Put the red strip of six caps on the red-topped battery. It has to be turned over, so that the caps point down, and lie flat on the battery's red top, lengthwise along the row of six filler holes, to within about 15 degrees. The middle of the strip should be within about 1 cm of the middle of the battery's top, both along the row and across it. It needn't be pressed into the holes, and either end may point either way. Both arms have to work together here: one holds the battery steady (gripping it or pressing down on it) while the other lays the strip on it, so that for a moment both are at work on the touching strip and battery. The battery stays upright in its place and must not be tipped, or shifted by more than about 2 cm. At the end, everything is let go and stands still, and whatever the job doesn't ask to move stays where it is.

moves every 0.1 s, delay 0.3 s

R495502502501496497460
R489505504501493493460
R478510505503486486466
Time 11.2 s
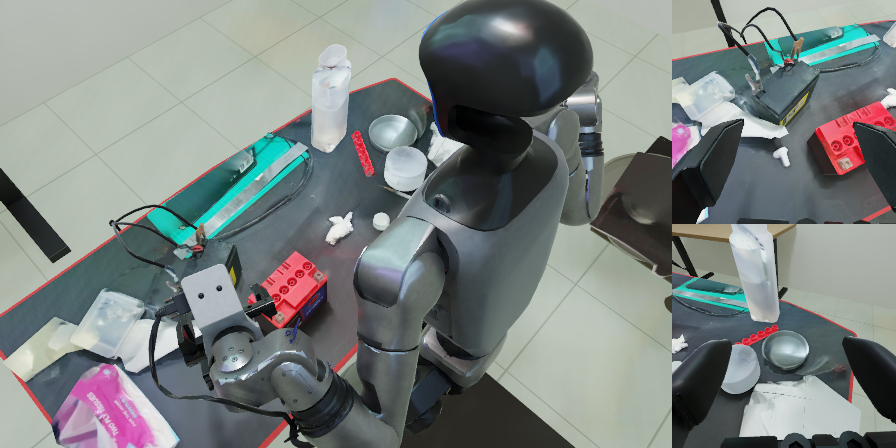C557 R553656424409527533534502594082e594663370 L463656323465556575590497544082e508654281

R469514505505481482485e516480531
R462518501509476479495e514476536
R458519496510472479500
R458518490513470480500
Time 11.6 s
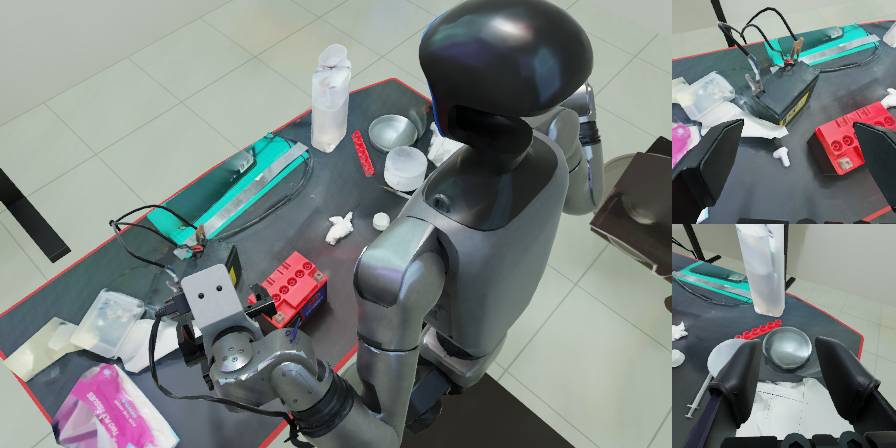C557 R546659426411539522521494598036e595660376 L463656323465556575590497544082e508654281

R462518490516471480500
R466517486518470483500
R469516486519470484500
R473514485520469485500
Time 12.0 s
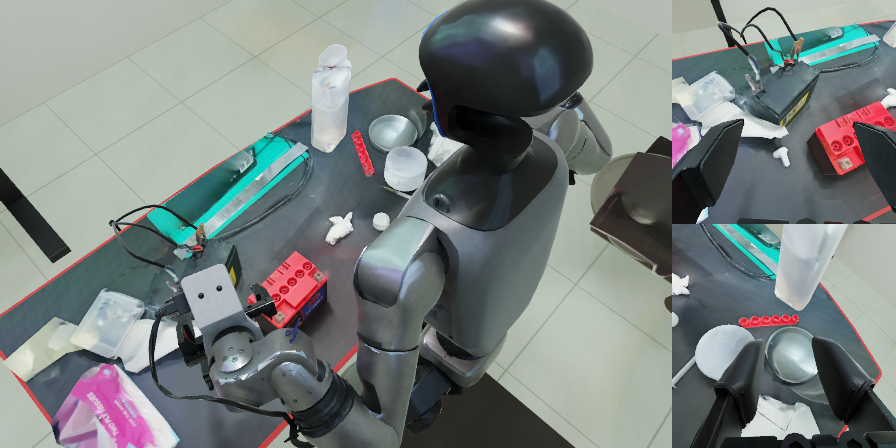C557 R531665423420560498482479596035e596652390 L463656323465556575590497544082e508654281

R477512486521469486500
R481512487522469487500
R484511489522468487500e481477524
R488512491522468486500e479478522
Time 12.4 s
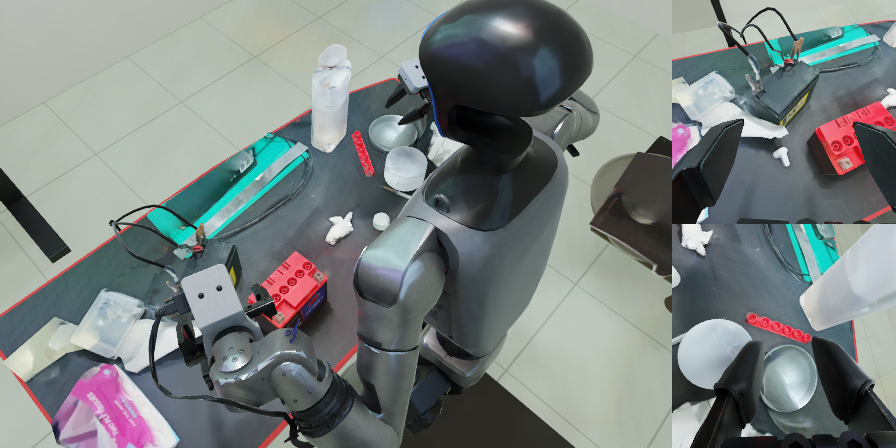C557 R521670416436575486443465574035e591646402 L463656323465556575590497544082e508654281

R491512493521468485500
R493514495519468484500
R495515498519468483500
R496517501517470480500
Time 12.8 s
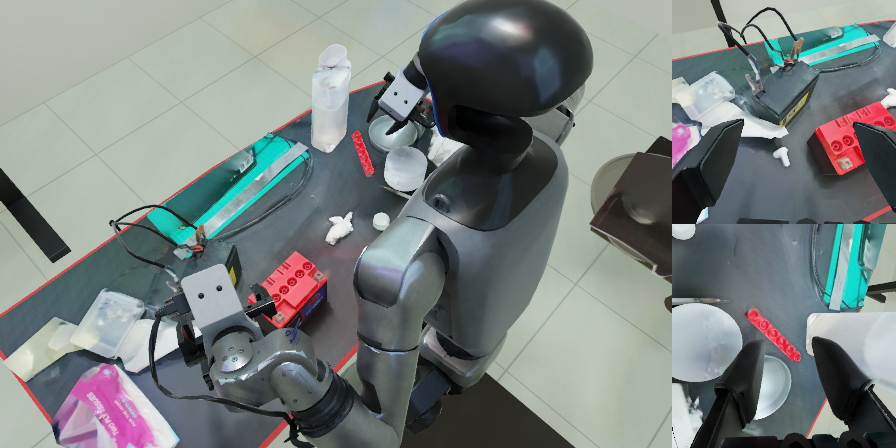C557 R515673411454588486415461535035e583640410 L463656323465556575590497544082e508654281

R497517504517472479500e463493511
R498514508514478480500e466490509
R501513510512483481500
R501509507508489486500
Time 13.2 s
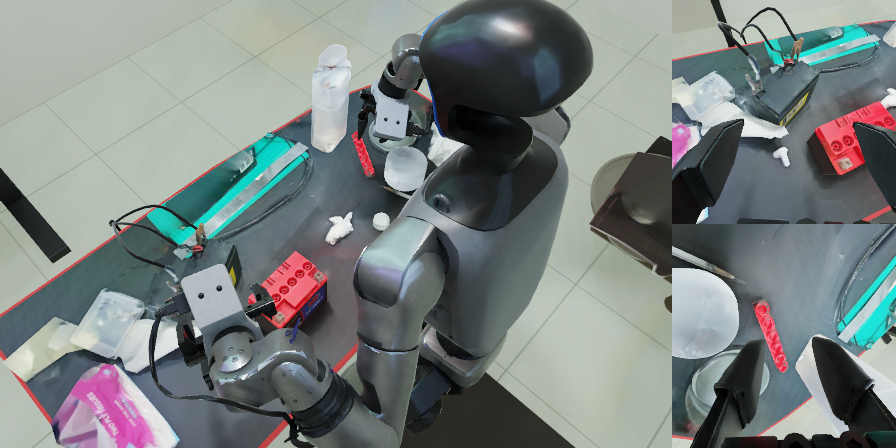C557 R513679409478597491403478493035e572639414 L463656323465556575590497544082e508654281

R499503508507493491500
R498498508505497496500e492490503
R496496505503499500500e495491502
R497495503
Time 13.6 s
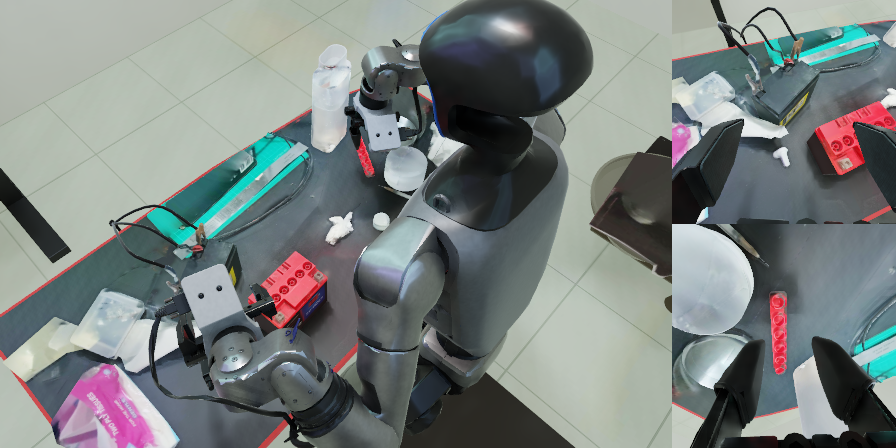C557 R514684411499600499403498475035e563637415 L463656323465556575590497544082e508654281

R495494502
R494493502
R494493502
R495494502
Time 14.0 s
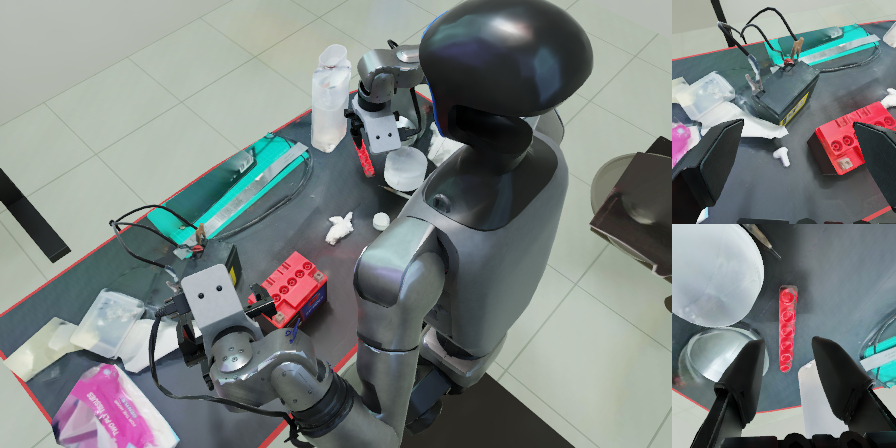C557 R515685412501600502404502474035e562636416 L463656323465556575590497544082e508654281

R496496502
R498497501
hold
hold
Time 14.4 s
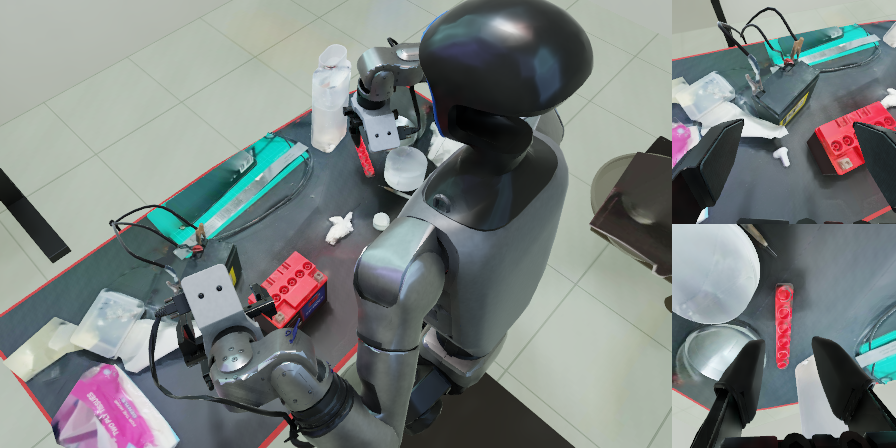C557 R514683412499600502404500474035e562635416 L463656323465556575590497544082e508654281

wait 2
R500504500
R500508501
R501517501
R503525502e499500500
R504530502e498501500
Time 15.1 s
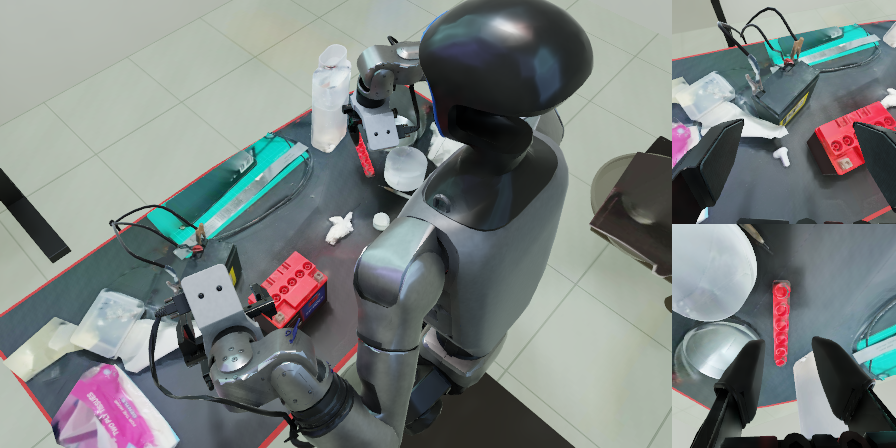C557 R513683412498600502403498474035e562635416 L463656323465556575590497544082e508654281

R505532503
R504529502
R504525502
R503518502
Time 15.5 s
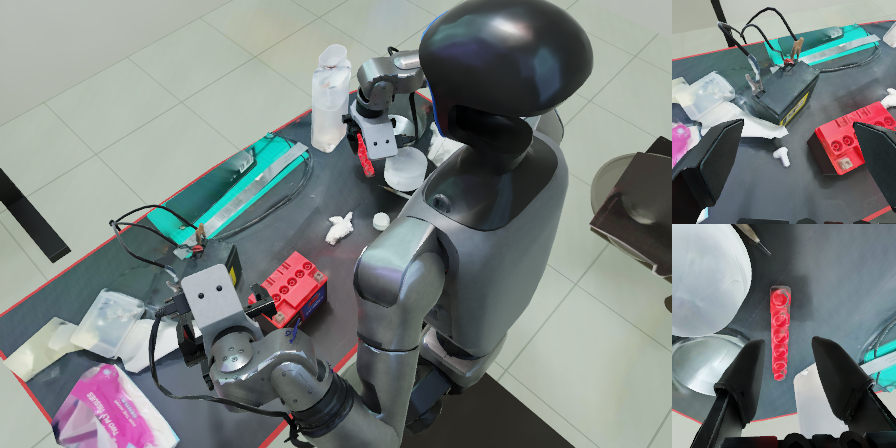C557 R513692412498600501403498474035e562636416 L463656323465556575590497544082e508654281

R503514501
R503508501
R503506500e498498501
R503504500
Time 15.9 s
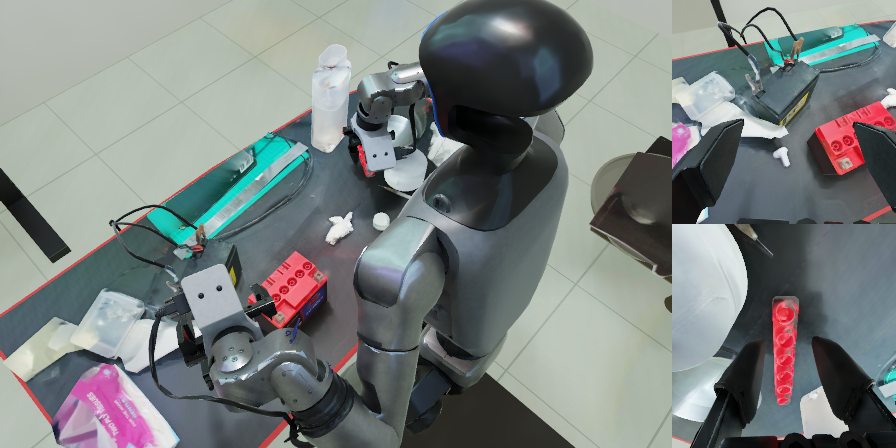C557 R514698413498600502403498474035e561638415 L463656323465556575590497544082e508654281

R504504500
R503503499
R502502499
R502502499
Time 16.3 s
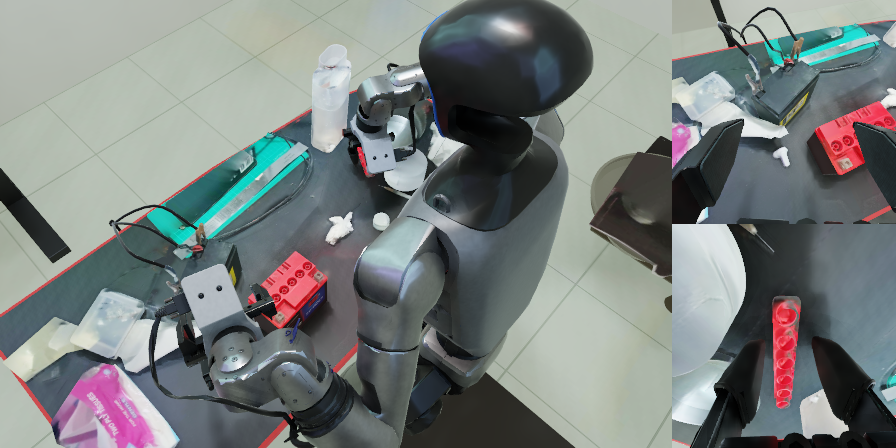C557 R514699413498600503404499474035e561638415 L463656323465556575590497544082e508654281

R502502499
R502502499
R502502499
R502502499
R502501500
hold
R501501500
R501501500
R501501500
hold
R501501499500501499466 L500500500500500500461
R501501499500500499466 L500500500500500500461
R500501499500501500479 L500500500500500500475
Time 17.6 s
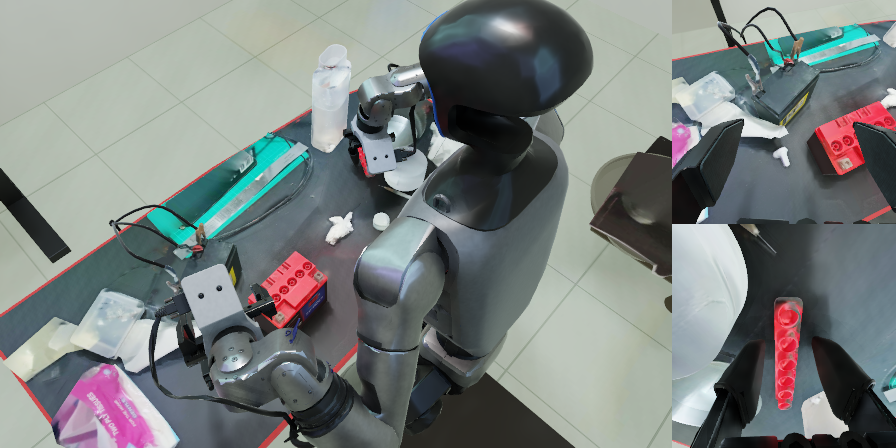C557 R514699413498600503403499474035e561638415 L463656323465556575590497544082e508654281

R500501499500500500488 L500500500500500500494
R500501500500500500488
R500501499500500500488
hold
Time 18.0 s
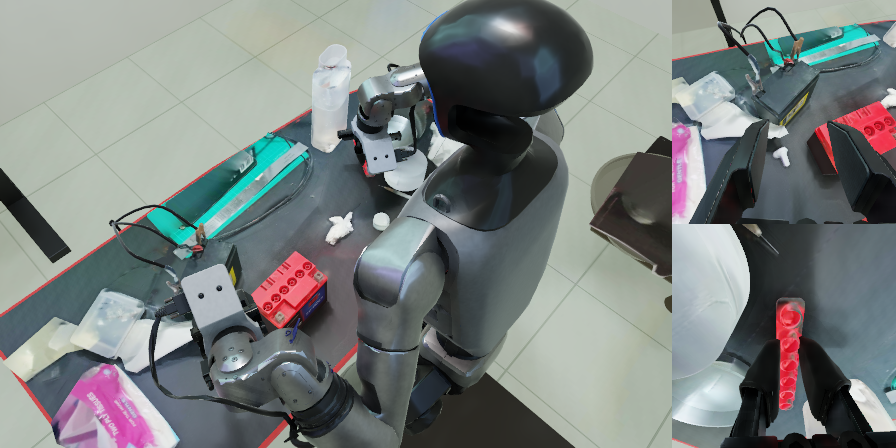C557 R514699413499600503403500474013e561638415 L463656323465556575590497544043e508654281

L500500502501501499500
L500501504503502498500
R499492497498502500490 L501501508506505496500
R498483494495503501490 L502501510508507495500
R496475481485507503490 L504500514511508494500e500499499
R490470472478511507490 L506499515512509493500e501499499
R485470463471514510490 L507496516514509493500
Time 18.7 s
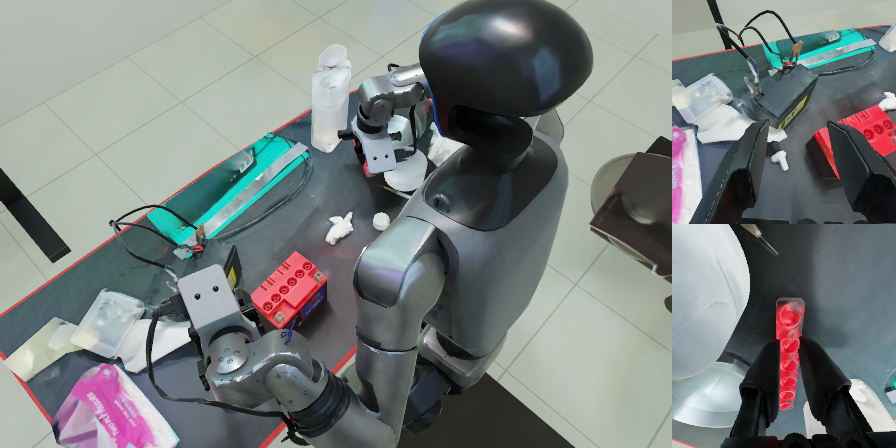C557 R515698412501600500403501476014e561637415 L462656324469553579591493541043e508655282

R484472459467516510490 L507495516514509494500
R481471459464517511490e507499500 L508494516514509494500
R479469462464517511490e507501499 L510494515513509493500
R479467466464517510490 L511493515513508492500e499501502
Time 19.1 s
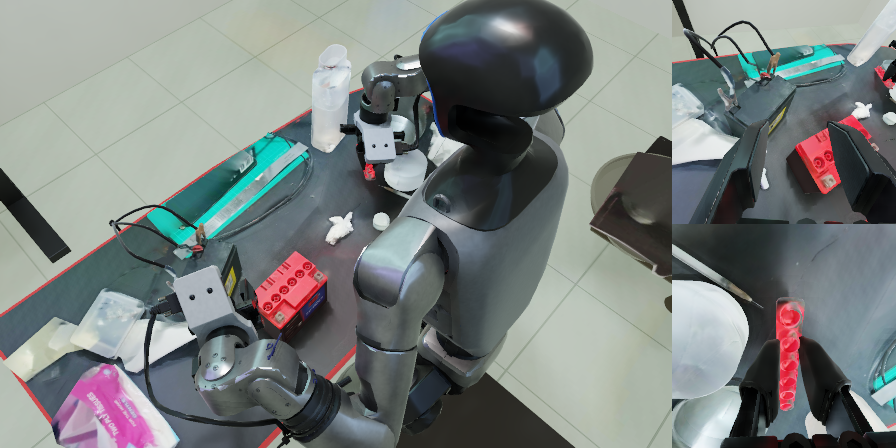C557 R513690400493595470401490493014e564636416 L464656329480543588593480531043e507656282

R478465469463518510490 L511493514513508492500e500501501
R476462474463518510490 L511492514514508492500
R476460477463518510490 L511491514514508492500
R476458480463518509490 L512491513514508491500
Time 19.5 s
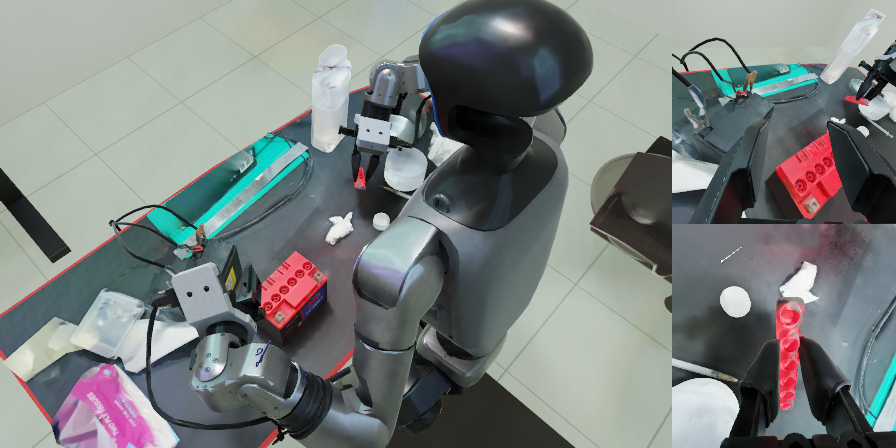C557 R508681387475572436403484520014e567638415 L467654334492530595593468518043e506658285

R477457481463517507490 L514491513514508491500
R478458481462515505490 L514490512514508491500
R480459480462513504490e499524489 L514490512513508491500e501504504
R481461479461511502490e498526486 L514489512513509491500e501503503
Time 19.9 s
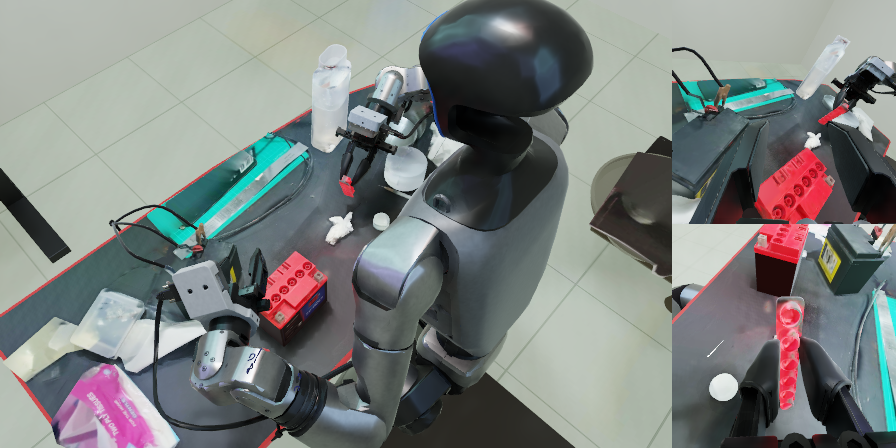C557 R500670379454536419412493547014e569644412 L470652339501515599590457505043e506660287

R482462478461509500490 L514489512513508490500
R483464478461507499490 L513488512513507490500
R486467477460506498490 L513489512513507490500
R487469480461505498490 L513489511513507490500
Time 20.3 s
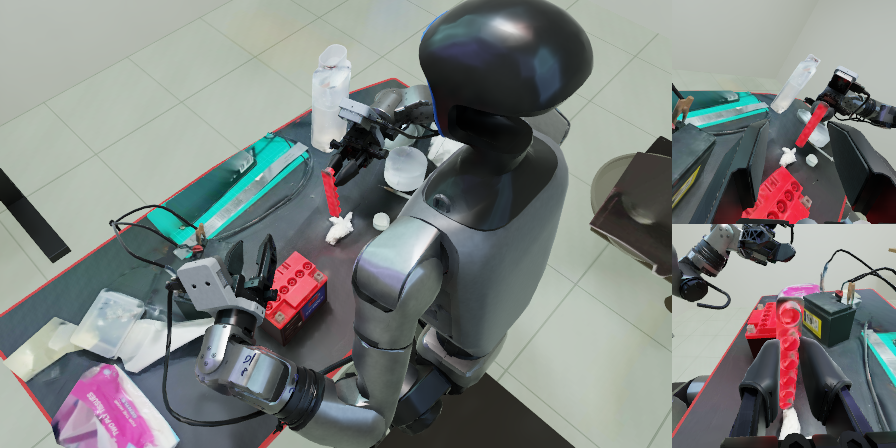C557 R493659372440497420421519558014e569652408 L474649343510499599585448491043e507662290

R489471482462504497490 L512489511512507490500
R491475487468503498490 L510490509510506491500
R493478492473503499490 L509491508508505492500
R496483496482503500490e498513481 L507494505506504494500
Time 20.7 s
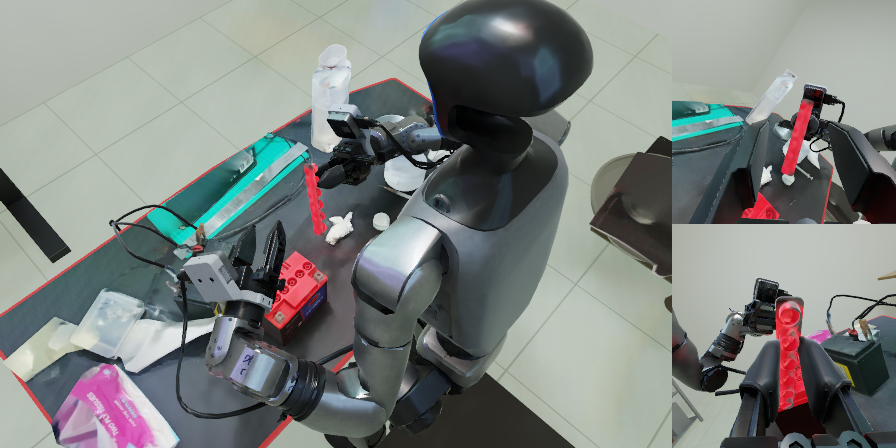C557 R488650365433464435427549548014e567661401 L478646347515483597577441478043e507665293

R498486496487502501490e499510485 L506495504505503496500
R500489498494500502490 L505496503503503498500
R501491498498499503490 L503496502502502499500
R502493498 L503497501
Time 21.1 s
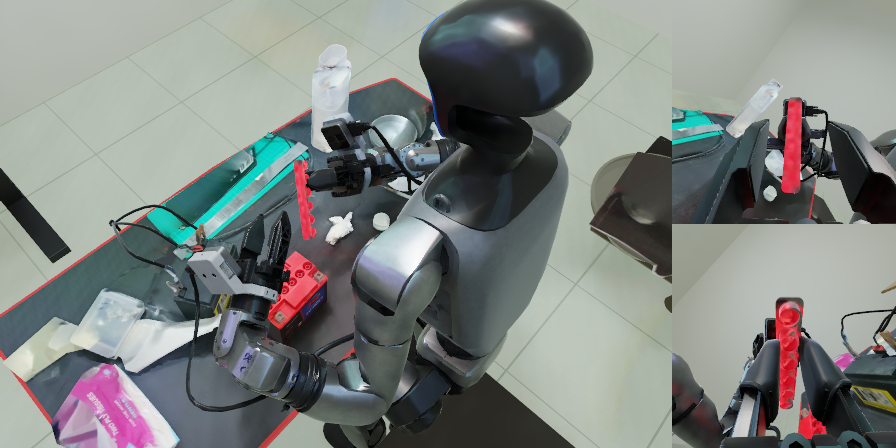C557 R485646363428451450432563537014e566666394 L479644349516475595572437471043e508667296

R502493498 L503497501
R502494498 L503497501
R502494498 L503497501
R502494498 L502498501
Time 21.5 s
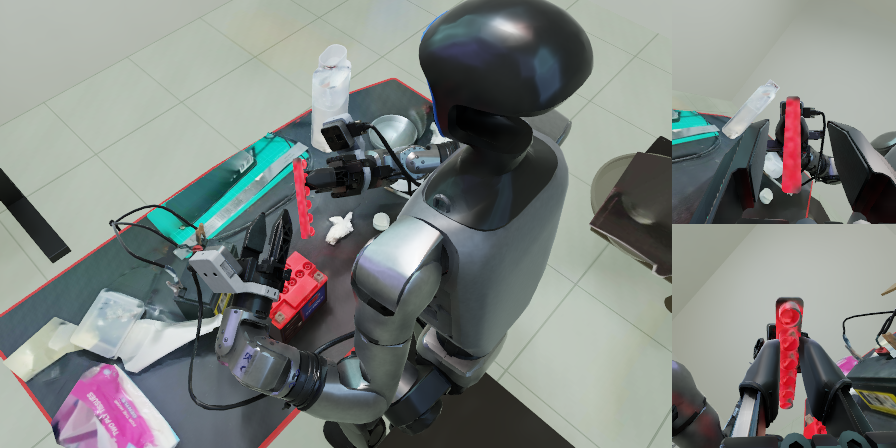C557 R485645363428450451431563536014e566666393 L480644349516474595571436470043e508667297

R501495498 L502499501
R501497499 L501499501
hold
hold
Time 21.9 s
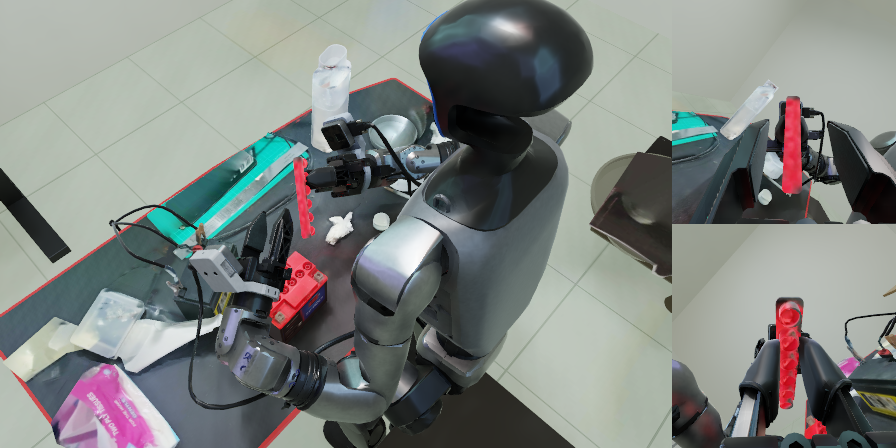C557 R486644363429449451430562536014e566666393 L480644349517473595571436469043e508667297

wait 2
L503502503
L506504506499501501500
L512507512498502502500
L515512516496502502500
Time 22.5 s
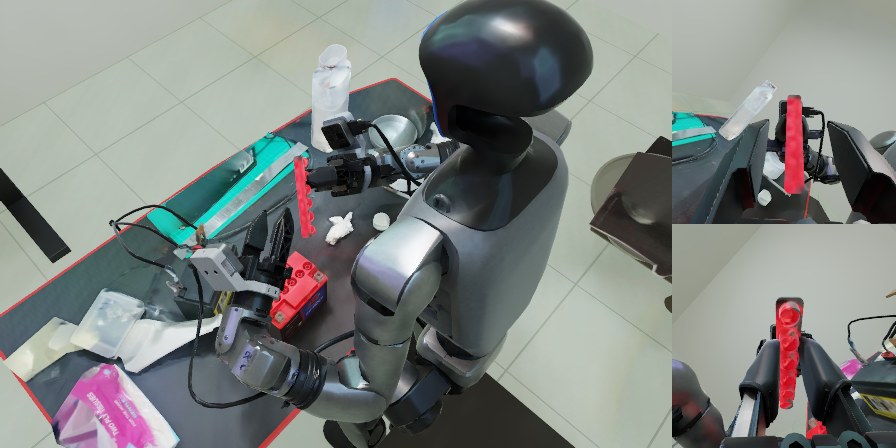C557 R486644363430449450430562535014e566666393 L481644350518473595571437469043e508667298

L515513517496502502500
L514512515496502502500
L510509511497501502500
L507507508
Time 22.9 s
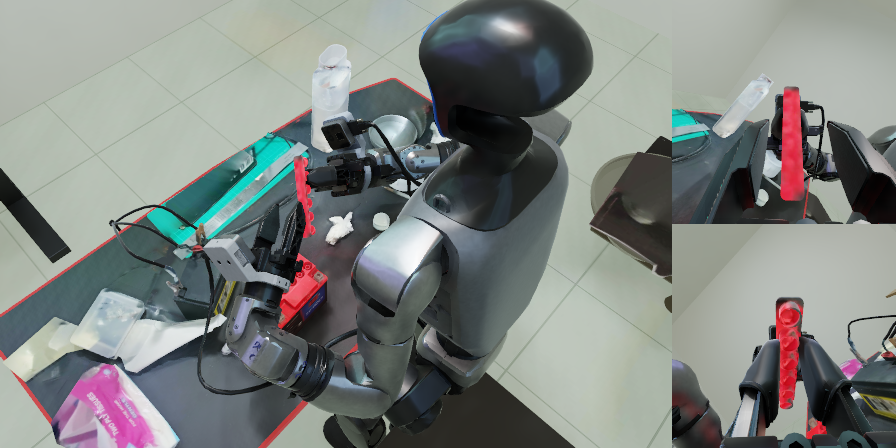C557 R486644363430449450430562535014e566666393 L485646354522475594571437467043e510668299

L503505505
L500503503
L499503501
L499502500
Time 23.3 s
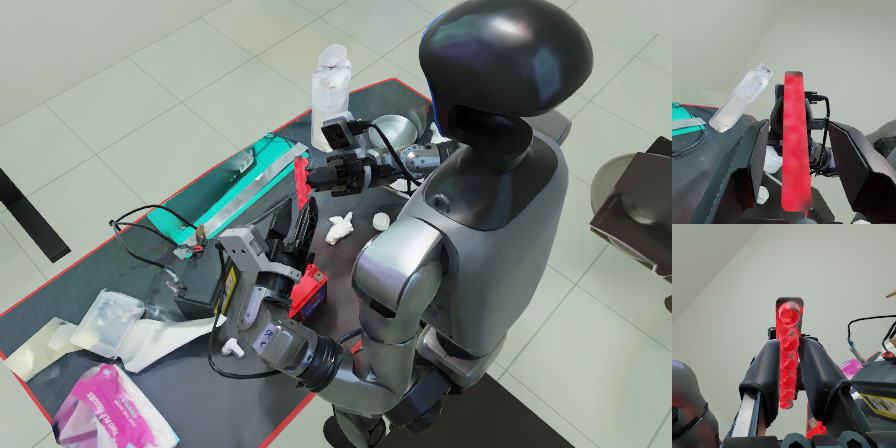C557 R486644363430449450430562535014e566666393 L488648357524477594571438467043e512669300

L499502500
L499502500
L499502500
hold
hold
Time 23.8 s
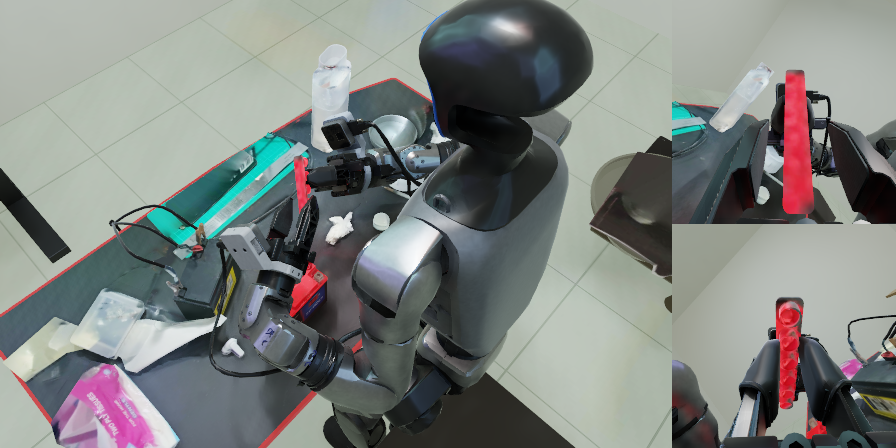C557 R486644363430449450430562535014e566666393 L488648358523477595572438468043e512669300

hold
hold
L500500500500501500460
L500500500500501500460
L500500500500500500472
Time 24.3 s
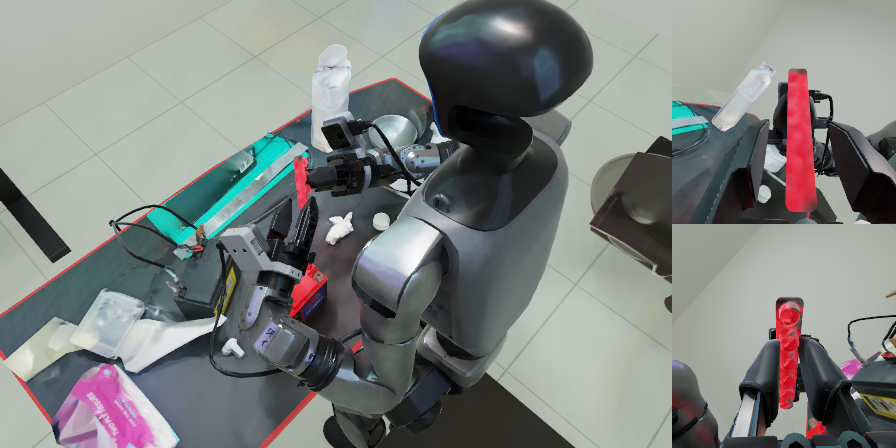C557 R486644363430449450430562535014e566666393 L488648358523478595572438468043e512669300

L500500501500500500488
L500500500500500500488
L500500500500500500488
hold
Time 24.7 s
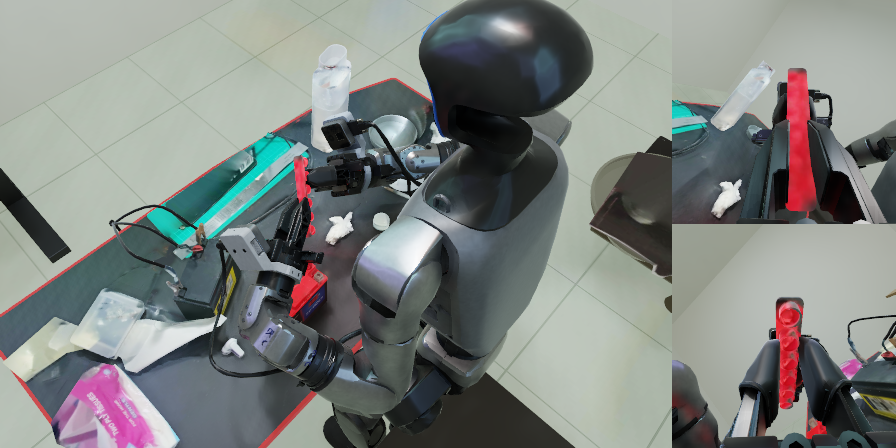C557 R486644363430449451430562535014e566666393 L488648358523478595571438468013e512669300

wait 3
R500500500500500500540
R500500500500500500540
R500500500500500499540
R500500500500500499540
R500500499500500500527
R499501500500500500513
R500501500
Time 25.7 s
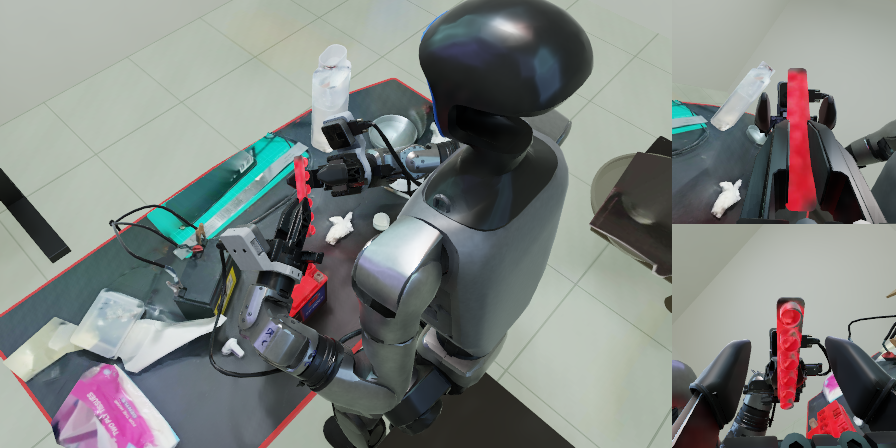C557 R486643363430449450430562535069e566666393 L488648358523478595571438468013e512669300

hold
hold
hold
R505505503505499499500 L494497496499501502490
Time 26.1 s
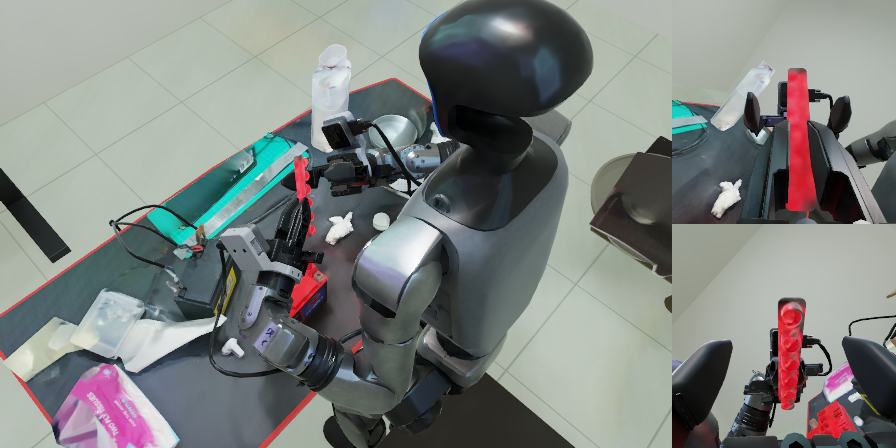C557 R486644363430449450430562535081e567666394 L488648358523478595571438468013e511669300

R510510506509499498500 L488494492498502504490
R517517507518497497500 L485500489495505512490
R520520505525495496500 L486506489494508518490
R518524501533494495500 L488521491490508525490
R515524497536493495500 L490531493488508527490
R510524492538493495500 L489533491489508530490
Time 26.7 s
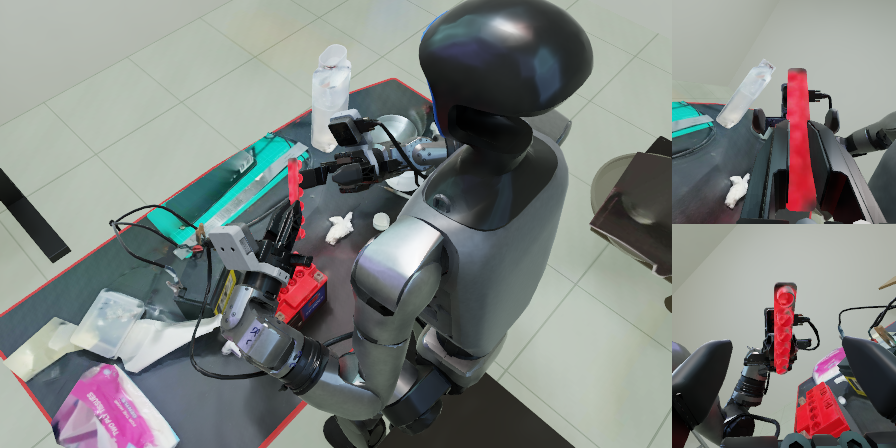C557 R491650365429462440432558545081e570662398 L484648355531486594577446466013e506666297

R506526489539493494500 L485531489491508533490e487482484
R503527484539493493500 L483523475494512531490e485477482
R502529483539494492500e481490511 L482516462495516527490
R501531482538494492500e473494507 L484510454494517524490
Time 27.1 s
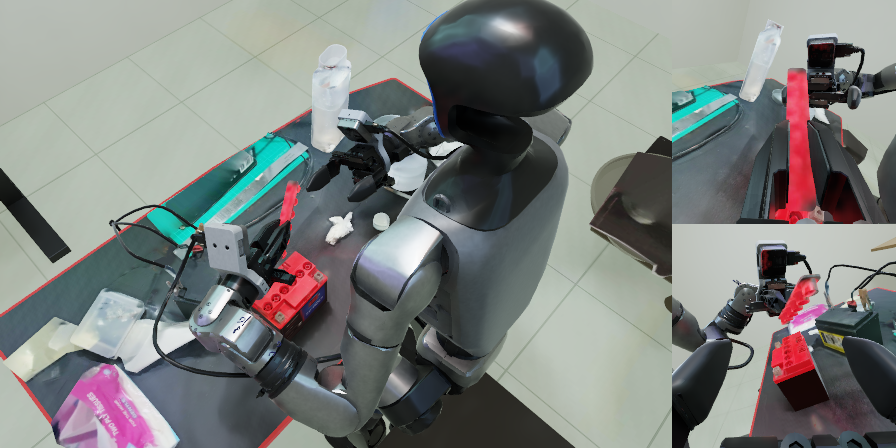C557 R495658363434498425430538560081e571655406 L480658352541511591588470464013e499659290

R499531483537495493500 L486505452493517522490
R498528486533496494500 L492501463495515518490
R500525488528497494500 L495500473496512515490
R500519494520499495500 L501502489499507510490
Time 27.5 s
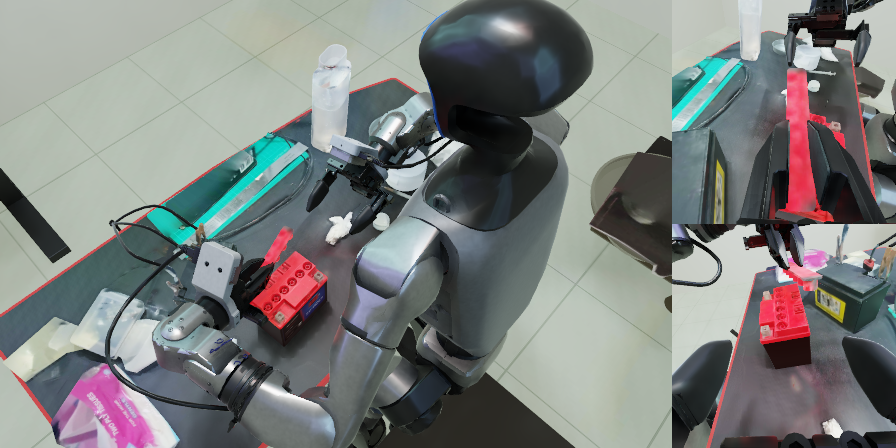C557 R494667356442536427426514566081e563651409 L476664337552537577585490448013e493645283

R501514497513499495500 L503503498500504507490
R500509501507500497500 L502501503501501504490e498490500
R499504502503501499500 L499501501500500503490e497490500
R498502503 L497498501
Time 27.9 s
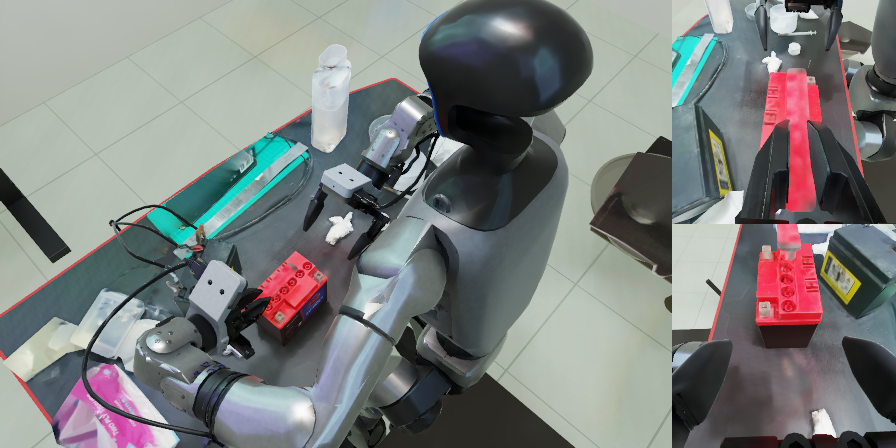C557 R494674352447557437424500565081e552650409 L477666330556546569578498438013e490633279

R498500503 L495496503502499502490
R498500502 L495496501
R498499502 L495496501
R499499502 L496497501
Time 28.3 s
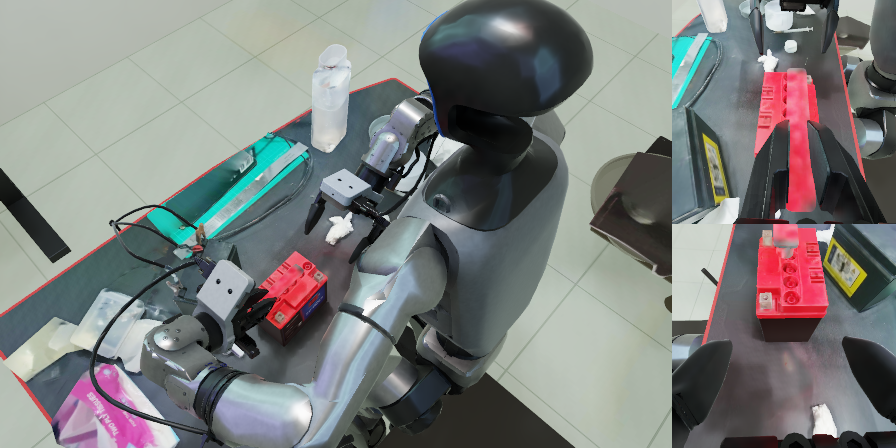C557 R495675352447559439424499565081e551650408 L478667330556548567577498437013e490631279

R499499502 L497498501
R498499502 L498499500
hold
hold
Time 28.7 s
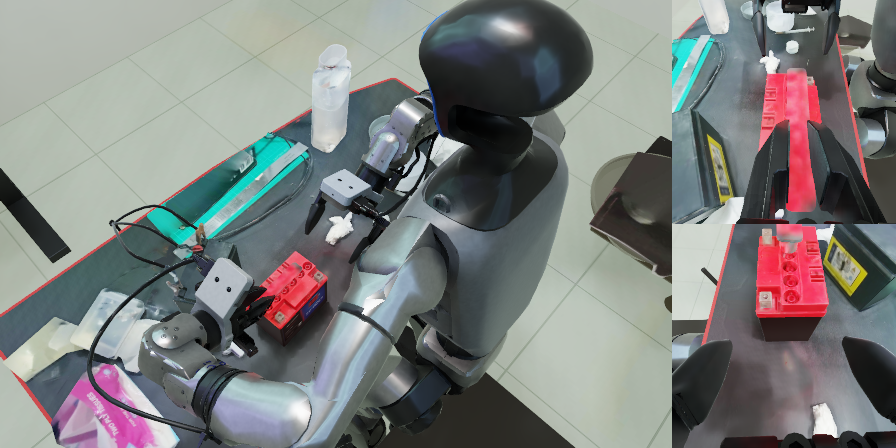C557 R495675352447559439424499565081e551650408 L477666331556548567577499437013e490631279

hold
hold
R496501496 L502501503
R492503492500499500500 L504501505
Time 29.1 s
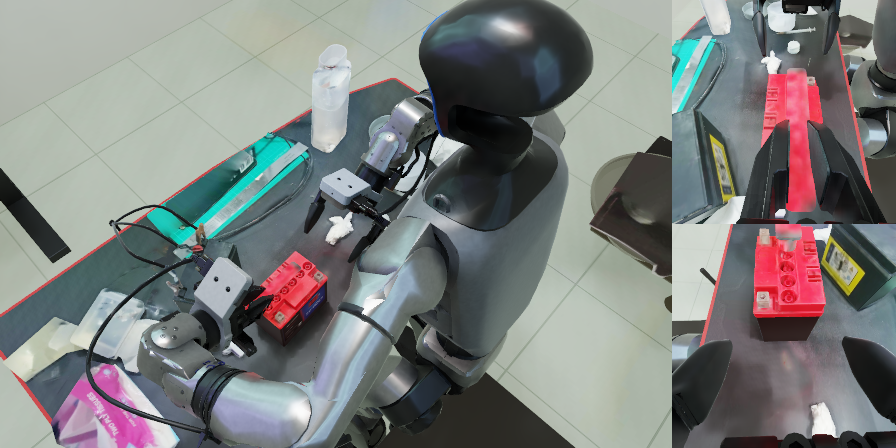C557 R494675353447559439424499565081e550650408 L477666331555548568577500437013e490631280

R487510486 L508504510
R484516482 L512507514499499499490
R483519483 L513509513e496491502
R485517485 L513510511e496491503
R489514490 L510508507
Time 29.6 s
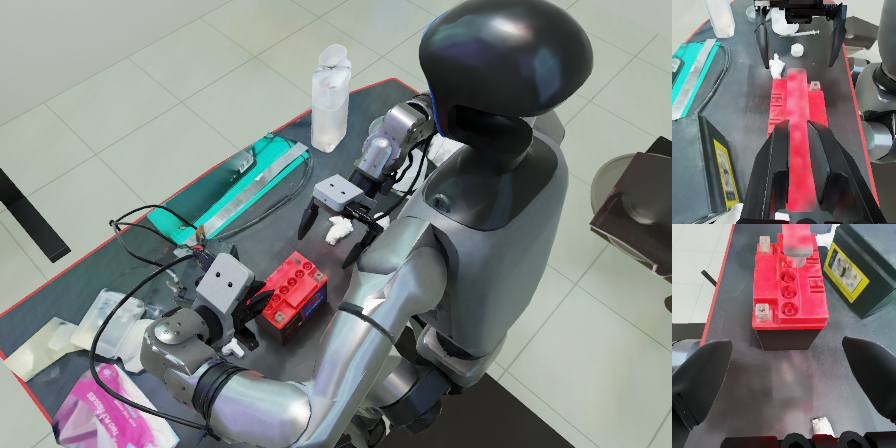C557 R491677348448559438424500565081e546652405 L478666334554547570579501438013e489630280

R493510493 L508506506
R496505497 L504504502
R499502497 L503503500
R500500497 L502503499
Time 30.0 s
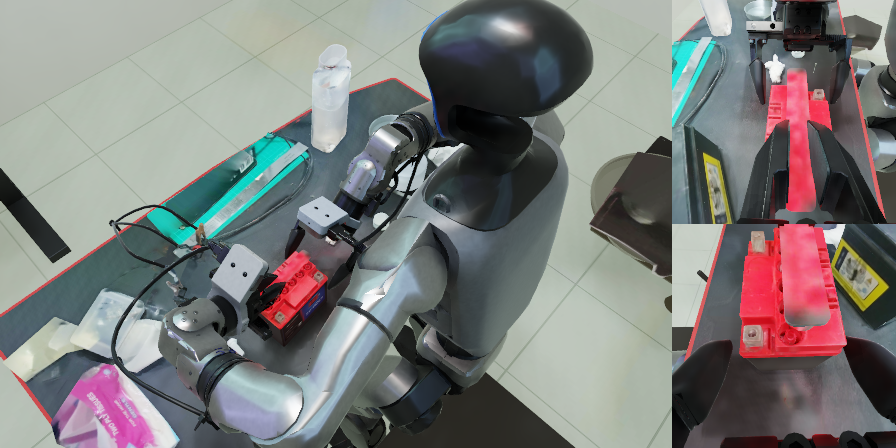C557 R486682344447560439424500565081e542654401 L481668337554548569579500439013e489628280

R500500497 L502503499
R500500498 L502503499
L502503498
L502502499
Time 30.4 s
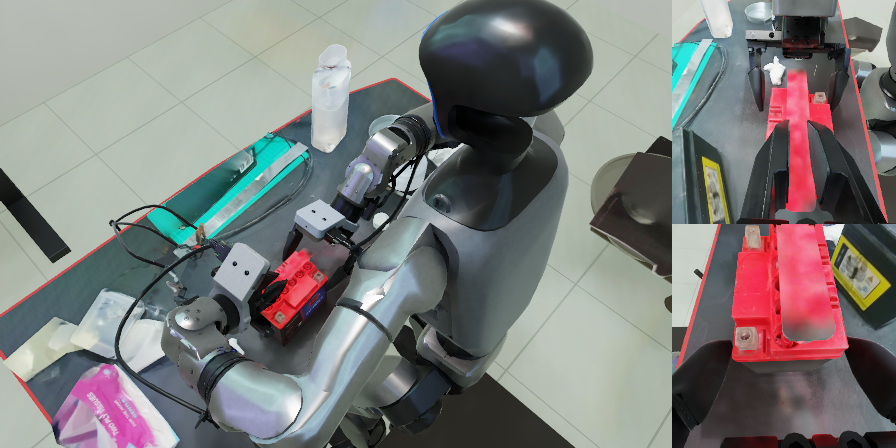C557 R486682344447560439424500565081e542654401 L481668338554548569579500439013e488629280

L501501499
hold
hold
hold
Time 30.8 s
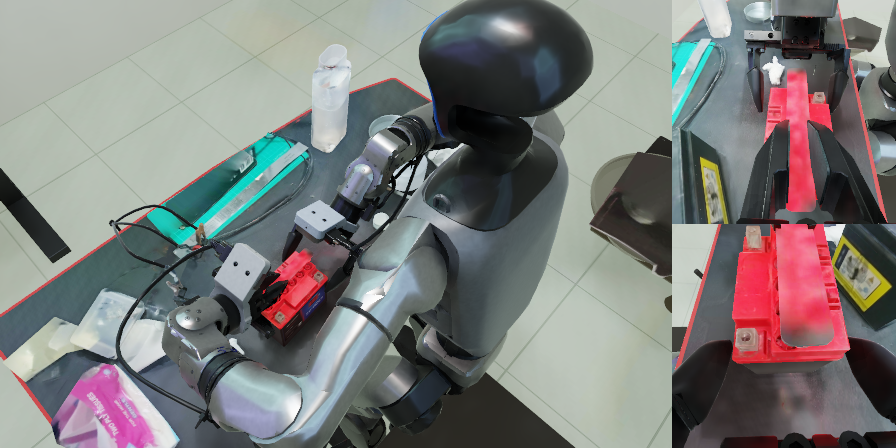C557 R486682344447560439424499565081e542654401 L481668338554548569579500438013e488629280

R500499499500499500460
R501499499500499500460
R501500500500500500460
R500500501500500500460
R500500501500500500460
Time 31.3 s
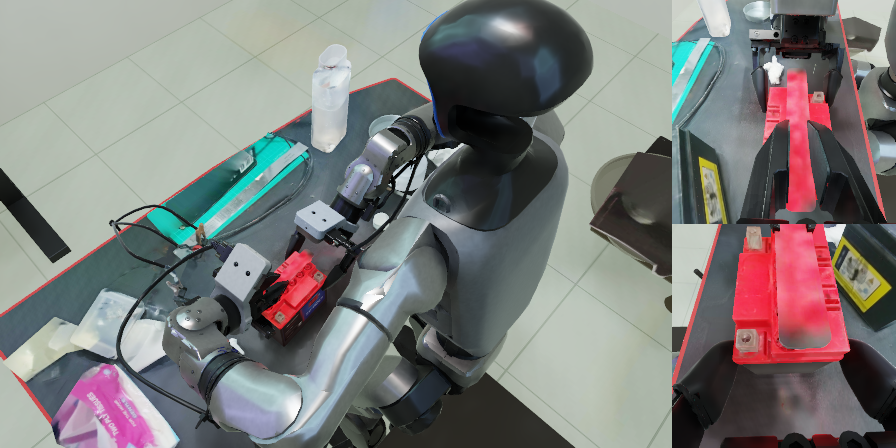C557 R486682343448560439423499564065e542654401 L481669337554548569579499438013e488629280

R500500500500500500460
L501503500
L501506500
L502508500
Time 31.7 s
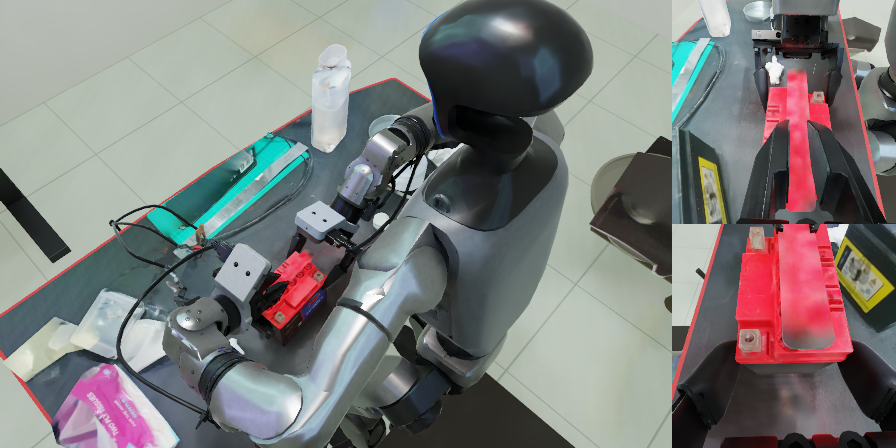C557 R486682343448560439423499564066e542654401 L481669337554548569579499438013e489629280

L501508500
L501508500
L500507500
L500505500
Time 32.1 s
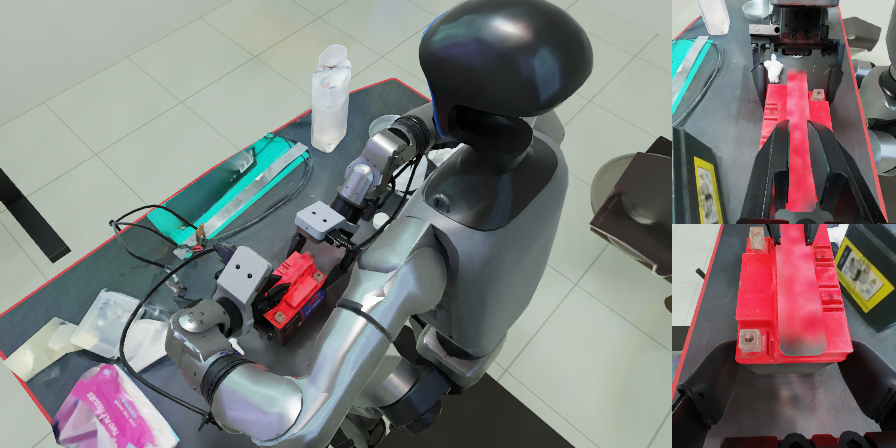C557 R486682343448560439423499564066e542654401 L482671337554548569579499439013e489630280

L500505499
L500505499
L500505499
L500505499
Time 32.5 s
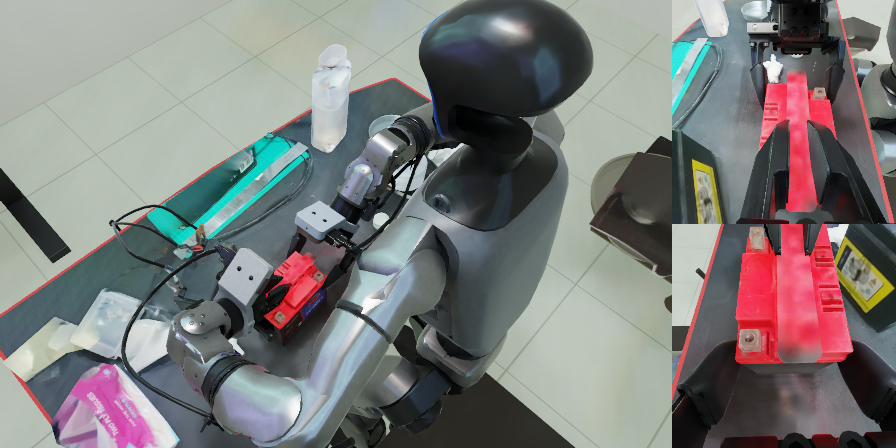C557 R486682343448560439423499564066e542654401 L482671338555547569578501438013e489631281

L500505499
L500505499
L500505499
L500505499
L500505498
L500505498
L500505499
L500505499
R500500500500500500518 L500505498498499500524
R500500500500500500518 L500505499498499500524
R500500500500500500515 L500504498498499500519
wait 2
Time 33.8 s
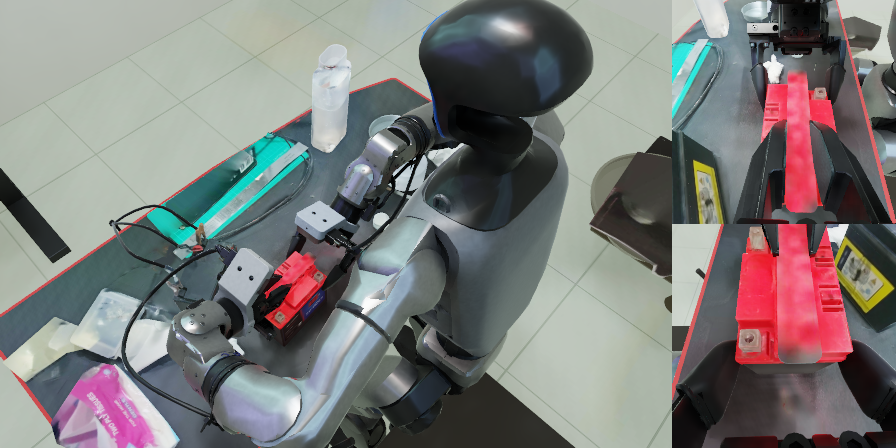C557 R486682344448560439424499564080e542654401 L482673337554549568578500438033e489632281

hold
hold
R503496504 L497491498501501500500
R506493507 L494483496502501500500
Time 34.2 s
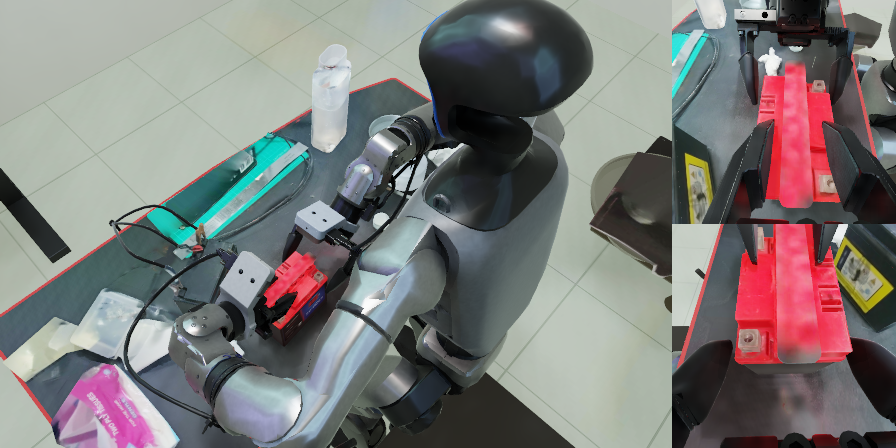C557 R486682344448560439424499564081e542654401 L482673337554549568579499438035e489631280

R512485514 L486476487
R516480518 L479473479
R517478518 L476476476
R516479514 L477480477
R512485510 L483487483e491484508
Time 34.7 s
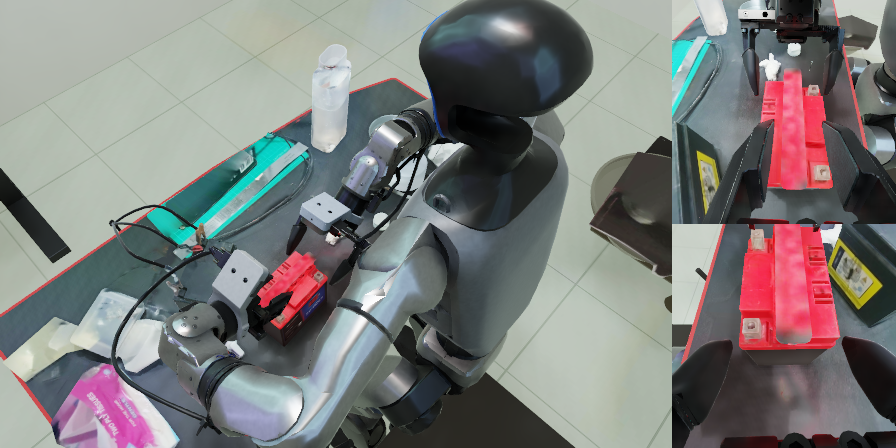C557 R489678348447560440424498565081e545652404 L479667333555548568578499437035e489628280

R509489507 L487492487
R505495503 L493496493
R502498501 L496498497
L499500498
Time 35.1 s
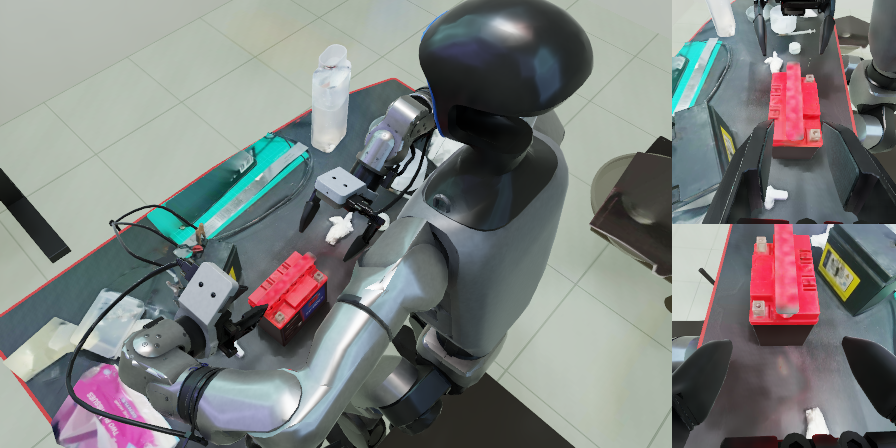C557 R493673353447559439424498565081e549649408 L473662326556549567577500436035e487624281

hold
hold
hold
hold
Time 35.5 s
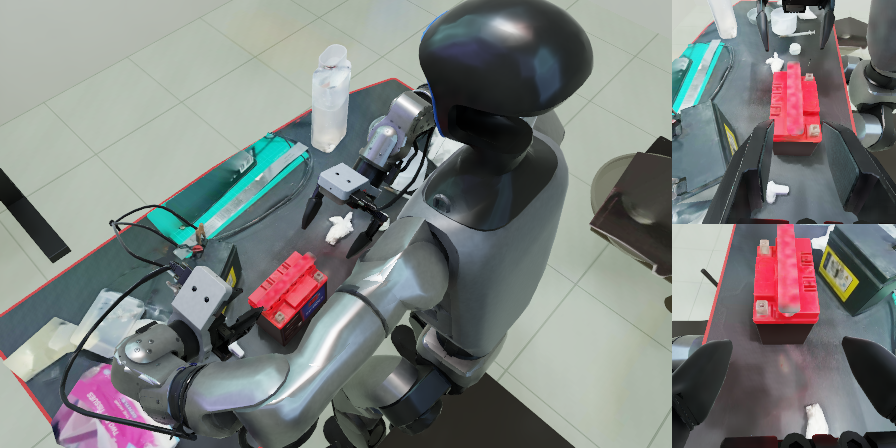C557 R494672353447559439423498564081e549649409 L472661326555547569578502437035e486621283

hold
hold
hold
hold
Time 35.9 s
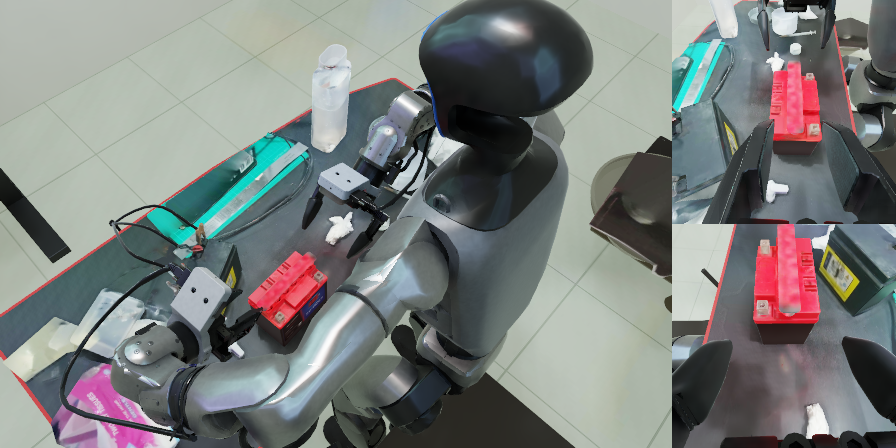C557 R494672353448559439423499564081e549649409 L472661326555547569578501438035e486621283

hold
hold
hold
hold
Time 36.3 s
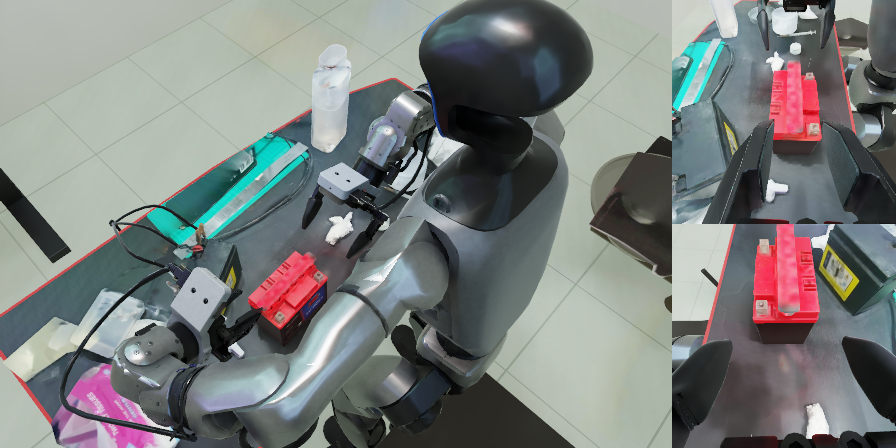C557 R494672353448559439423499564081e549649408 L472661326555547569578501438035e486621283

hold
hold
hold
hold
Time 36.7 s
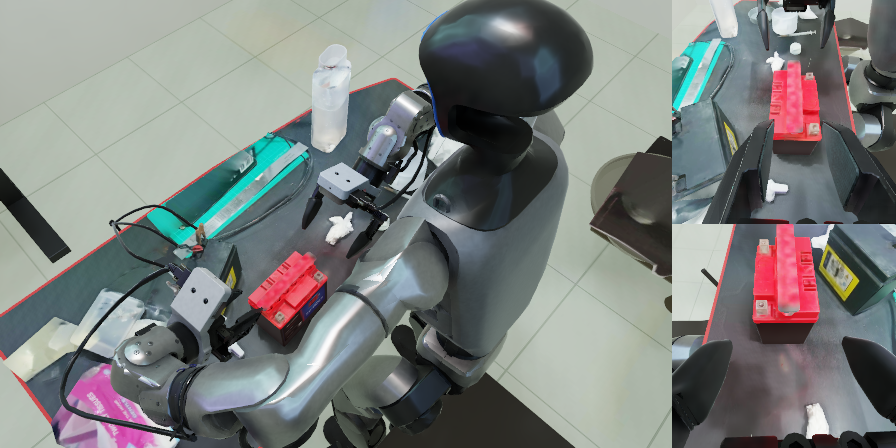C557 R494672353448559439423499564081e549649408 L472661326555547569578501438035e486621283

hold
hold
hold
hold
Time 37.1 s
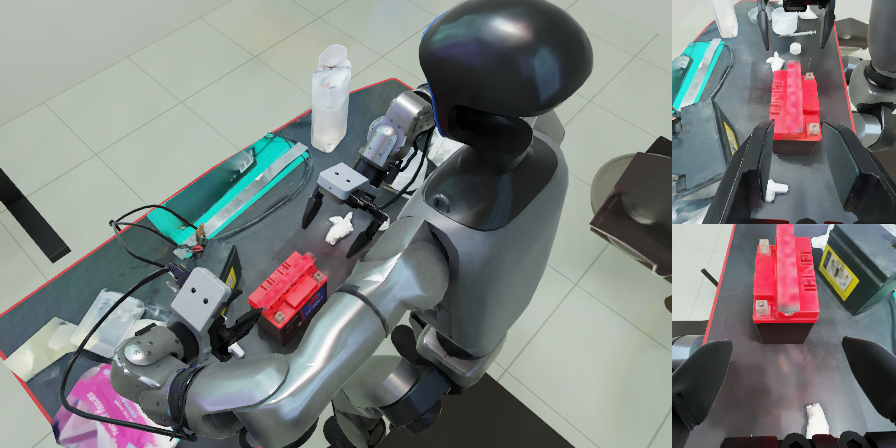C557 R494672353448559439423499564081e549649408 L472661326555547569578501438035e486621283

done
